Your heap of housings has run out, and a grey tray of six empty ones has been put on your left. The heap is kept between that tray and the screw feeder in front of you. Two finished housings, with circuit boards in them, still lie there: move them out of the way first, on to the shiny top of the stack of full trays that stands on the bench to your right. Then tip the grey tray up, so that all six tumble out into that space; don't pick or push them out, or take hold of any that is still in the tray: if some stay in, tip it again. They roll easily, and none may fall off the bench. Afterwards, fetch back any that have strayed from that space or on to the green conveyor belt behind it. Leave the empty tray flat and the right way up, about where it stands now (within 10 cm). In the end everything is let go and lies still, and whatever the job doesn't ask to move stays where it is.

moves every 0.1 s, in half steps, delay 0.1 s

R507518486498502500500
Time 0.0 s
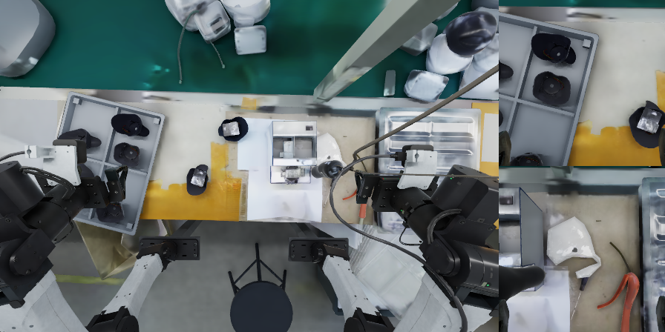C589 R574630251500589545600500500098 L420628252498588548600500503098

R516536471
R522550457496504500500
R521550451500502500500
R516544457502500502500
R512546455500498502500
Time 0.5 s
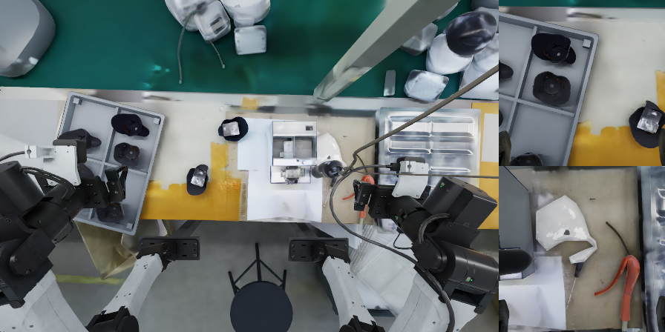C589 R578640243501592540600500496098 L420628252498588548600500503098

R507550454500498502500
R507552454500498502500
R503552454500498502500
R497554454500498502500
R495554454500498502500
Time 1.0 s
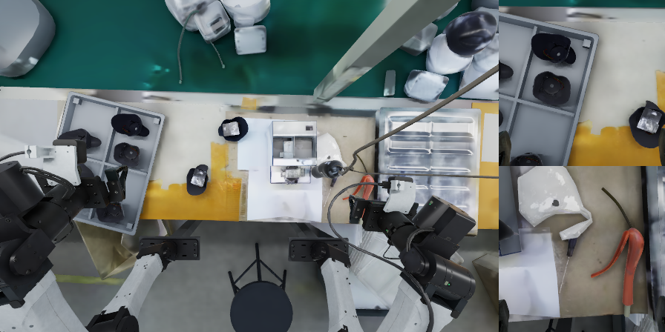C589 R581653232501593536600501493098 L420628252498588548600500503098

R490554457500500502500
R484558457500500502500
R480556461
R474556463500502502500
R466556468500502502500
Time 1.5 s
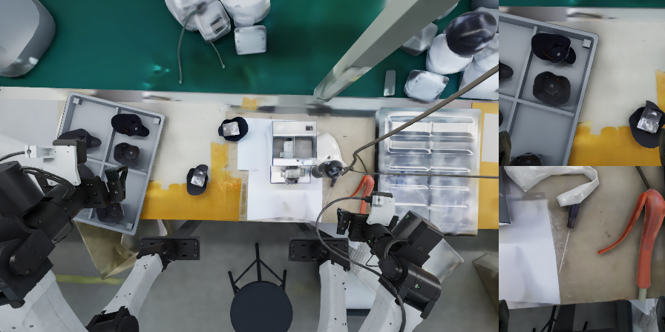C589 R578666221501595532600502491098 L420628252498588548600500503098

R466554472498504502500
R457550476496506502500
R449548479496510500500
R449544481496514500500
R445532485498520500500
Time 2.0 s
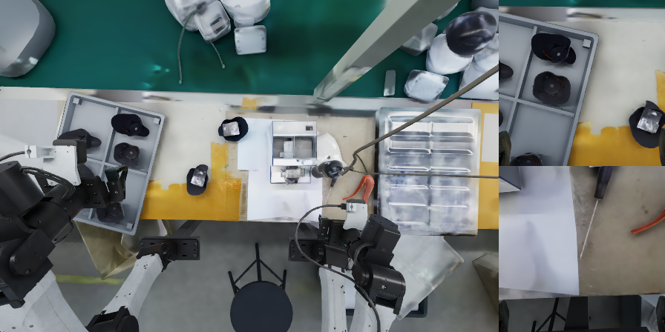C589 R567677215498596529600503496098 L420628252498588548600500503098

R439524489498524500500
R444516493498528500500
R442508501498534502500
R436504510498534500500
R433500512498530502500
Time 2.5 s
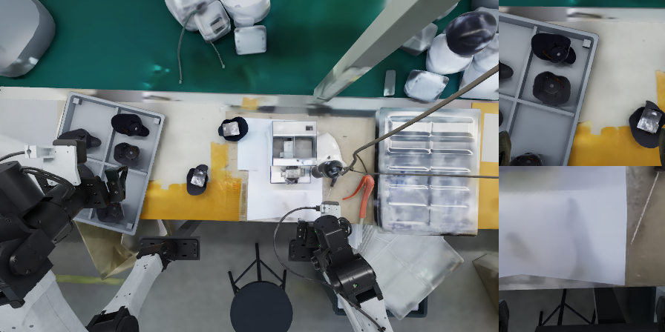C589 R552682211498597523600503496098 L420628252498588548600500503098

R427492520502530504500
R417482529506528506500
R416478531506524506500
R413480529504522508500
R409480529504518508500
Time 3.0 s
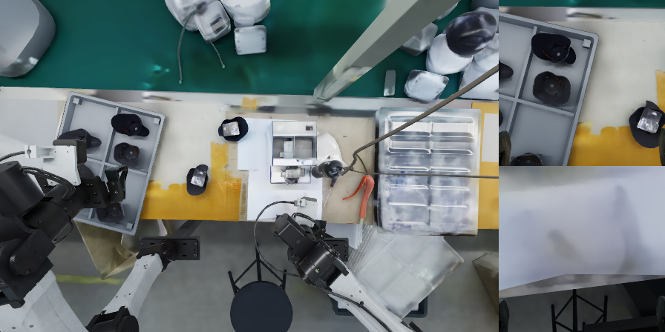C589 R538684212504598517599499487098 L420628252498588548600500503098

R409480529505516510500
R405482529503514510500
R403482529502512508500
R403484529500510508500
R404484531499510510500
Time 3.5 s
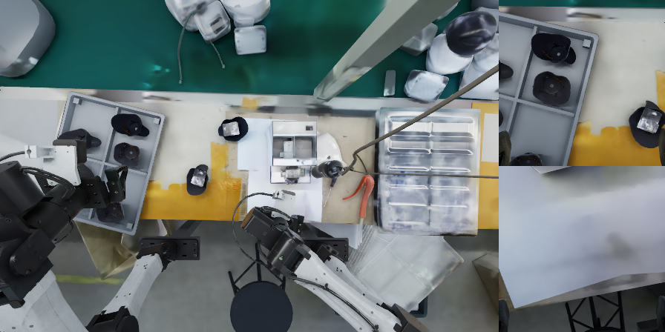C589 R522684216505599515598498481098 L420628252498588548600500503098

R404484533499510510500
R404486533499508512500
R404488535499506510500
R404488537497506510500
R406488537497506510500
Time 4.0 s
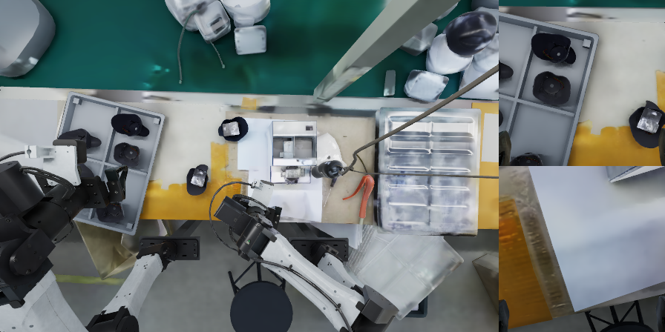C589 R505684223504599511597499476098 L420628252498588548600500503098

R408492535496506508500
R410494533494506506500
R412496533494506506500
R410498531494504506500
R408498533494504508500
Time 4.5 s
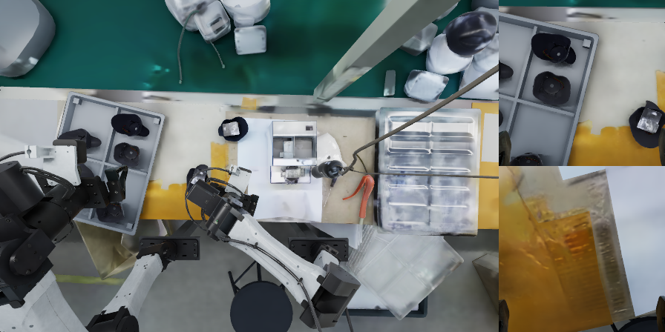C589 R489685231503600507596500472098 L420628252498588548600500503098

R410500531494504508500
R415502529494504506500
R421502526496504506500
R429502522496504506500
R441500517496504506500
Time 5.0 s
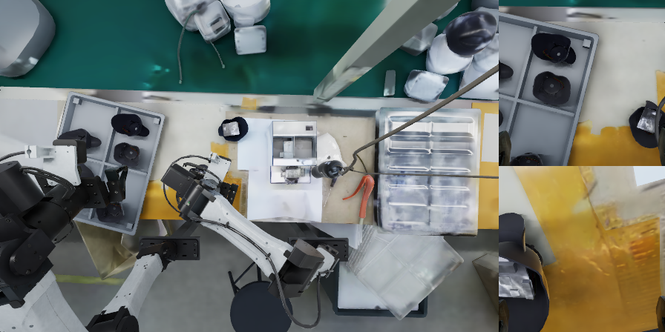C589 R474686238501600503595500469098 L420628252498588548600500503098

R455498511498502506500
R460498508
R464498506498502504500
R464500506
R466502504
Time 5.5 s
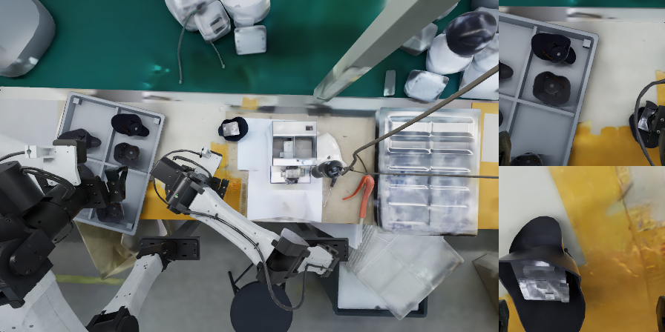C589 R467687241500600502595500468098 L420628252498588548600500503098

R468502504
R470500504
R468500504498500504500
R474500501
R480500499
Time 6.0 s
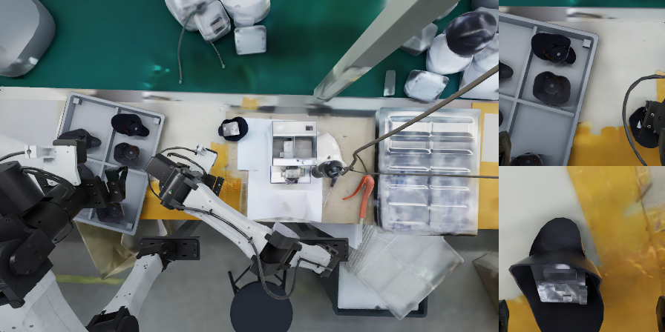C589 R464687243500600501594500467098 L420628252498588548600500503098

R486500497
R486498499
R486498499
R486498499
R490502497
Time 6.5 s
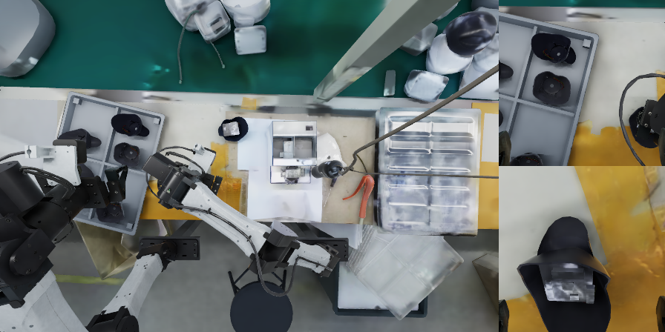C589 R462687243499600501594501467098 L420628252498588548600500503098

R494502496
R496500498
hold
hold
hold
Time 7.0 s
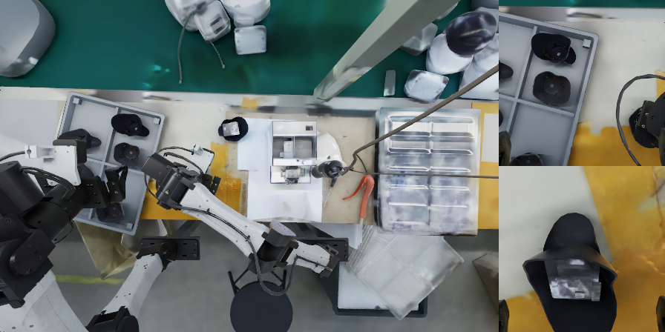C589 R461687243498600500594502467098 L420628252498588548600500503098

hold
R488522495502498502500
R477540491504494506500
R483544487504494502500
R501548486500496496500
R506544496
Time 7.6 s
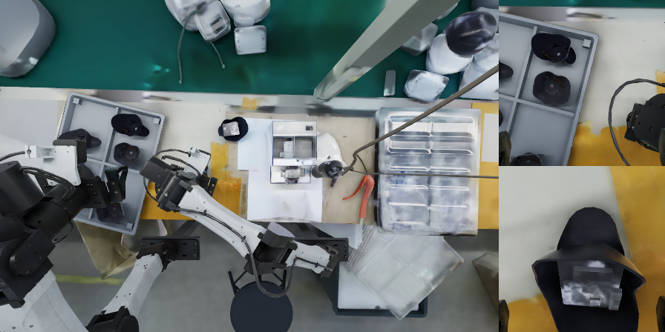C589 R457692242495600502595505469098 L420628252498588548600500503098

R510544501
R512540499
R510536501
R512532499
R514532499498500494500
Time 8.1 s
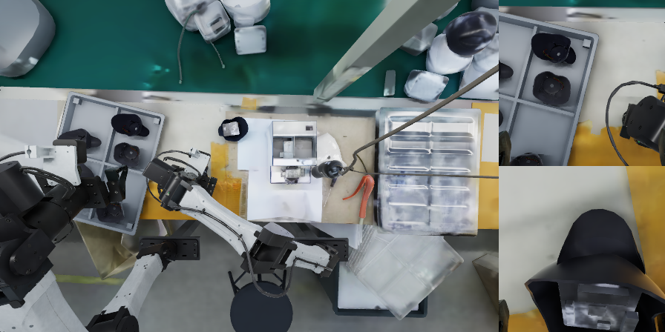C589 R457697242494600503595506470098 L420628252498588548600500503098

R512532499
R510536501
R510536499
R514532499
R514526499500500494495
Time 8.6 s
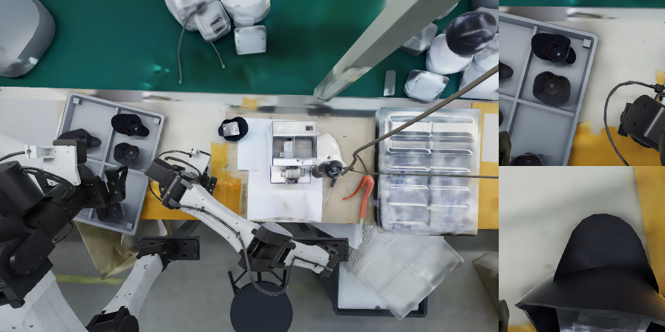C589 R456700242495600503595506470098 L420628252498588548600500503098

R514522499500500496495
R512520499500500496490
R514518499500500496490
R512514499500500496490
R512514499500500496490
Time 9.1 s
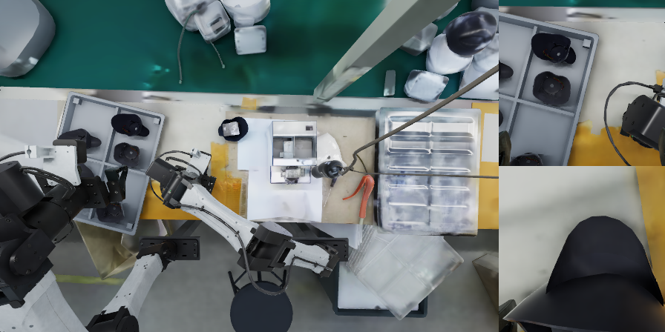C589 R457702241495600502595505470085 L420628252498588548600500503098

R510508501500500496490
R506508502500500498490
R504506502500500500490
R506506502500500500490
R504506502500500498495
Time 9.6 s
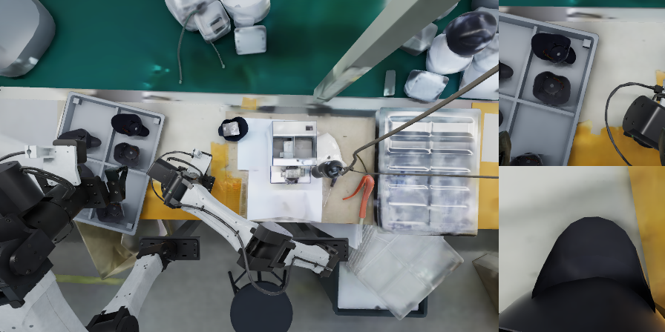C589 R458702241496600502595504470075 L420628252498588548600500503098

R504506502500500498495
R504506502500500498495
R504506502500500498505
R504506502
R504506502
R504506502
R504506502
R504506502
R504506502
R514484497
R524462493
R547438481
R561414475
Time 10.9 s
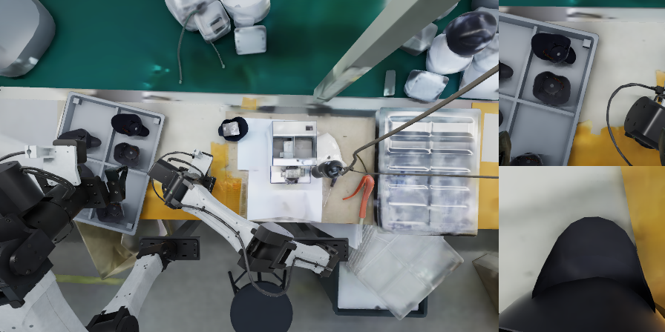C589 R459702240497600501595503470075 L420628252498588548600500503098

R569404474504500506500
R567400476507500510500
R563414478507498510500
R565434480507498510500
R571446482506498508500
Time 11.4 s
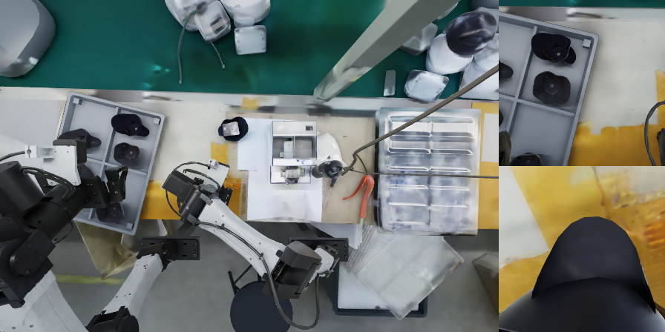C589 R474692232500600500595500470075 L420628252498588548600500503098

R575450482504500508500
R573452484507500510500
R575456482507500510500
R575462480504500508500
R575466480504500508500
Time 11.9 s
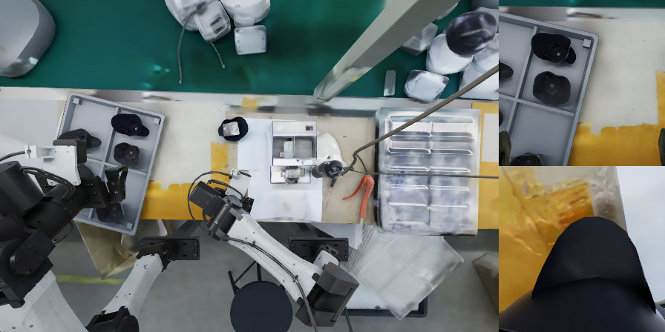C589 R491689225500600500595500470075 L420628252498588548600500503098

R575470480504498508500
R575472478504498508500
R575474480504498508500
R575476482504498508500
R573478482504498508500
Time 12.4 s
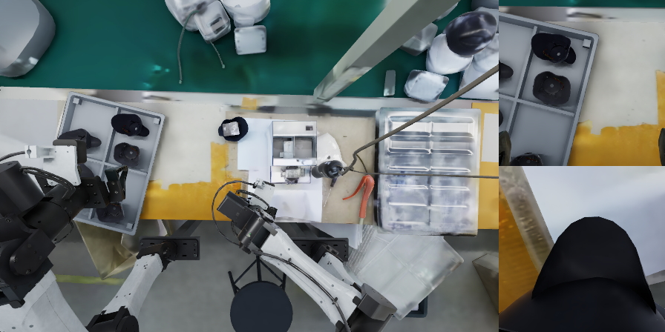C589 R508687219500600500595500469075 L420628252498588548600500503098

R575480484504498508500
R579482486504496506500
R581484485502496506500
R581486485502496504500
R583486487502494504500
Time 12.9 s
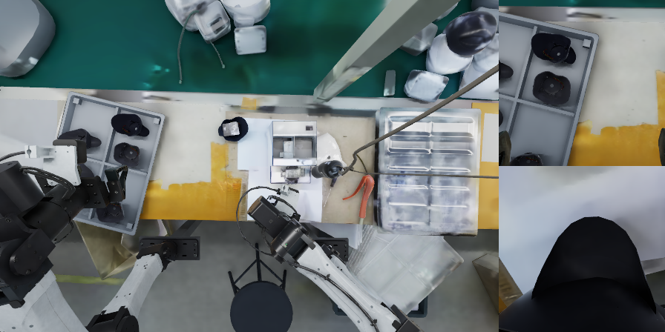C589 R524686215497600502595503468075 L420628252498588548600500503098

R581488487502494504500
R581488487502492504500
R581490487500490504500
R580490490500490504500
R578492492502488504500
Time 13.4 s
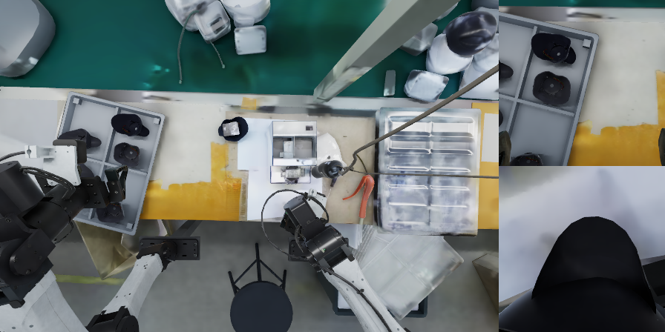C589 R543685213497600502593503465075 L420628252498588548600500503098

R578492494502486504500
R578492496502484504500
R576494502502482504500
R577494508502478504500
R573494512502478504500
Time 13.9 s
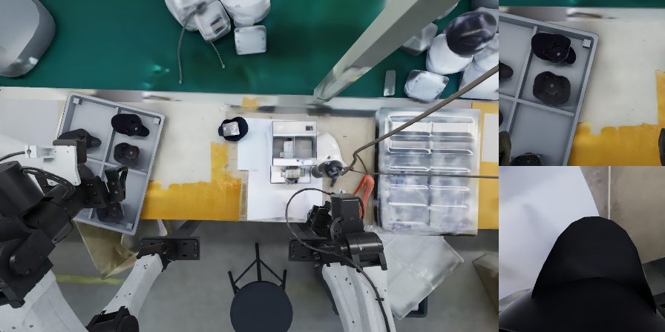C589 R561685213497600502592504461075 L420628252498588548600500503098

R571492520502476504500
R570488534504478504500
R571480550510480501500
R571476560514482501500
R574474562514486499500
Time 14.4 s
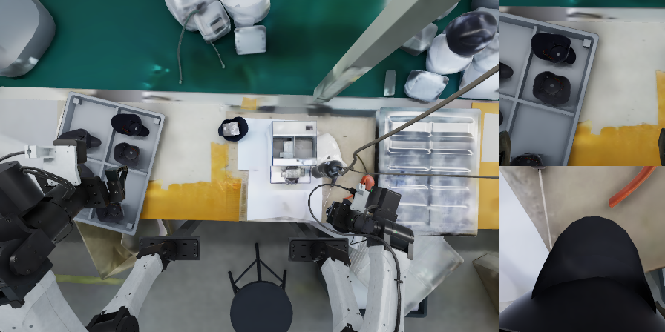C589 R576687216494600496593504464075 L420628252498588548600500503098

R574476562512488499500
R576476562512490499500
R580478564512490499500
R580476564512492499500
R580476564512492499500
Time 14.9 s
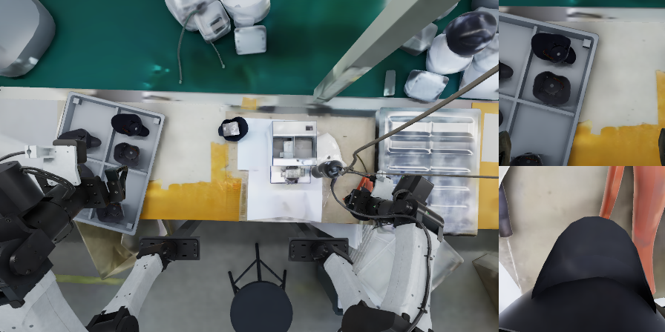C589 R591687225493600497594506467075 L420628252498588548600500503098

R580476564512494497500
R580478564512494497500
R580478564512496497500
R584480561510496497500
R581478560510496497500
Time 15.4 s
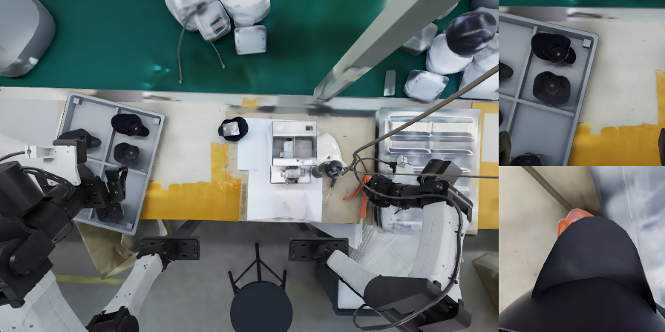C589 R605687236493600498595506469075 L420628252498588548600500503098

R581480558510496497500
R581480556508496498500
R579480554508498500500
R581482552508498500500
R579484550508498498500
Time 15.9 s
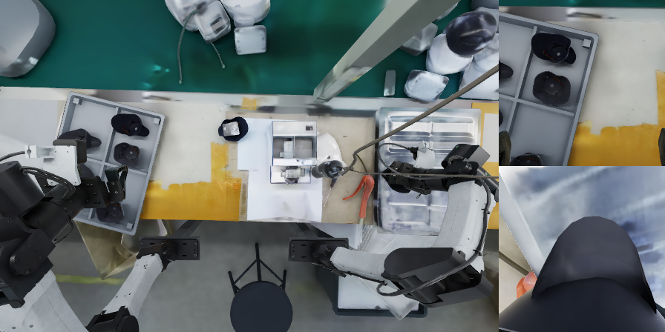C589 R621688247493600499595506469075 L420628252498588548600500503098

R571484546508498498500
R550484531508498500500
R541488526508498500500
R537490522506498500500
R535494524506498500500
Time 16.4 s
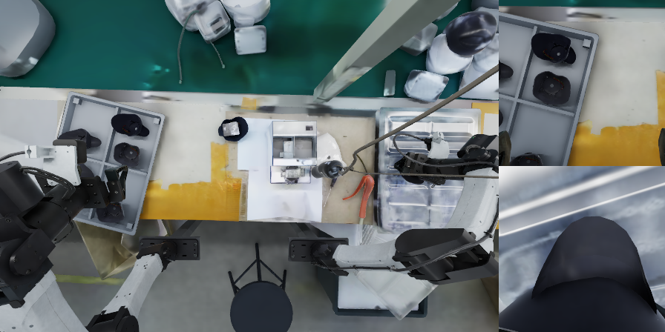C589 R632690253493600499595506470075 L420628252498588548600500503098

R531494518506500500500
R527490515506500500500
R523488513508500498500
R523494511508500498500
R518498507
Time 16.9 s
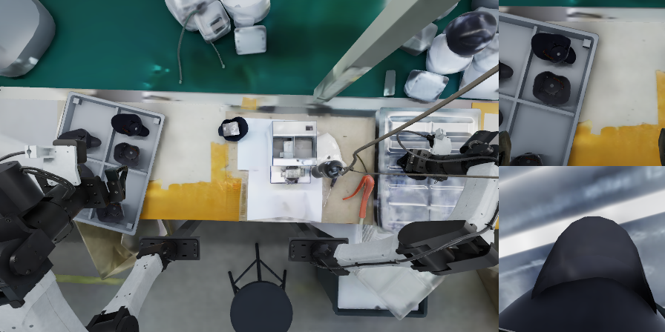C589 R635692256493600499595506470075 L420628252498588548600500503098

R521504509
R521504509
R518502507504500500524
R518502507504500500524
R518502507504500500515
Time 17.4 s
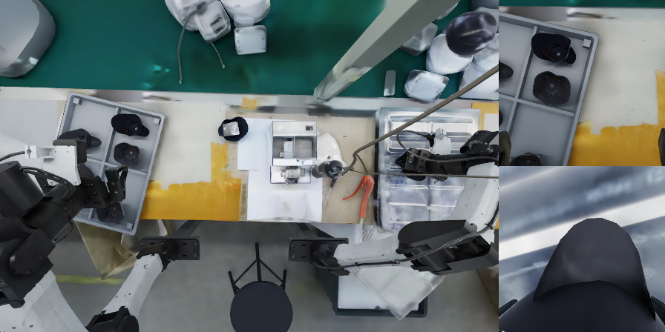C589 R635692256492600501595507471090 L420628252498588548600500503098

R518504503
R518504503
R520504503
R520504501
R520504501
R520504501
R520504501
R520504501
R520504501
R520504501
R520504501
R512480501
R506456502
R504430498500502498500
R504408498
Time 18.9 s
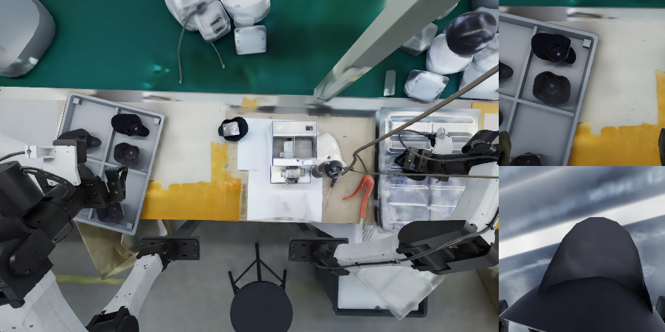C589 R634690256491600499595508471097 L420628252498588548600500503098

R508418504506502494500
R489426491508506494500
R465430476508510494500
R465436476508510494500
R456444470510512493500
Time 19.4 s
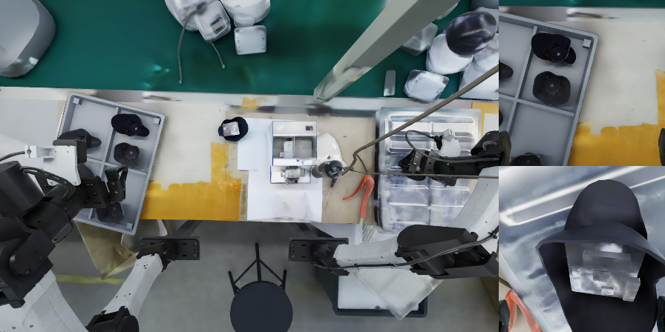C589 R631681252490599497594509468097 L420628252498588548600500503098

R442464465508512496500
R428476460504514498500
R424476462506514496500
R426476462508516496500
R426478460508516496500
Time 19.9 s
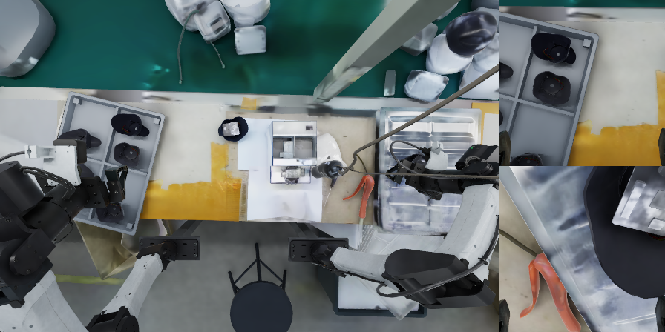C589 R619679244491600498592507462097 L420628252498588548600500503098

R428480460508518498500
R426482462506518498500
R426484462506518498500
R426486464508518498500
R426486462508518498500
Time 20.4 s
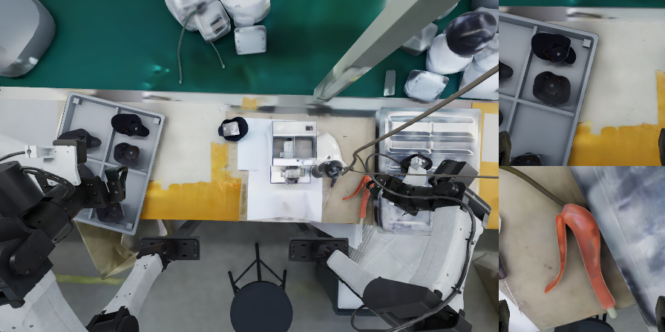C589 R603680234492600498588506454098 L420628252498588548600500503098

R426488462508518500500
R426490464508518500500
R426492464508518500500
R424494464508518500500
R424494462506520502500
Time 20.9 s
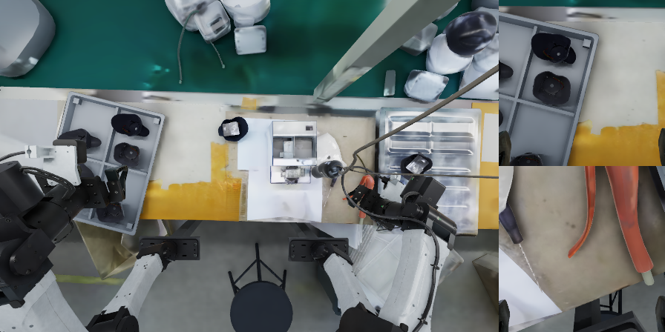C589 R588680224494600499585505447098 L420628252498588548600500503098

R422494460506522502500
R422494460504522504500
R418494463504522504500
R418494467504524504500
R418494469502526504500
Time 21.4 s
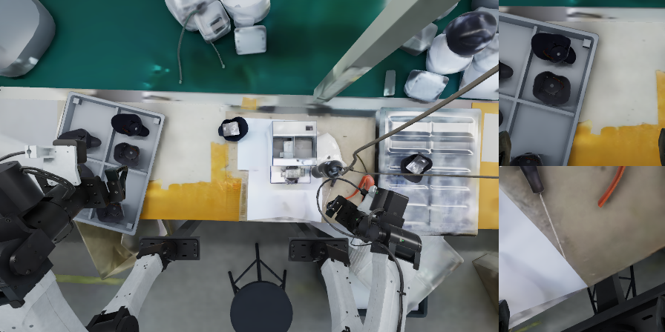C589 R572680217495600502581505442098 L420628252498588548600500503098

R416494475502528504500 L484508499502500498500
R415496481500532504500 L470518500
R417496483500534504500 L464524498504504496500
R419494488498536504500 L458530496506510494488
R420494494500538504500 L450534497508512494488
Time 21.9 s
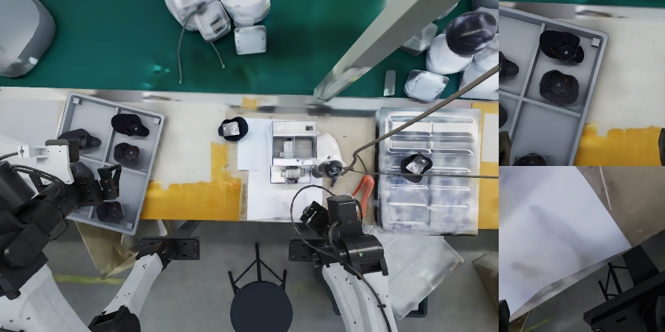C589 R554681212494600502578506438098 L414631252498588548600499506095

R420492504502536502500 L448534497510514493494
R421490512502536502500 L448536497512516491491
R419484521506536502500 L446538499512518491491
R413478527508534504500 L446544503509520489495
R413476527508532504500 L444548505509520489490
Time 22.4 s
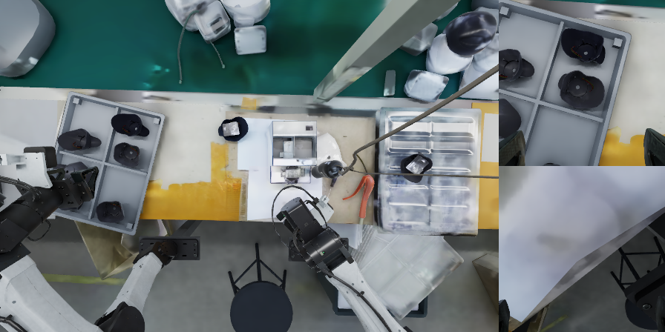C589 R537683212496600499570502429098 L399639250501586552600495506079

R411476529508530506500 L442548505511520489491
R411476529508528506500 L442544505514518491500
R412476533508526506500 L442542507514518491491
R412476537508524506500 L442544507513516489491
R412478539508522506500 L440542507513516489495
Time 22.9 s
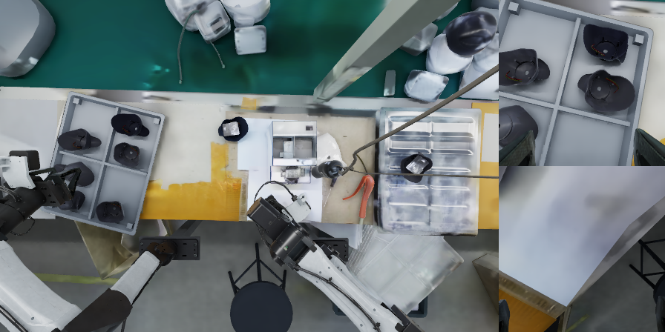C589 R520683215497600501561502421098 L384649250509583554599489501064

R417476549508522506500 L438538507516516491491
R419476557508522506500 L432530510518514495491
R421476560508520506500 L429522512520514499500
R426478566508518506500 L427520514520514499491
R432478570506516506500 L425522514520514499491
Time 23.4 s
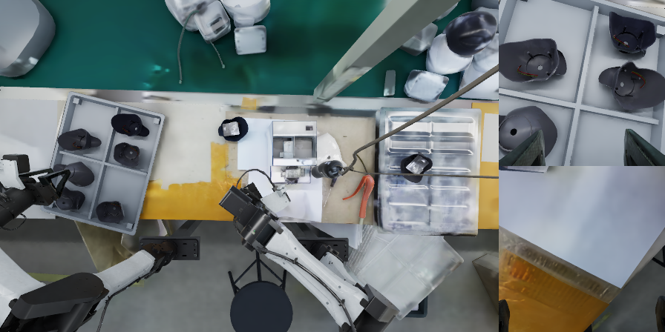C589 R505683224498600502551503414098 L370660249518581556598481497051

R436478576506516506500 L427524512520512497500
R444478579506516506500 L428524510520512497491
R455480587506518504500 L428526508520510497491
R463480588504518504500 L426526510520510497500
R471482592504516504500 L433528512518510495493
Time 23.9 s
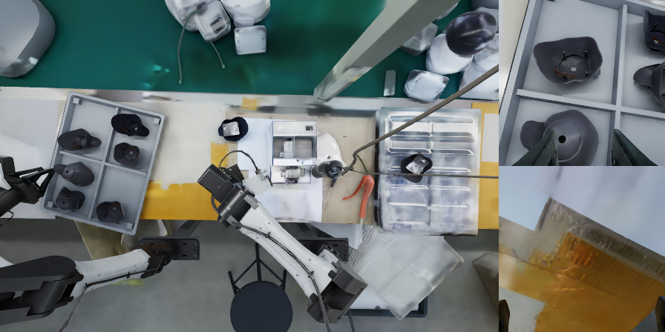C589 R492683238496600504544505410098 L354669249523576561597478492037

R477484595504516504500 L439532513518510495493
R483484595504516502500 L443532515518510497500
R489488595504514502500 L451536517520508497500
R493488597504512504500 L459538520520508497500
R499488598504512504500 L465540522518508495500
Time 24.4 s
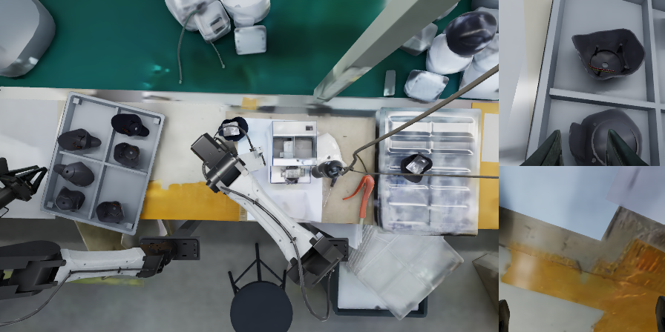C589 R487684255496600504534505406098 L342679250529572563596474486030

R503488594504508504500 L469538522518506493500
R505490586 L473536522518506495500
R504490572 L479528517516504495500
R503488560502500502500 L483522515514504497500
R502486542 L487510513514502497500
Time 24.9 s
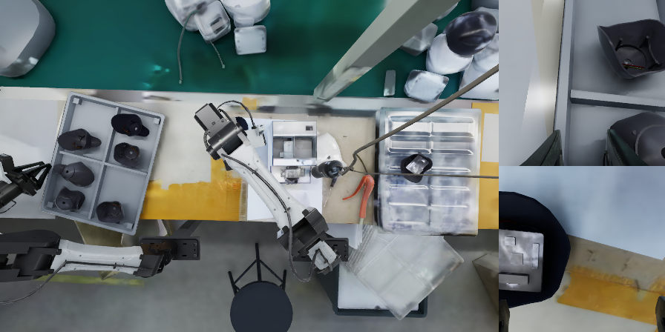C589 R488686271497600505528505404098 L337689253534568565594471482030

R502486538 L487508513512502497500
R504486534 L489506511512500497500
R506486534 L489508511512500497500
R508488532 L490508509512500497500
R506488530 L488508509510500497500
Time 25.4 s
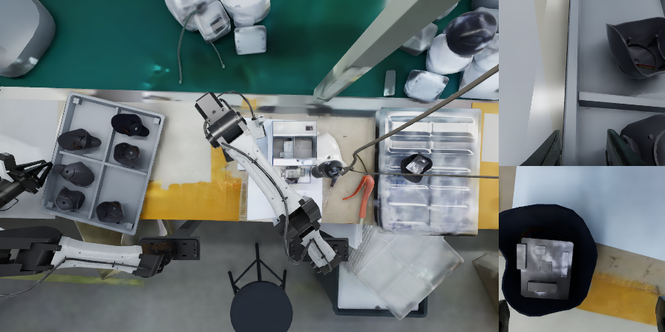C589 R488686277497600505528506404098 L336692254535566567593470480030

R506488528 L488508509510500497500
R506488528 L488508509510500497500
R505488524 L492504508510500497500
R505486518 L494502506510500497500
R505486512 L494498504510500497500
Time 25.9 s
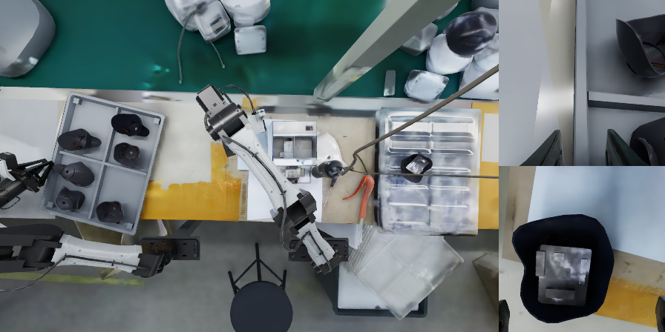C589 R488687281497600505528506404098 L335694255536565567593470479030

R505486510 L494496504510500497500
R505486510 L494496504508500498500
R506488508 L496498504508500498500
R506490508 L496498504506500500500
R504492504
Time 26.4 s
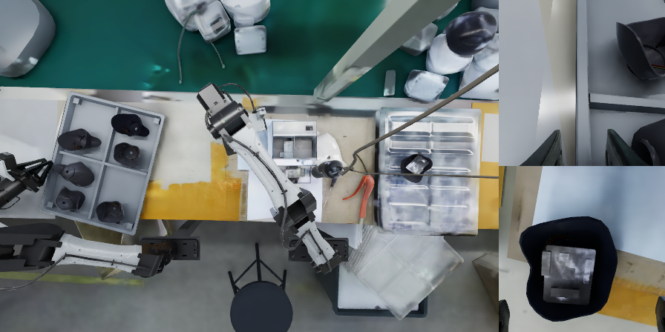C589 R488686282496600505528506404098 L334694255537563568593469478030

R500494502
hold
hold
hold
hold
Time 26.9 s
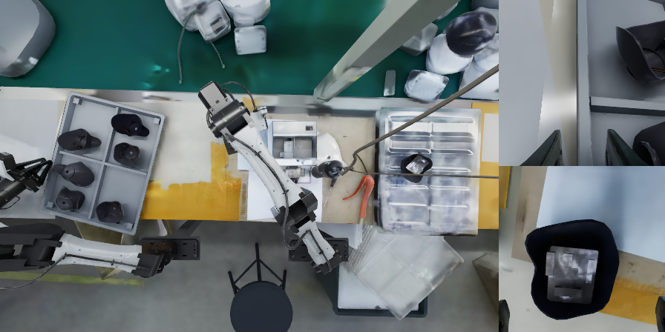C589 R488685282495600506529507404098 L334693256537562569593470478030

R496524502502504500500 L506508494
R492546504502506502500 L512514491
R498544498500508500500 L515514489
R502532492498506498500 L518504491
R498522498 L514496495
R498522498 L514490495
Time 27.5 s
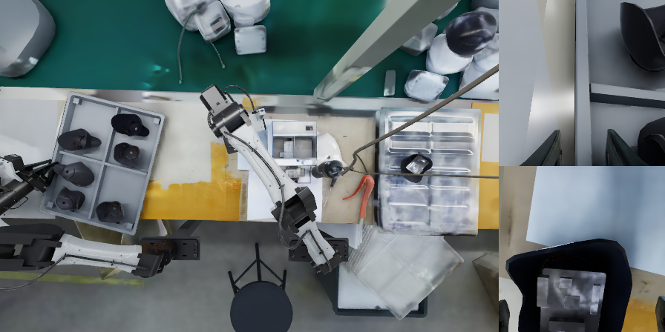C589 R488694283495600505527506404098 L336700255538561569592467478030

R500524496 L512480497
R500522494 L512480497
R500516494 L510480497
R502516494 L512484495
R502518494 L512486495
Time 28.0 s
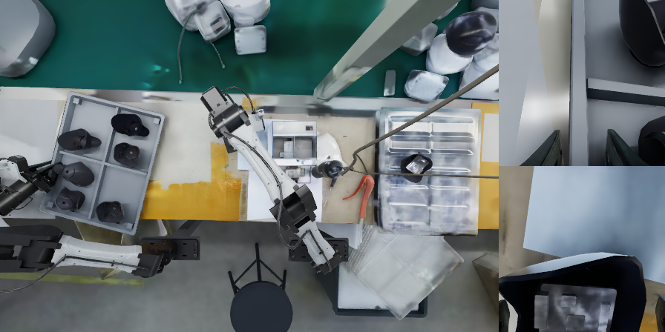C589 R487698284495600506527507404098 L337701254538560570592468478030

R500520494 L514490495
R500522494 L516492495
R502520492 L516494495
R502518492498504498495 L514492495494502500495
R502514492498504498495 L514492495494502500495
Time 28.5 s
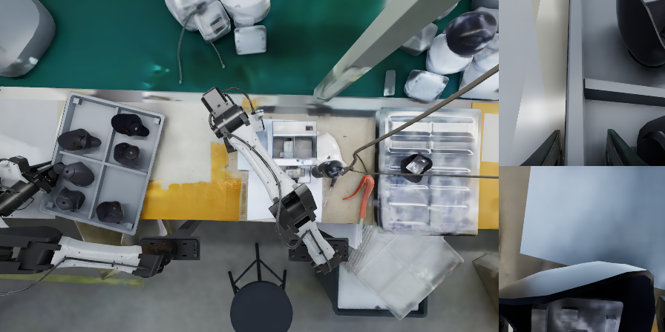C589 R487700284495600507527508404097 L338701254537560571592469478029

R502512492500504498490 L510492495494502502490
R502512492500502498490 L510492495494502502490
R503510490498502498490 L510492495494502502490
R502500494500502500490 L508490498496500504491
R500496498502502500490 L504490498496500504493
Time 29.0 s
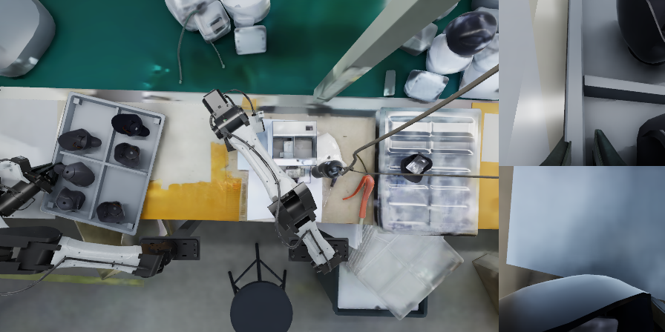C589 R488702283495600505526506404081 L338701254538561570592468478012

R500496500502502500490 L502488498498500502495
R500494502502500500490 L498488502500500504495
R500494502502500500490 L496488502500500506495
R500496502502500500495 L496490502502502506495
R500496502502500500495 L496494502502502506505
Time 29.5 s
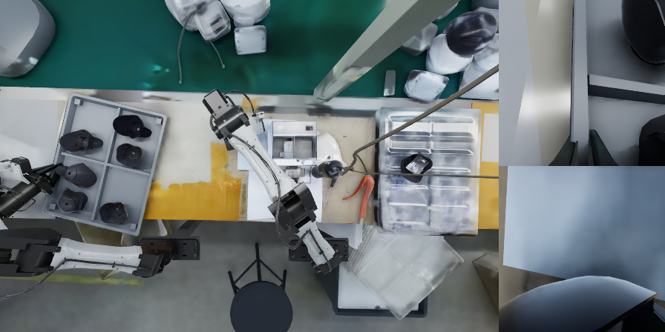C589 R488702283495600505525506403074 L339700253537562569592466480008

R500496502502500500495 L496500502
R500496502502500500505 L496500502
R500496502 L496500502
R500496502 L496500502
R500496502 L496500502
R502496502
R502496502
R500496502
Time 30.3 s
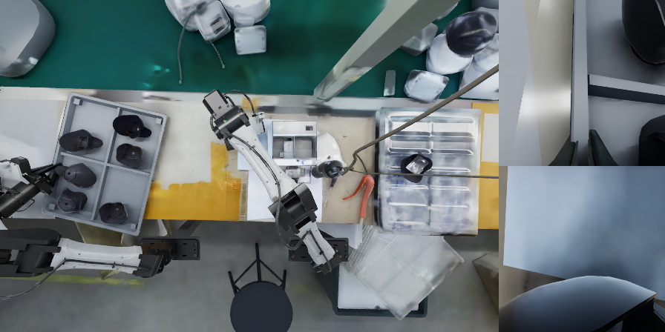C589 R488702283495600505525506403074 L339700253537562569592467480007

hold
R500496502
hold
hold
R498496500
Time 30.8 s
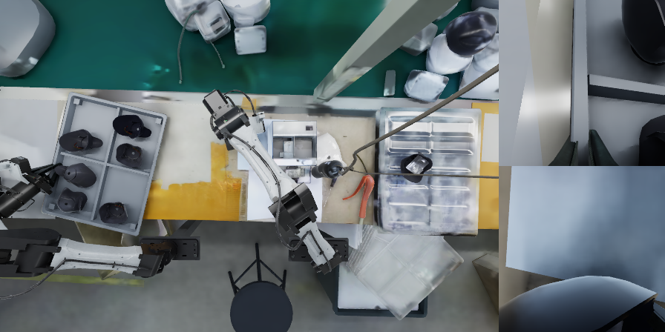C589 R488702283496600506525507403074 L339700253537562569592467480008

R498496500
R498496500
R498496500
R498496500
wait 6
R498496500
R496498500
R502476492
R507454484
R506432462
R503420444
R496436422
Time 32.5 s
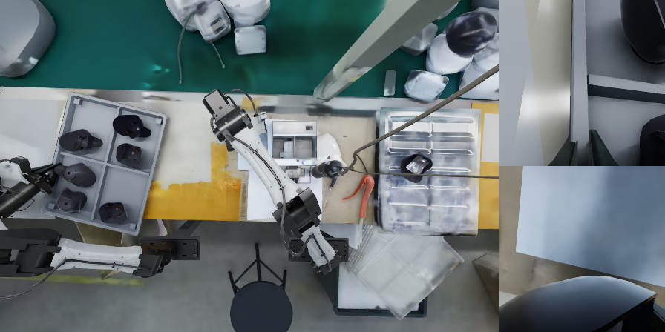C589 R489694282495600508525509404074 L339700253537562570593468479008

R489462408
R491488412494500496500
R499500412492498494500
R503502412494494496500
R503500414496492500500
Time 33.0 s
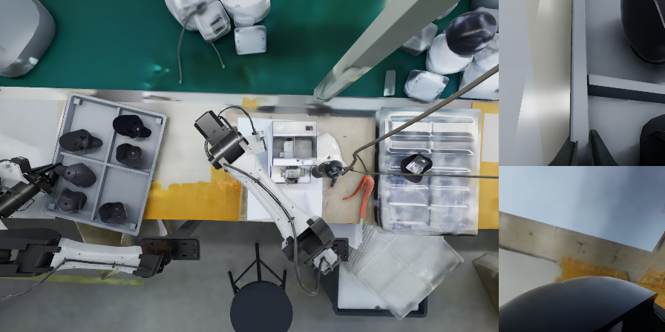C589 R487684265494600507527508404074 L339700253537562570593468479008

R505500410496488502500
R509504407494488500500
R513510409490488501500
R521514409490490501500
R529516410490490501500
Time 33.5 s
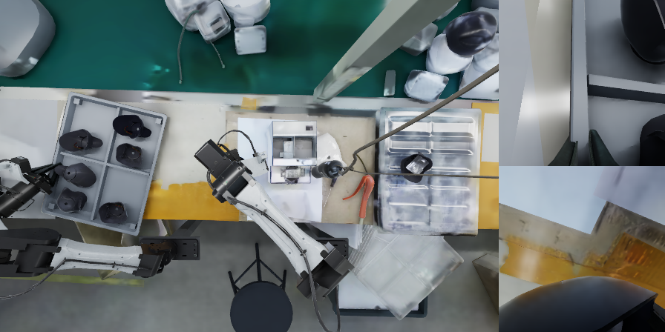C589 R489681249492600506535508407074 L339700253537562570593468479008

R533516412490490501500
R537516416492492502500
R545518417490492501500
R550520419490494501500
R552520425490496501500
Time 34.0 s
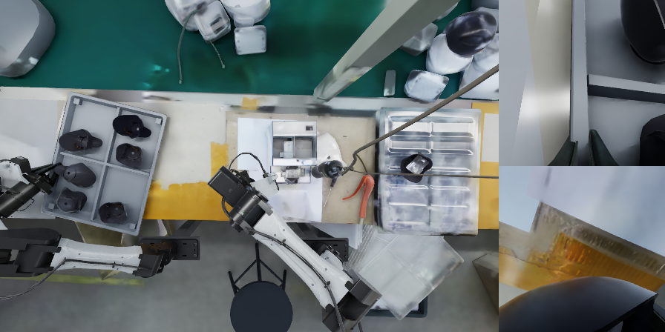C589 R497680233490599503540507408074 L339700253537562570593469479008

R558520427490498501500
R560520433492498498500
R565520440494502498500
R573522448494506496500
R574524454494508496500
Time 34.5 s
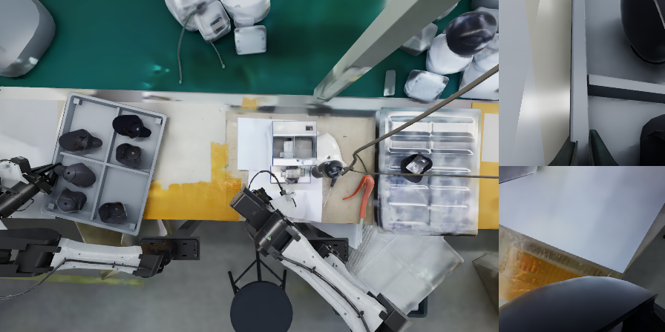C589 R509680221487599502540507409074 L339700253537562570593469479008

R580524463496512492500
R591524471497518490500
R593524475497518488500
R595524479499518486500
R597526483501516484500
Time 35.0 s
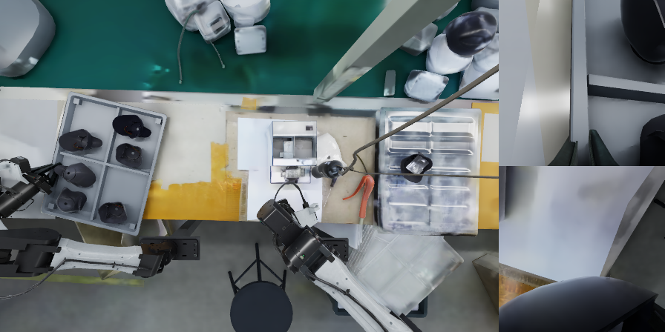C589 R524679215486599505532510406074 L339700253537562570593469479008

R597526485501514482500
R597526485499508484500
R597526485497502486500
R593526483493494488500
R591524485493490490500
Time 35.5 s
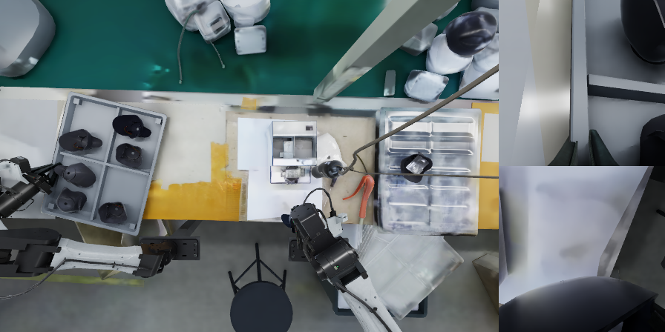C589 R542679214491599511520513403074 L339700253537562570593469479008

R591526487492486492500
R583524485490482495500
R577524488488478497500
R576524490488476499500
R574524490488476501500
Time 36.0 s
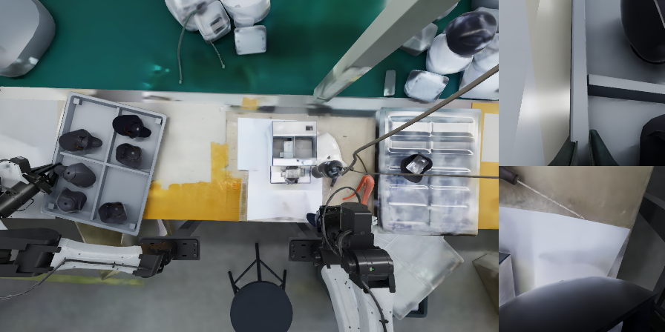C589 R562679214495599514515514402074 L339700253537562570593469479008

R572524494488474503500
R572520502490476505500
R571514510494476504500
R573506518498478504500
R577504520500480504500
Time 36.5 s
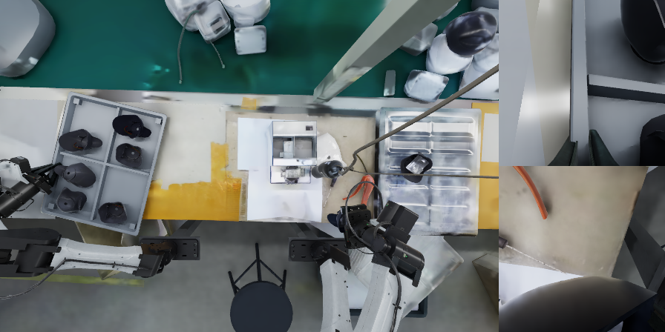C589 R579681214496600507517508402074 L339700253537562570593469479008

R577506520500482504500
R579506520500484504500
R581506520500486504500
R579506520500488504500
R579508518500488504500
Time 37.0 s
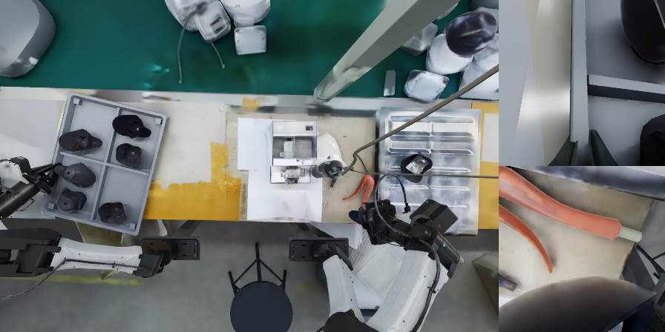C589 R596681217495600506521507403074 L339700253537562570593469479008

R583510517502490504500
R583512517502492504500
R581514518502492506500
R583514519500492506500
R581514520500494506500
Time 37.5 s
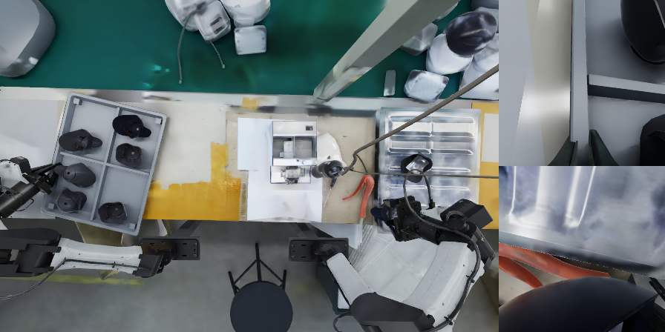C589 R613681219494600507523508403074 L339700253537562570593469479008

R581518518500494506500
R575520514500496506500
R567524510500496506500
R542524508500496508500
R532528506500496508500
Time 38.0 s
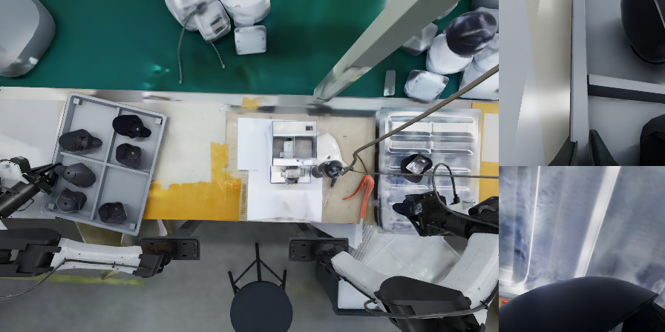C589 R629681223496600507524508403074 L339700253537562570593469479008

R528532506500496508500
R526536505498498508500
R522536505498498508500
R518532505500498508500
R516534503500498506500
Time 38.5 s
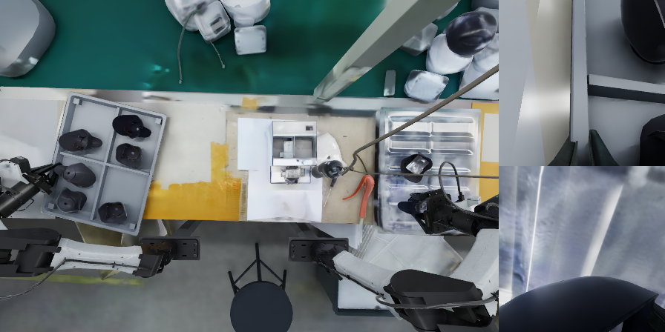C589 R634683224494600507525508403074 L339700253537562570593469479008

R514536503500498506500
R512538503500498506500
R510540503500500506500
R508538502500500506500
R502534500500500508525
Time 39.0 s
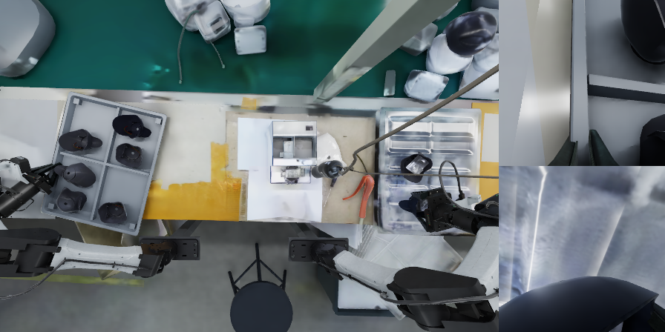C589 R637686225495600507525508404074 L339700253537562570593469479008

R498532498499500510525
R498532498499500510515
R498532498499500510500
R498530498498500508500
R498522498500500506500
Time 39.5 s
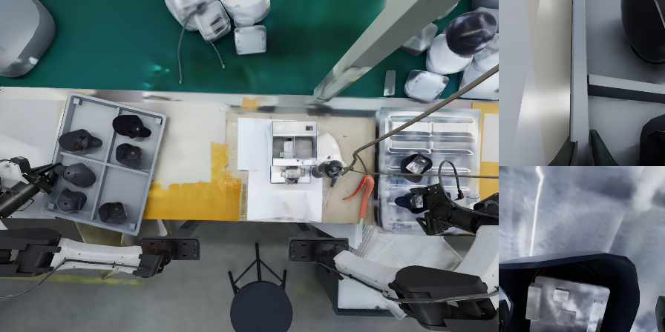C589 R637688224494600507525508404097 L339700253537562570593469479008

R498512500
R496508498
R496508498
R496506498
R496506498
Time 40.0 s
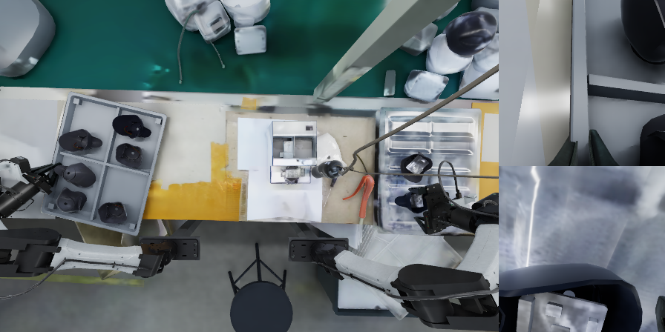C589 R637689225493599508525509404097 L339700253537562570593469479008

R496504498
R496504498
R496504498
R496502498
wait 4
R502476498
R504450496
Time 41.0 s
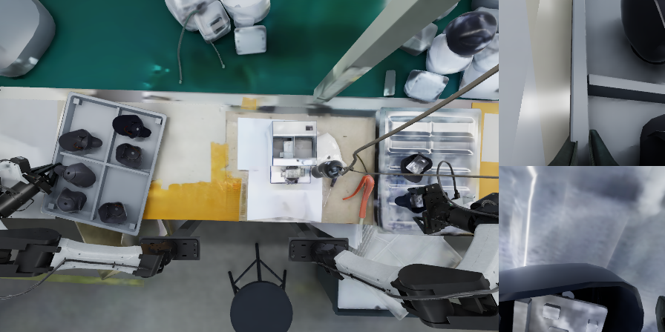C589 R637690224492599507525509404097 L339700253537562570593469479008

R504418494502496498500
R514394499505494490500
R496400498509484487500
R478410497511474483500
R468432498511472483500
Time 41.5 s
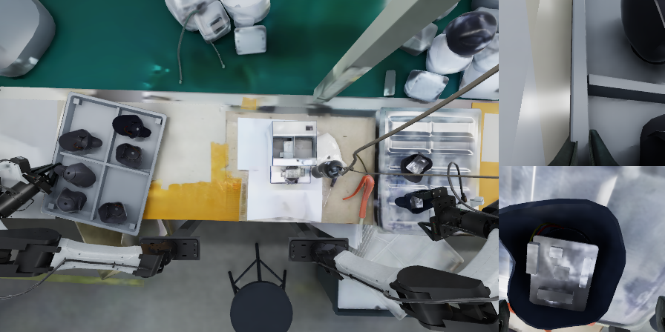C589 R634679222487599505528508404097 L339700253537562570593469479008

R466456500509474487500
R464480498506478494500
R466488500504480496500
R470486504506482494500
R476482507508484492500
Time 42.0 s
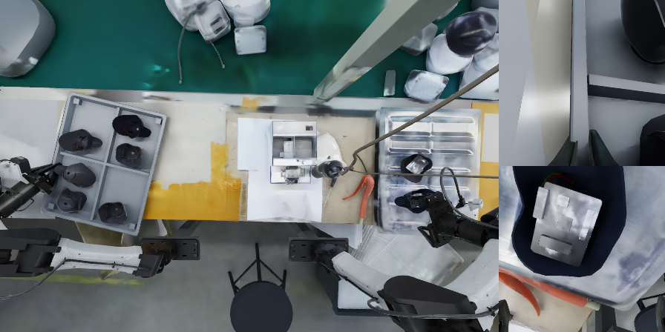C589 R628675219489599506539510409097 L339700253537562570593469479008

R478480509508484492500
R478482509506484494500
R480482509506486494500
R486482509506490492500
R490482509506492492500
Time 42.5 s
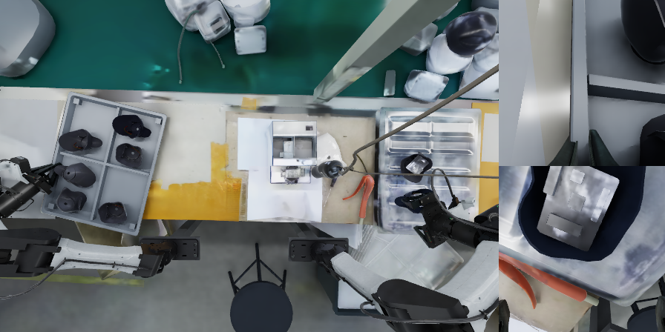C589 R624675219489599507545511412098 L339700253537562570593469479008

R494482508506494494500
R495482510504494494500
R497482510504496494500
R497482510504496494500
R498484506504496494500
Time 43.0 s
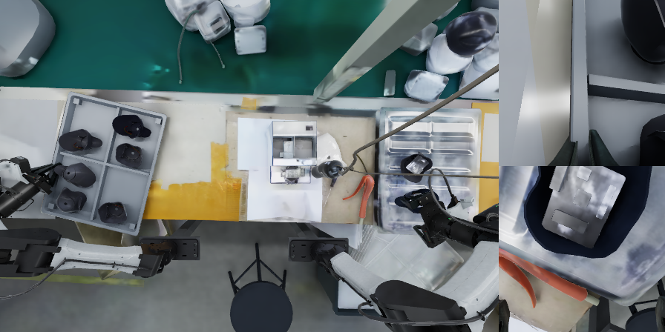C589 R624675220490599508547511412098 L339700253537562570593469479008

R498488504
R500494502
hold
hold
hold
R472504498504486500500 L500500500500500498490
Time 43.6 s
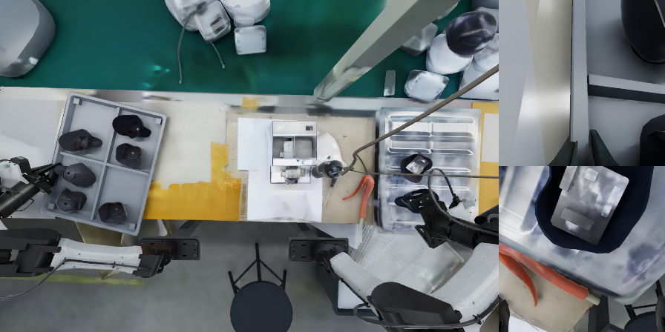C589 R623673220493599509549511413098 L339700253537562570593469479008

R442508495506472498500
R440508493506472498500 L500500502
R436508494506468498500
R431514490506464498500
R437514489502468500500
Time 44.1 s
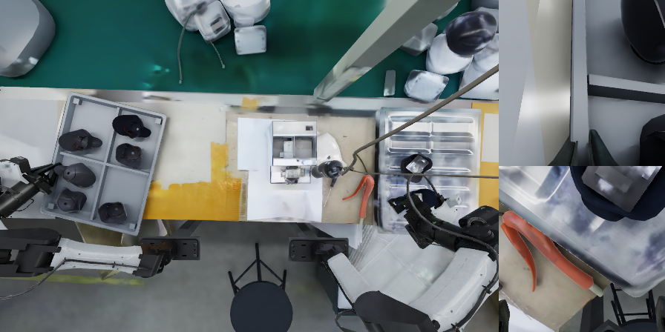C589 R613674219493599511562513422098 L339700253537562569593469479008

R435512492504464498500
R429514490504460498500
R437514489504466498500 L502504500
R435512492506466498500 L502504500
R427516490504464498500 L502504500
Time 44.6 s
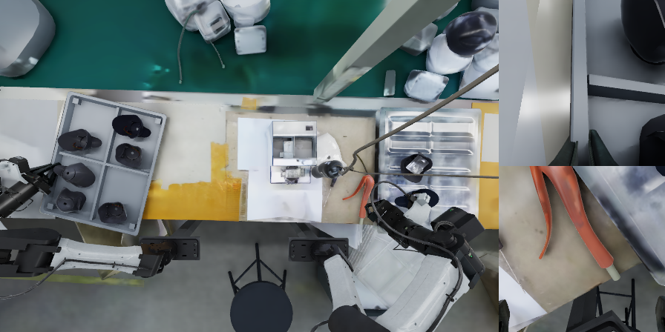C589 R599675217494599513579513440098 L339699253537562569593469479008

R437516489502468500500 L502504500
R437514489502468500500 L502504500
R427516486502464500500 L502504500
R435516486500470502500 L502504500
R433514484502470500500 L502504500
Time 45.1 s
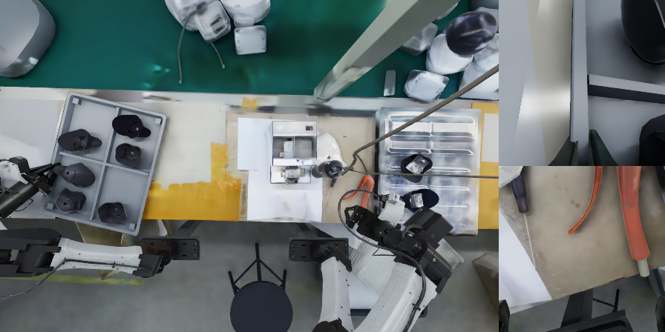C589 R586677216494598516592512462098 L339699253537562569593469479008

R425518484500466500500 L502504500
R435516484498472502500 L502504500
R435514482498474502500 L502504500
R429514482498472500500 L502504500
R439514479494478500500
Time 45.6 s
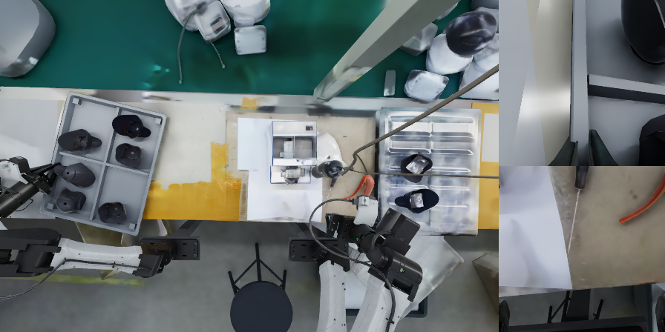C589 R572678215492598520599510489098 L339699253537562569593468479008

R441512481496480498500
R435514482496478496500
R447514483494486496500
R449514489496488494500
R444514493498484492500
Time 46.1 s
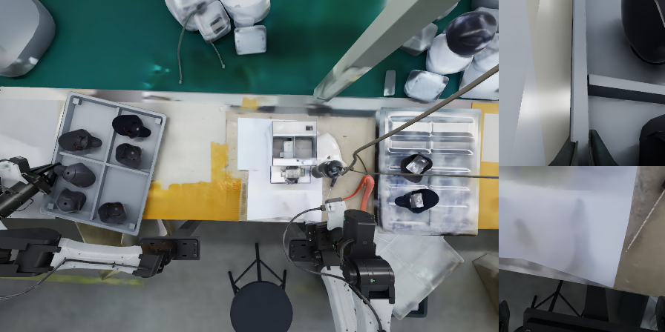C589 R556678212487597520598510517098 L339699253537562569593468479008

R454514495498490492500
R454514499500490492500
R446518505499486488500
R458518502497488488500
R456518504499488488500 L514484499502500508494
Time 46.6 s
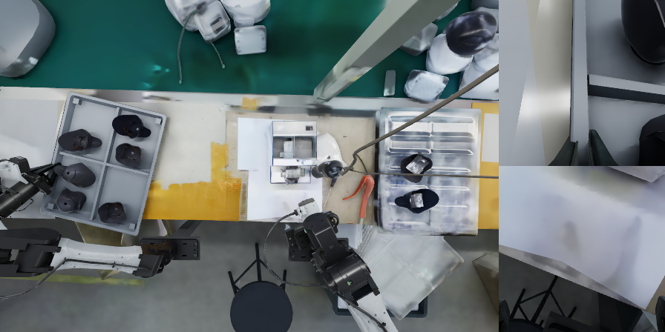C589 R542679212484597519592508539098 L339699253537562569593468479008

R445512511506482492500 L528468498503500516494
R453510511506484492500 L528454500505500518493
R455510511506484494495 L534428500504502528493
R445506513512482499495 L542412502504502534493
R443506513512480503500 L544406504504502536493
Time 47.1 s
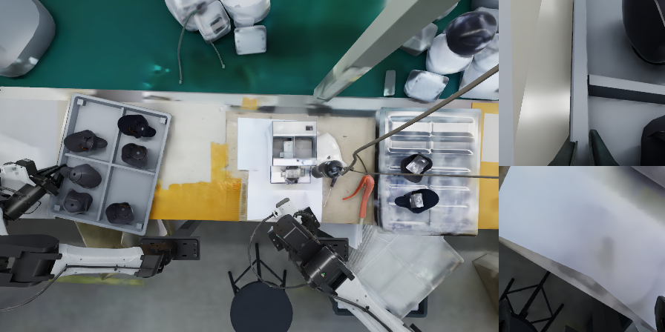C589 R530683212483597517583505555095 L345698252532562572594472482008

R446508509512482507487 L546402503504502536493
R450514507513484509487 L552410499504498534493
R454522503511482509494 L556416495502498532493
R460532496510482507488 L562416495502498530493
R458532494510480507488 L562418495500496530493
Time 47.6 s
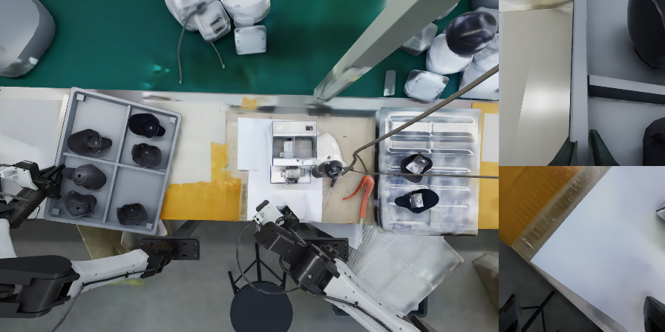C589 R516683214468591524573508568079 L355682252519563575598493481008

R460532492508480508493 L564424492500494530493
R460534494509480510487 L566430492500494528493
R460534492509480510488 L568436490497492526493
R459534490509478510494 L567442488497492526493
R459536490509478510487 L567446488497490526493
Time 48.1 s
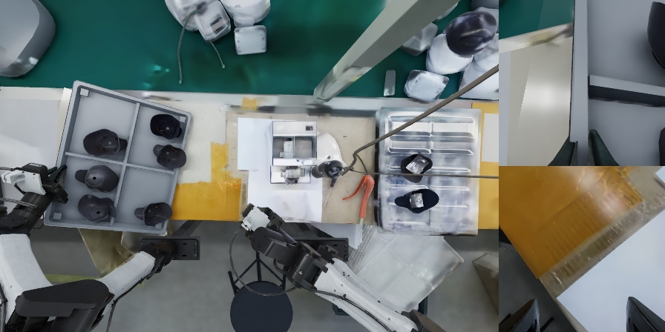C589 R504686214451583528561510578059 L368668252507562578598512482008

R457538490509476510487 L567450486495490524493
R459538488508476508494 L569456484495488522493
R459540486508476508488 L569462482493486522493
R459538486508476508488 L569466482493484522493
R461540486506476508493 L565472480493484520493
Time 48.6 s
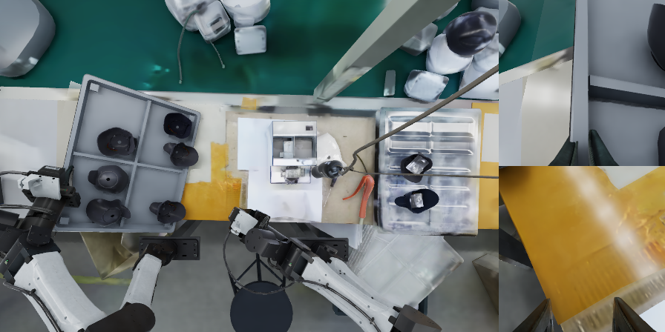C589 R491689214436572527547509588038 L383654252496559581594531483008

R459542486508476508487 L565478478493482518494
R459542486509476510488 L565484478493480516494
R461544484508476508494 L563490476493478516494
R459544484508476508487 L561494475491476515494
R453544485509474510487 L559498473491474513494
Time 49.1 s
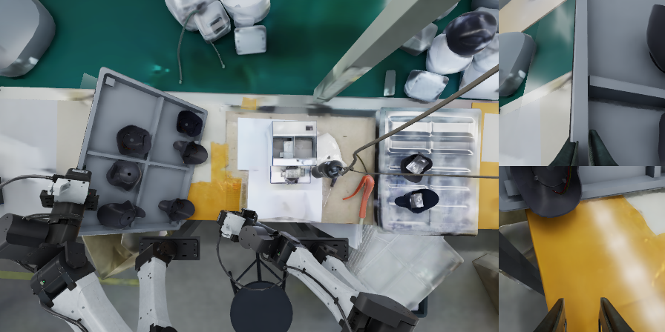C589 R479691213422559522532506595020 L400642252485553584585550484007

R459544484508476508493 L546504471489474511494
R465542486504480504500 L536504472489472513494
R465532488502484502500 L534496472493472514494
R458522494502488506500 L519494475493472514494
R446508499505488510500 L499492476493472514494
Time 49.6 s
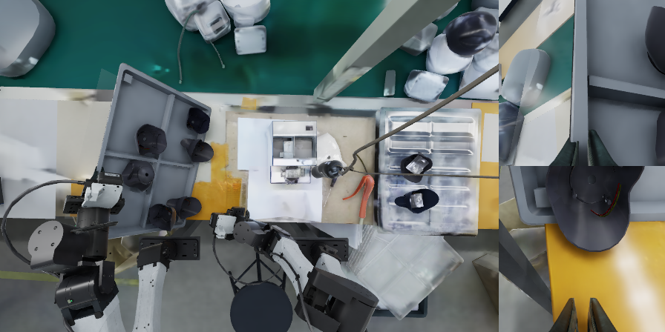C589 R471698211416552514518503598010 L415635251476548585576563486007

R444506501505490510500 L483492481495474514494
R442502501503492510500 L475486483497476516494
R442502501503494510500 L469484486497476520494
R444504501501494510500 L465478488497476524494
R448510503498496508500 L463474488499476526494
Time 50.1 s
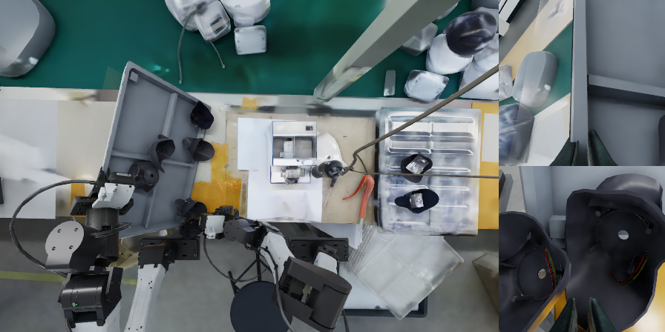C589 R461697211411544511512501599010 L419632251472546584572568486007

R448512503498498506500 L461472486500476530494
R446512503498498506500 L461472484500476530494
R446510501498498506500 L461470484500476532494
R446512499496496506500 L459470484502476532494
R448512497496496506500 L463472484502476532494
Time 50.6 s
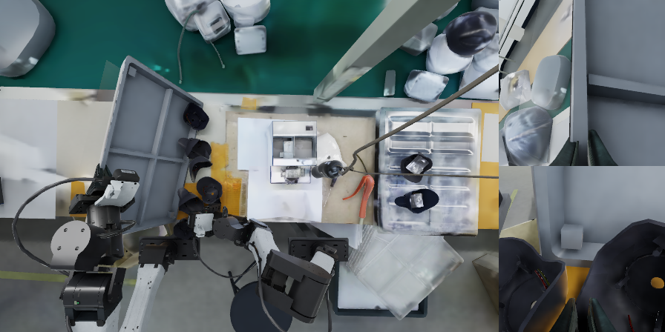C589 R451697212408539510510499599010 L419628253467541585563577488007

R446514495494496506500 L467476484502478530494
R446516493494496506500 L471480486502478528494
R442518493494496506500 L477482485502478528494
R442520493494496506500 L485486485501480526494
R456520492494496504500 L485492481503480520494
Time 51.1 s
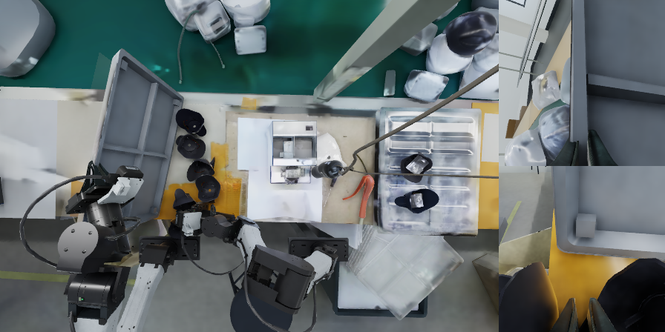C589 R440697213406533508508499600010 L418623255458532585547588490007

R474520495494498500500 L491492480503480520494
R485520491494496498500 L495492480503482522494
R489520489494496498500 L497490480505482522494
R489522489494496498500 L491492478505480518494
R489522489494496498500 L489494479503480514494
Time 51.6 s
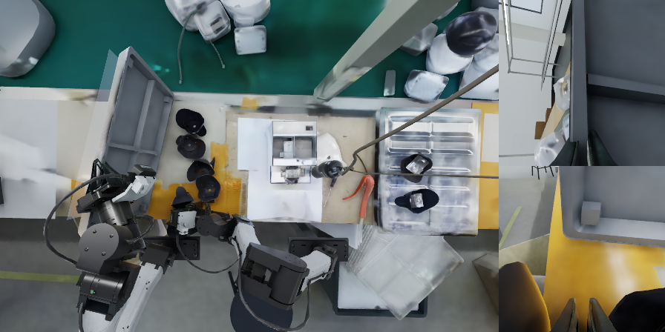C589 R436697213405530508508499600010 L423621256454524586532594491007

R491522488494496496500 L489496479503480512494
R495522486494496496500 L489496479505482510494
R501522486494496494500 L491496480505482510494
R503522486496496494500 L491496480504484508494
R503522486496496494500 L487496481506484504494
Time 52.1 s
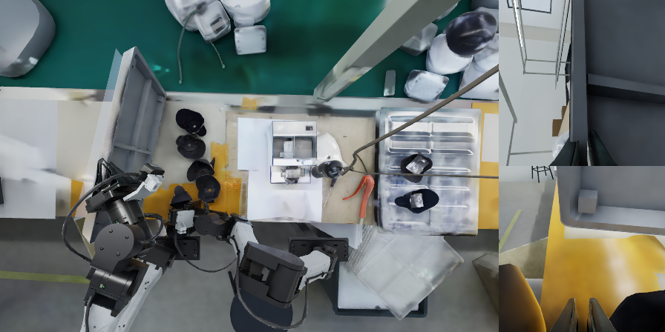C589 R435697214405529508509499600010 L426620256451519585523597491007

R503520486496496494500 L481498479506484500494
R503520486496496494500 L479498479506484498494
R503520486496496494500 L481498481506486496494
R503520486496496494500 L483498481508486494494
R503520486496496494500 L483498481508488494494
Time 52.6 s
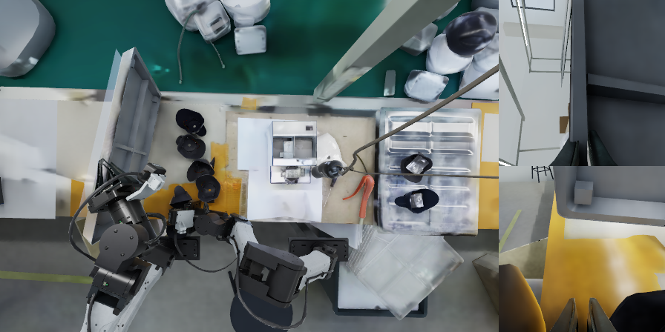C589 R435697214405529508509499600010 L426620256449517584519598491007

R503520486496496494500 L485498483508490494494
R503520486496496494500 L489496487506492494494
R503520486496496494500 L494494492506496494494
R503520486496496494500 L498494498506498494494
R503520486496496494500 L500494500
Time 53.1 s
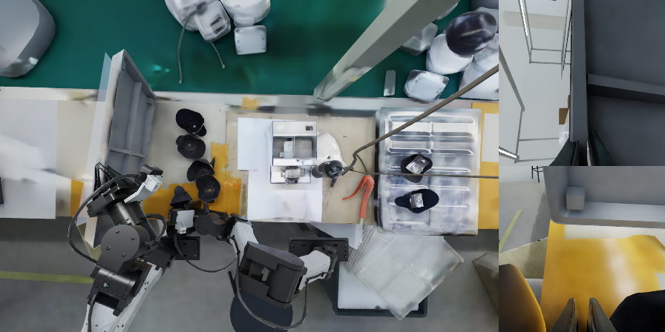C589 R435697214405529508509499600010 L423621253445517582520598494007

R503520486496496494500 L500494500
R503520486496496494500 L502494500
R503520486496496494500 L502494500
R503520486496496494500 L502496502
R503520486496496494500 L502496502
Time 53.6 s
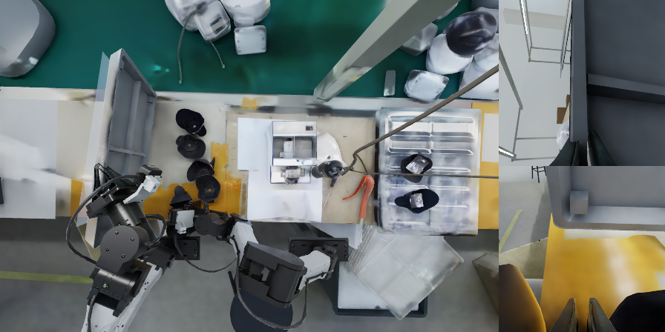C589 R435697214405529508509500600010 L423621253444516582522597495007

R503520486496496494500 L502496500
R503520486496496494500 L502496500
R503520486496496494500 L502496502
R503520486496496494500 L500496500
R503520486496496494500 L500496500
R503520486496496494500 L500496500
R503520486496496494500 L500496500
R503520486496496494500
R503520486496496494500 L500496500
R504510496498498498500 L476496503500500492494
R504498508500498500500 L450496507499502486494
R507498510 L428498508501502476494
R509496514 L429504512502508470494
R509496516 L445508517502512470494
R509494522 L451514523502516466494
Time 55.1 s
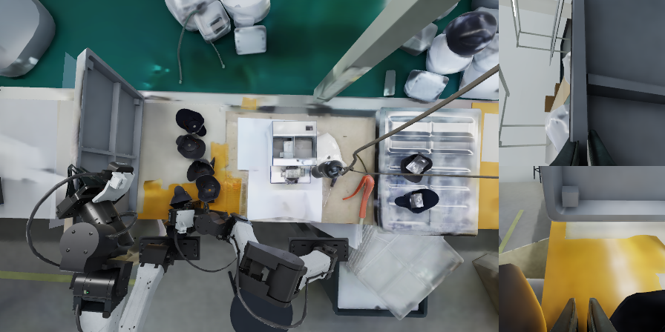C589 R435697214405529507507500600010 L408621252440523577532595496007

R510492530 L449518527500518464494
R512492533 L445524527500518464494
R510490537 L447530527500520462494
R510488543502506500500 L449536525500520462494
R513486551504508500500 L451540525500520460494
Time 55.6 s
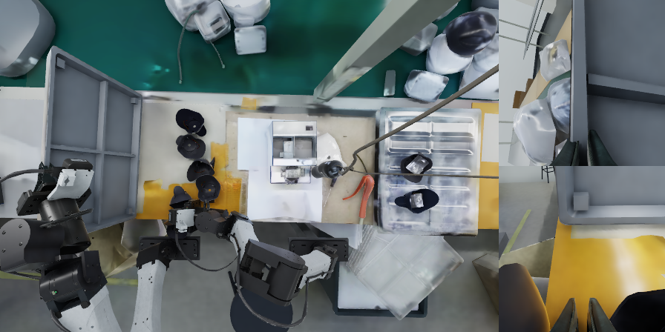C589 R435697213404529502503502600010 L391623254445534577550586497007

R513484555504510500500 L451548523500520460494
R513480559504512500500 L451554521498520460494
R515476561506514500500 L453558519498518460494
R515470559506514500500 L455564517498518460494
R515464557506514502500 L455570513498518460494
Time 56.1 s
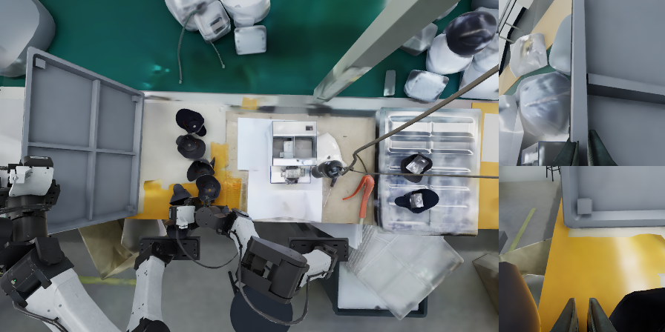C589 R436697215405530500501504600010 L375630255455544578568573497007

R513456553508514504500 L455572511496518460494
R513448549508512506500 L456580508496516458494
R513440545508512506500 L456586506496516458494
R510432543510512507500 L458592504496514458494
R510428541511512509500 L458602502494514456494
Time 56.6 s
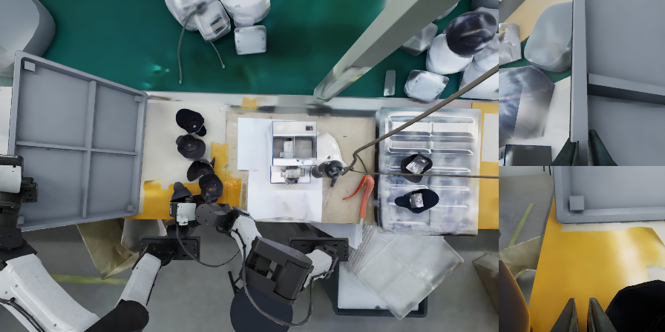C589 R437696217406533501502505600010 L361637256468552579582557496007

R512430541510510507500 L460610500491514454494
R516436541510510505500 L460614498491514454494
R518436541510508503500 L466618498491514454494
R520434539510506499500 L468616498494514458494
R522432537510506497500 L470612498494514462494
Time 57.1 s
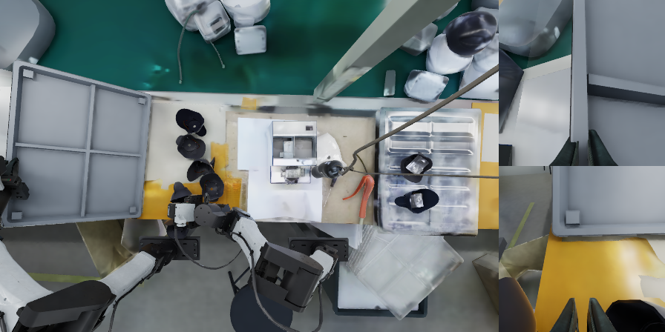C589 R438691218407536500502506600010 L349651256484560578594533494007

R522426535512502495500 L472610498494512466494
R522422535514500493500 L472608496494512468494
R518418535516498493500 L472606494494512470494
R512416537516498497500 L475610491494512470494
R510418535516496499500 L477610491494512470494
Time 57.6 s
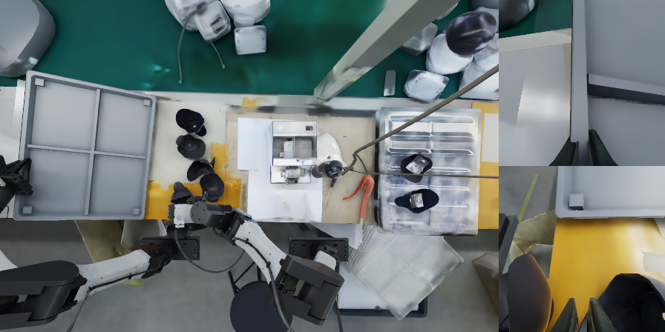C589 R443689216414551494499509600010 L342668256502564577599506492007

R510424535516498499500 L479608489494512472494
R506432538516500505500 L481610489496510472494
R500436540517504511500 L485610487497510474494
R500442540515506513500 L491594486497510480494
R502448540513506511500 L495588486497510482494
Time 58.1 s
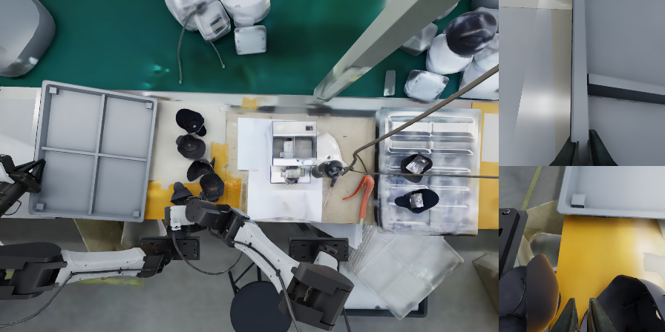C589 R445685216417556491494508599010 L338686256519564575598482490007

R502448540513506511500 L495584486497510484494
R502448540513508511500 L497578486499508486494
R500454532511506509500 L501574486499506488494
R499470518508504506500 L503554486500508494514
R501492512504504502500 L503540490500508500514
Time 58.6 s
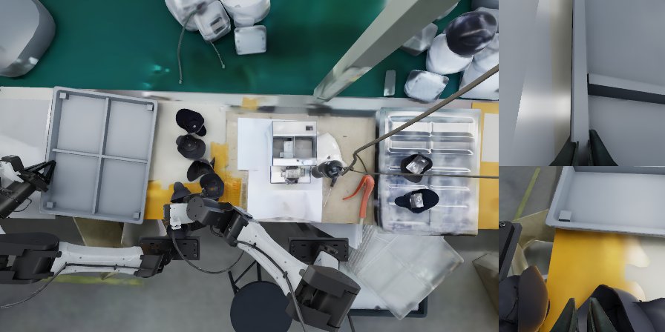C589 R444679219415552494495504600010 L336697255528562573594469490008

R502504508 L503530490500506502511
R502508506 L508524492
R502506502 L510524491502502494500
R502506500 L510524491502502494500
R502506498 L508518492502502492522
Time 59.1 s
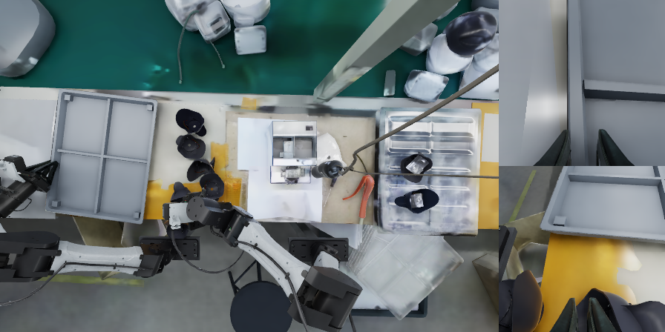C589 R444678221414551496496502600010 L336698255528563572595472487019

R502506498 L506508494502500492522
R502506498 L496486494502500496510
R502506498 L488468493
R502506498 L483454487
R502506498 L481448479
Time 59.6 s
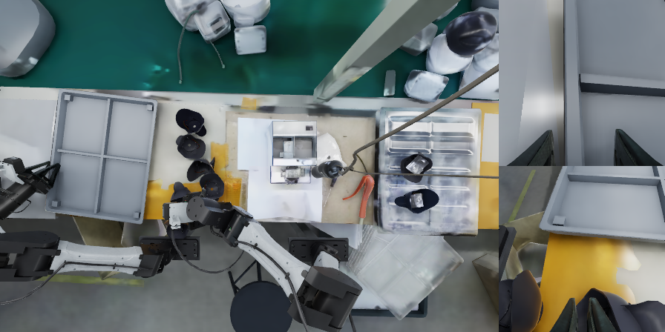C589 R444678221414551496497502600010 L336697253531563572594469486041

R502506498 L487446477504500502523
R502506498 L493452480504500502523
R502506498 L501458484504500502511
R502506498 L501456490
R502506498 L502452492504500506516
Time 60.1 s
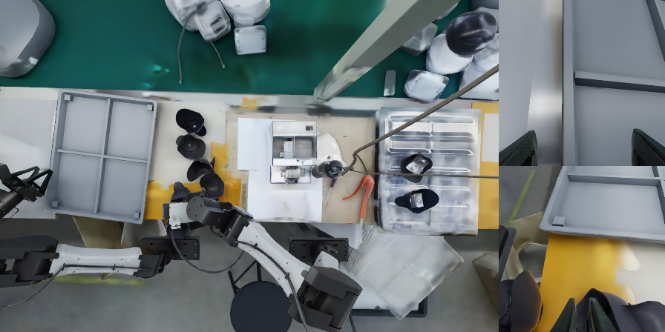C589 R444678221414551496497502600010 L335690248532562571594467487063

R502506498 L500448494504500508516
R502506498 L500444494504500508507
R502506498 L498440494504500508500
R502504498 L496436494505500512500
L496436494505500512500
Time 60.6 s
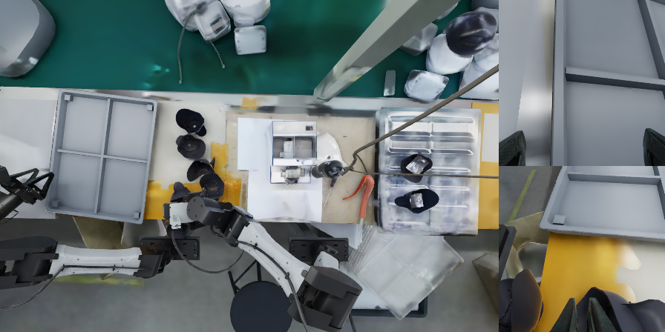C589 R445678221414552496497502600010 L336688247534562571593465487078

L498442496505500512500
L496448498505500512500
L496452498505498510500
L496454498505498510500
L496454500505498510500
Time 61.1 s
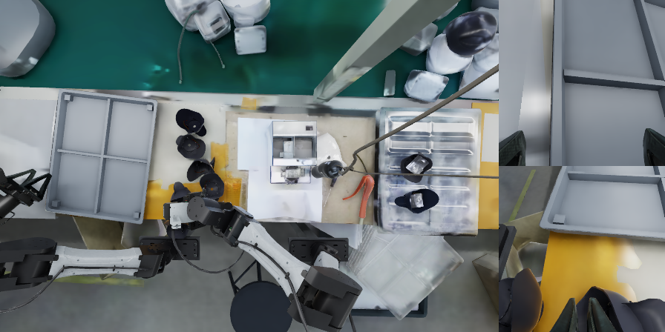C589 R445679221414552496497502600010 L336686246533562571593466486078

L498456500505498510500
L498464500504500506500
L502482500
hold
hold
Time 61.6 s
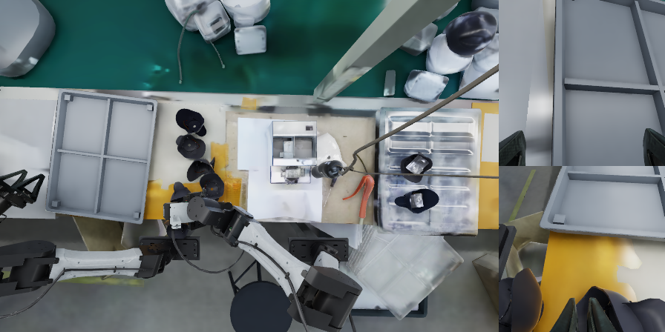C589 R445679221414552496497502600010 L335680246530562572594470486078

hold
L500504502
L500504502
L500504500
L500506500
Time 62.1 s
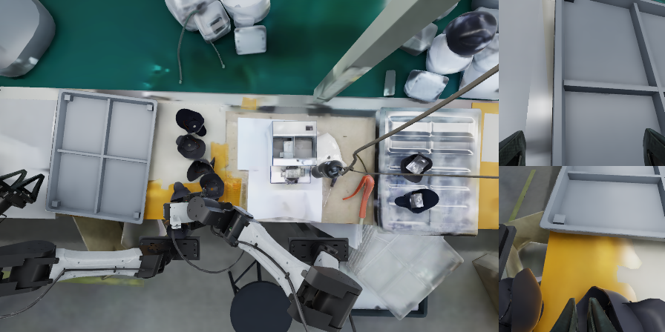C589 R445679221414552496497502600010 L335679246530561573594470486078

L500508500
L500508500
L500508500
L500508500
L500506500
L500506500
L500506500
L500506500
L500504500
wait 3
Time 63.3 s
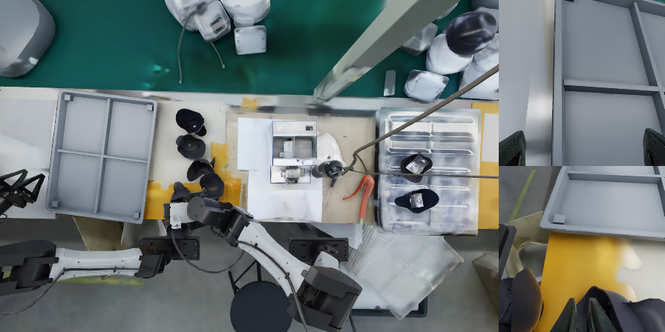C589 R445679221414552496497502600010 L335680246531561573594470486078

R500502494501500490500
R497504486501500482500
R491494484505502474506
R475470483511502473506
R469466482514500471511
R469470484516502469508
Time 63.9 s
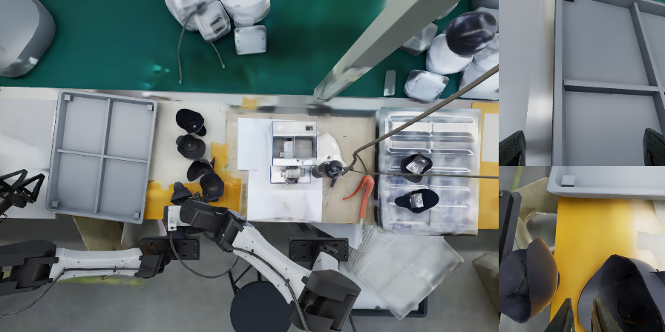C589 R448683216428569493498508600016 L335680246531561573594470486078

R471480486516502467511
R475490487514502467508
R476490497513502479500
R476490501513504483508
R480490497511504483508
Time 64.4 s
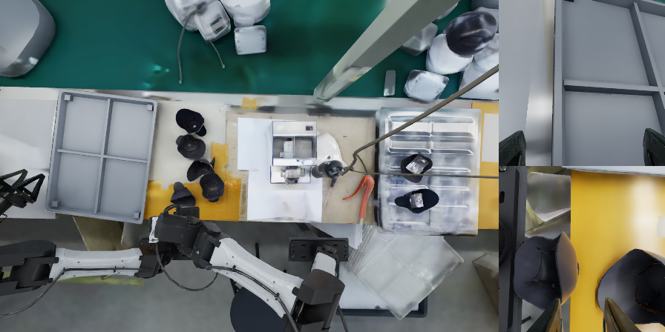C589 R447682210448585495499505600031 L335680246531561573594470486078

R480490493511502481500
R480490493509502487500
R478490495509502487505
R482490493507502484505
R480490495507502488500
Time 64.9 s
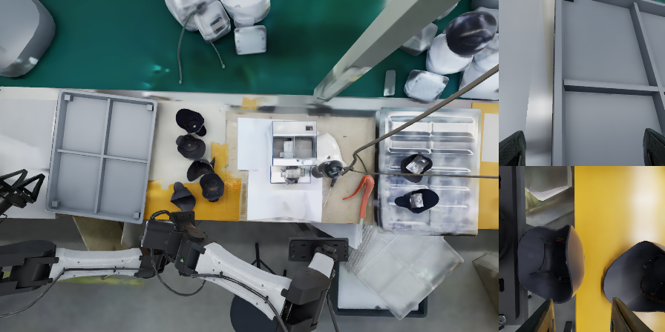C589 R447682208461592497500503600039 L335680246531561573594470486078

R480490499508502496500
R482490503506502500500
R484492505506502502500
R484492503
R486494503
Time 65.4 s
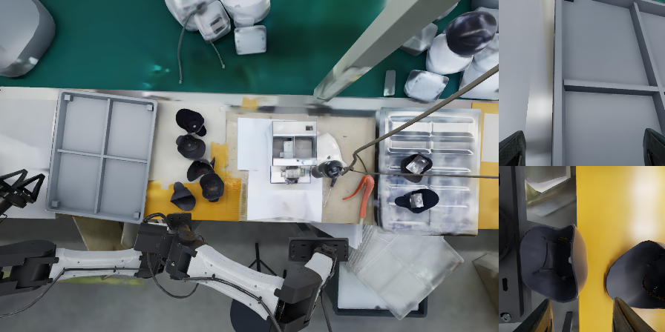C589 R446682207465594498501502600041 L335680246531561573594470486078

R488494501
R494496500
R496498500
hold
hold
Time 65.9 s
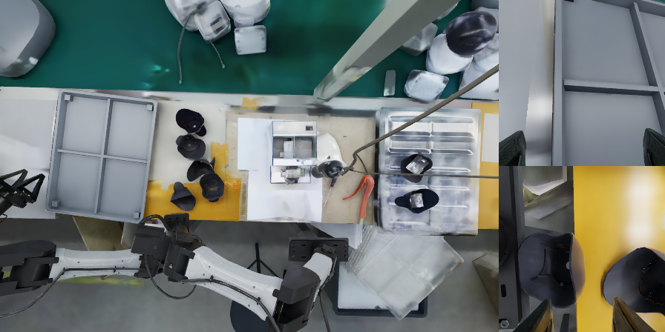C589 R444681208464593500501500600041 L335680246531561573594470486078

hold
hold
R494516498
R486532497
R488532497
R490534497
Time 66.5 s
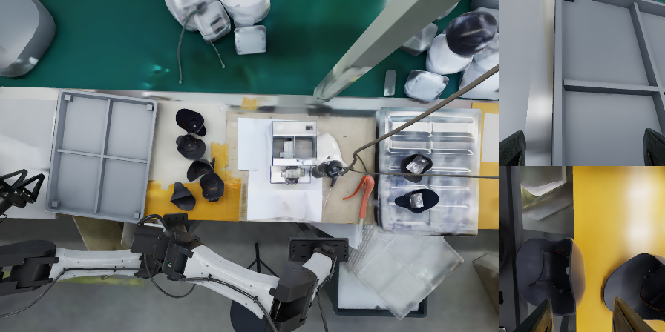C589 R443683207464593500501500600041 L335680246531561573594470486078

R492530500
R492534500
R496536500
R502530498
R502526498
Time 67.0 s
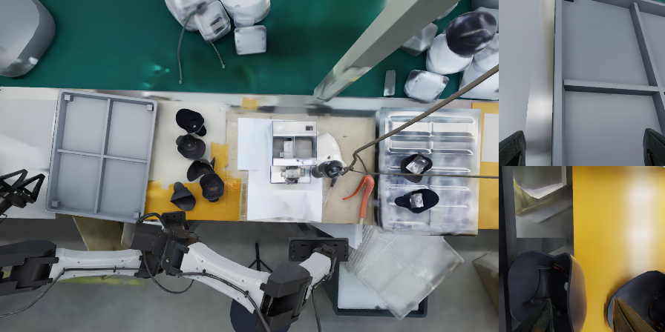C589 R440688207464593500501500600041 L335680246531561573594470486078

R502526498
R502530498
R502534498
R504530498
R506524498498500496493
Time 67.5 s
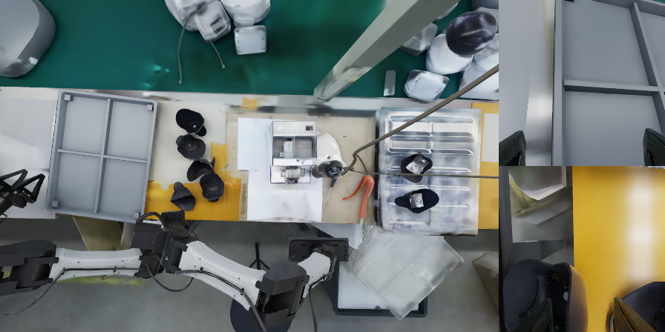C589 R438691207463593500501500600041 L335680246531561573594470486078

R508518498498500496493
R508514500500500498486
R508512500500500498486
R508512500500500498486
R510514497500500496487
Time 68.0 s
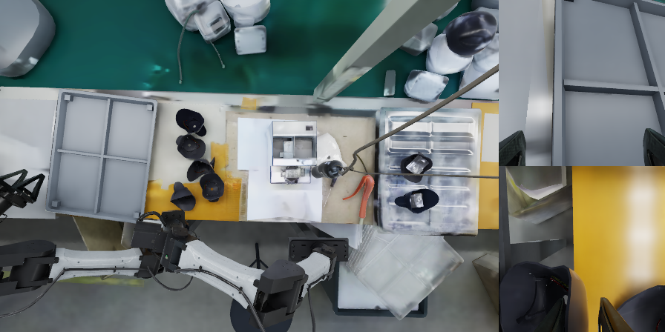C589 R438692207464593500501500600021 L335680246531561573594470486078

R508512500500500496489
R506506500500500498491
R504506498498500498494
R502504494496498500495
R500500492494498500495
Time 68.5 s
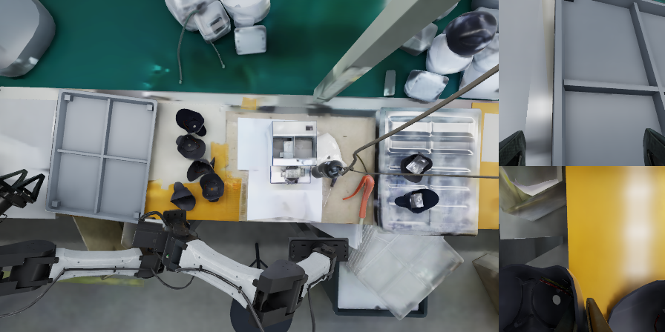C589 R439693208465594502502498600006 L335680246531561573594470486078

R500500492494498500495
R500500492494498500495
R500500492496498500514
R500500492496498500495
R500500494496498500494
R500500494498498500495
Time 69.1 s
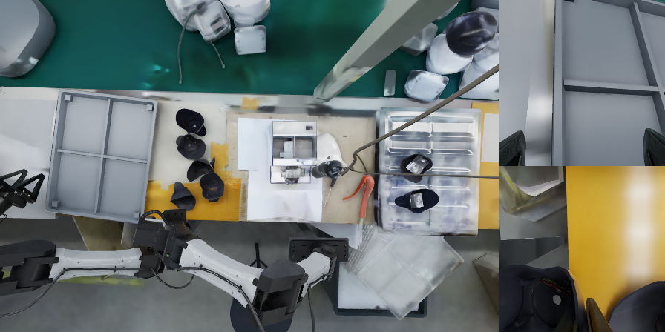C589 R439693208465594501501499600006 L335680246531561573594470486078

R500500492498498500495
R500500494498498500495
R500498494498498500514
R500500494498498500495
R500498494498500500494
R500500494500500500495
R500498494500498500495
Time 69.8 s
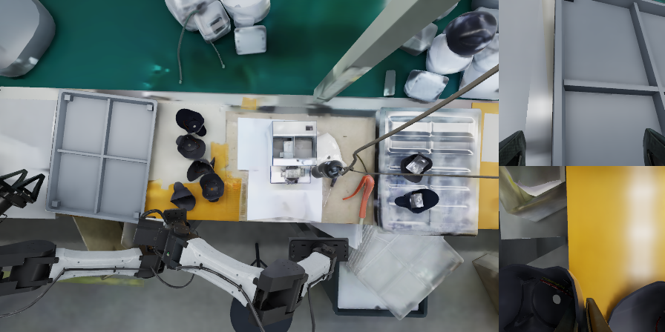C589 R439693208465594500501500600006 L335680246531561573594470486078

R500498494500498500495
R500498494500500500514
R500498494500500500495
R500498494500500500494
R500498496500500500495
R500498494498498500495
R500498494498498500495
R498498494498498500514
R498492500498498500495
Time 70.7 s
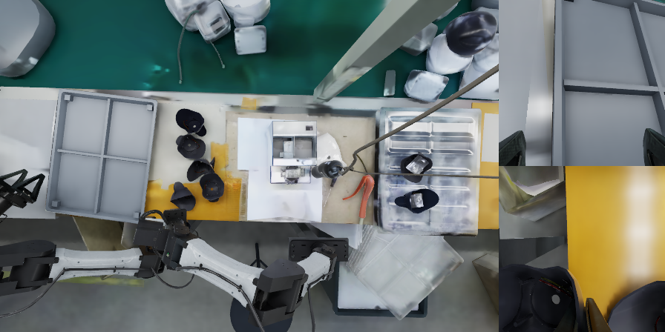C589 R439693208465594501501500600007 L335680246531561573594470486078

R496484506500500502494
R497478516500500502495
R497468524498500502495
R496454532498498502495
R494442540498500506514
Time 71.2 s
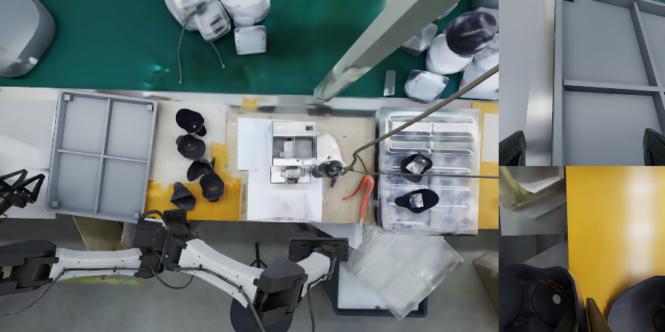C589 R440692208467594500501500600006 L335680246531561573594470486078

R493428550500500508495
R495418562505502510494
R507410584507502512495
R521408593505500514500
R536416608503500514500
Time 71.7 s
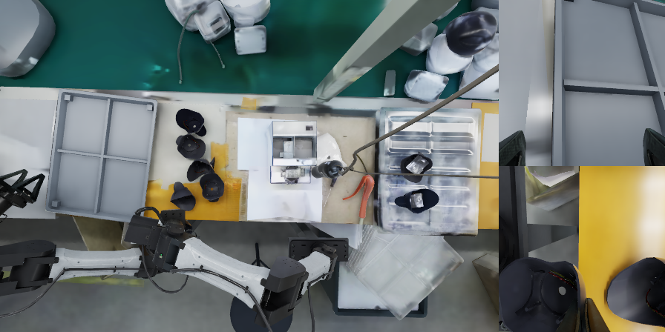C589 R443683208470595490497509600005 L335680246531561573594470486078

R547420620503500516500
R545418616505498520497
R548424611505496522497
R554432607505494522497
R560442605505494520497
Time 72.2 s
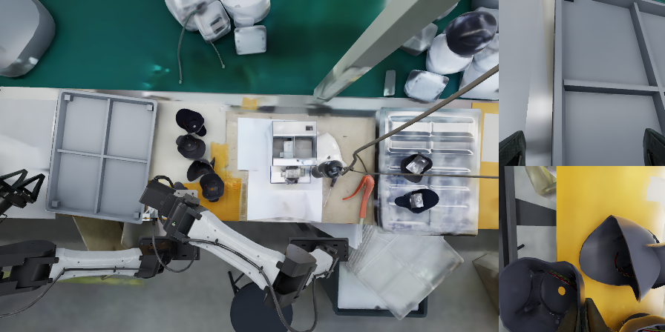C589 R453678220469592477496522597004 L335680246531561573594470486078

R566454606505494516497
R572464604503492514497
R570470602503492514497
R568474606505492516497
R568484608505490514497
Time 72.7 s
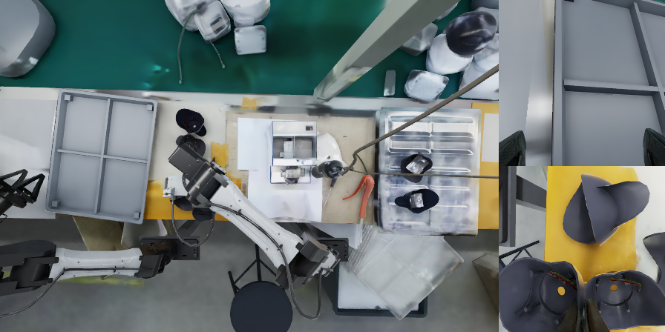C589 R465674232465587465491534594004 L335680246531561573594470486078

R568498604503490510497
R568518604505490510497
R568528604507492510497
R563528597508492508497
R557540593512494505497
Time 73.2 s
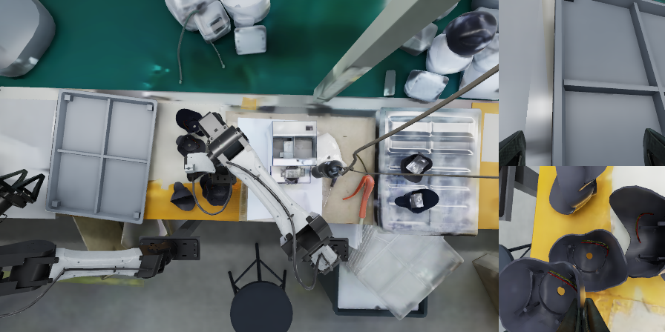C589 R476675245462581456486542589004 L335680246531561573594470486078

R553556587514494503497
R548556577514496501497
R546564572514498499497
R542570568516498499497
R539570554514500497497
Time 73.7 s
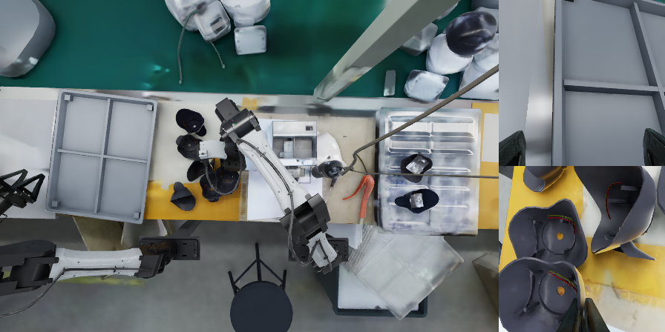C589 R481685253460579454482542589004 L335680246531561573594470486078

R540570540510500493497
R540550534510502491532
R538532536510502491532
R538526538512502491521
R538522538512502491500
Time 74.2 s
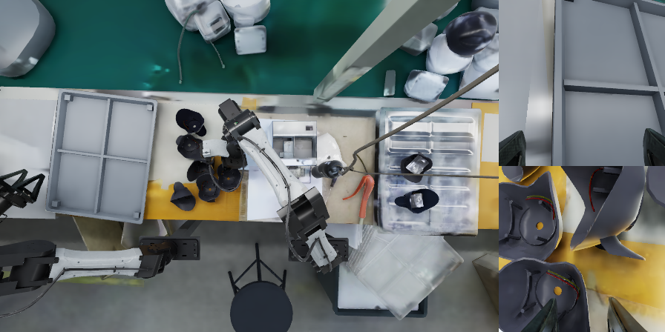C589 R481691254459579454480542589034 L335680246531561573594470486078

R538522538512502491500
R538524538512502491500
R536522534509502489500
R534504528507500490500
R527482523506500494500
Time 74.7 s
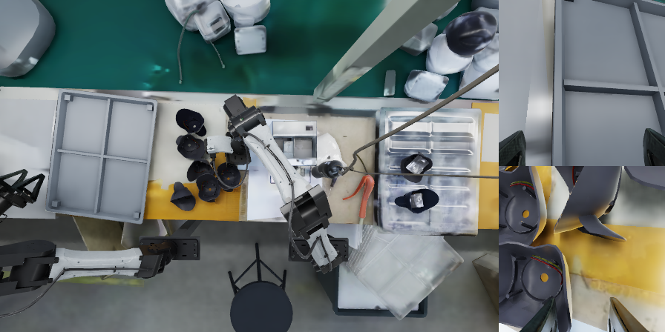C589 R485693258460581457482539590035 L335680246531561573594470486078

R522450527508500498500
R518426535512502501500
R510422528520508501511
R505428516526512499511
R500422494534520496518
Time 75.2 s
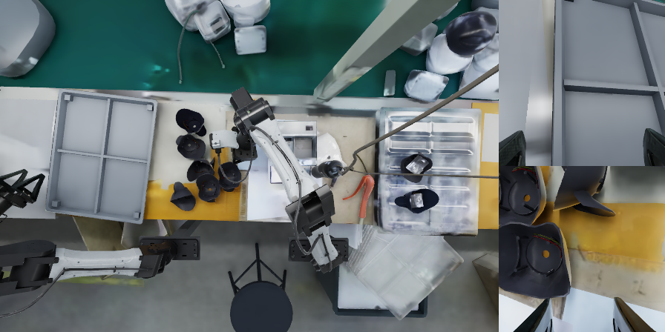C589 R490688261462583459485538591043 L335680246531561573594470486078

R495410482542526494513
R492406470542530492519
R488416463539530490513
R492434468534530490515
R499444476530530490509
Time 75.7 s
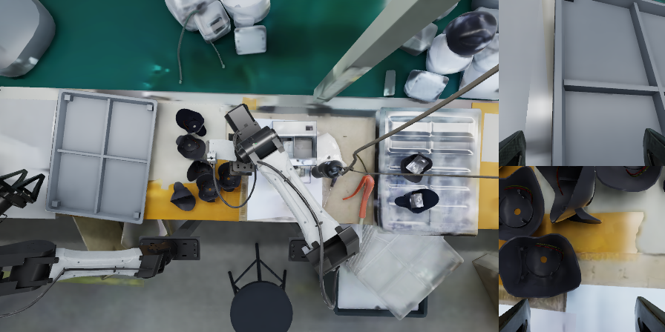C589 R488677258461591487497513599072 L335680246531561573594470486078

R503458488520524493500
R504466494512516495500
R502470498508510500500
R498472498508506502500
R496470496508504502500
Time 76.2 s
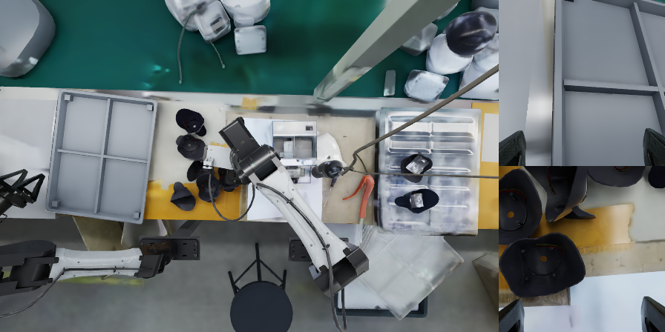C589 R489674257465594498507505600078 L335680246531561573594470486078

R496470494508504504500
R496472494506502504500
R496478496
R498490500
hold
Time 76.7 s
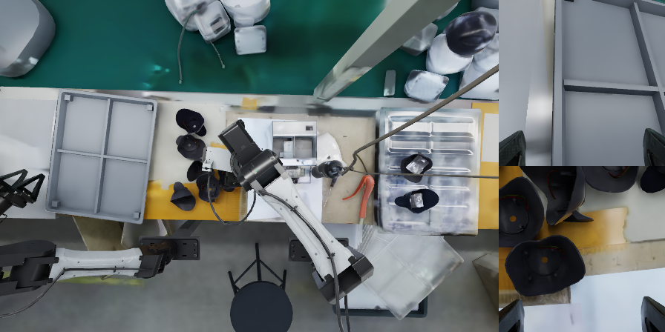C589 R489671256464593501509502600078 L335680246531561573594470486078

hold
hold
hold
hold
hold
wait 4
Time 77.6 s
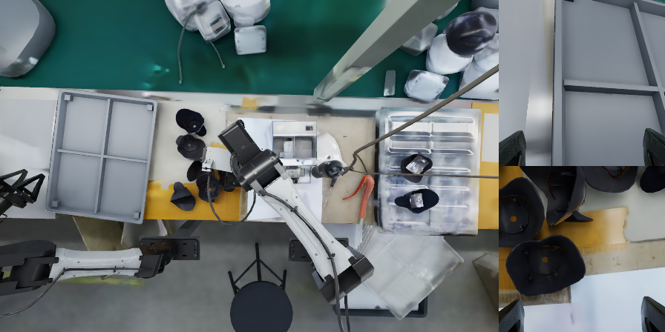C589 R489671256464593501509502600078 L335680246531561573594470486078

hold
hold
hold
hold
hold
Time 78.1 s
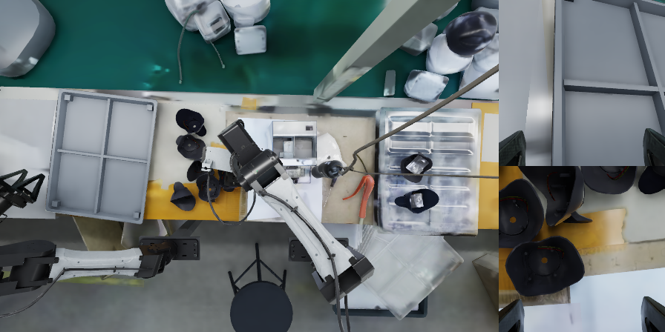C589 R488670256464593502509502600078 L335680246531561573594470486078

done
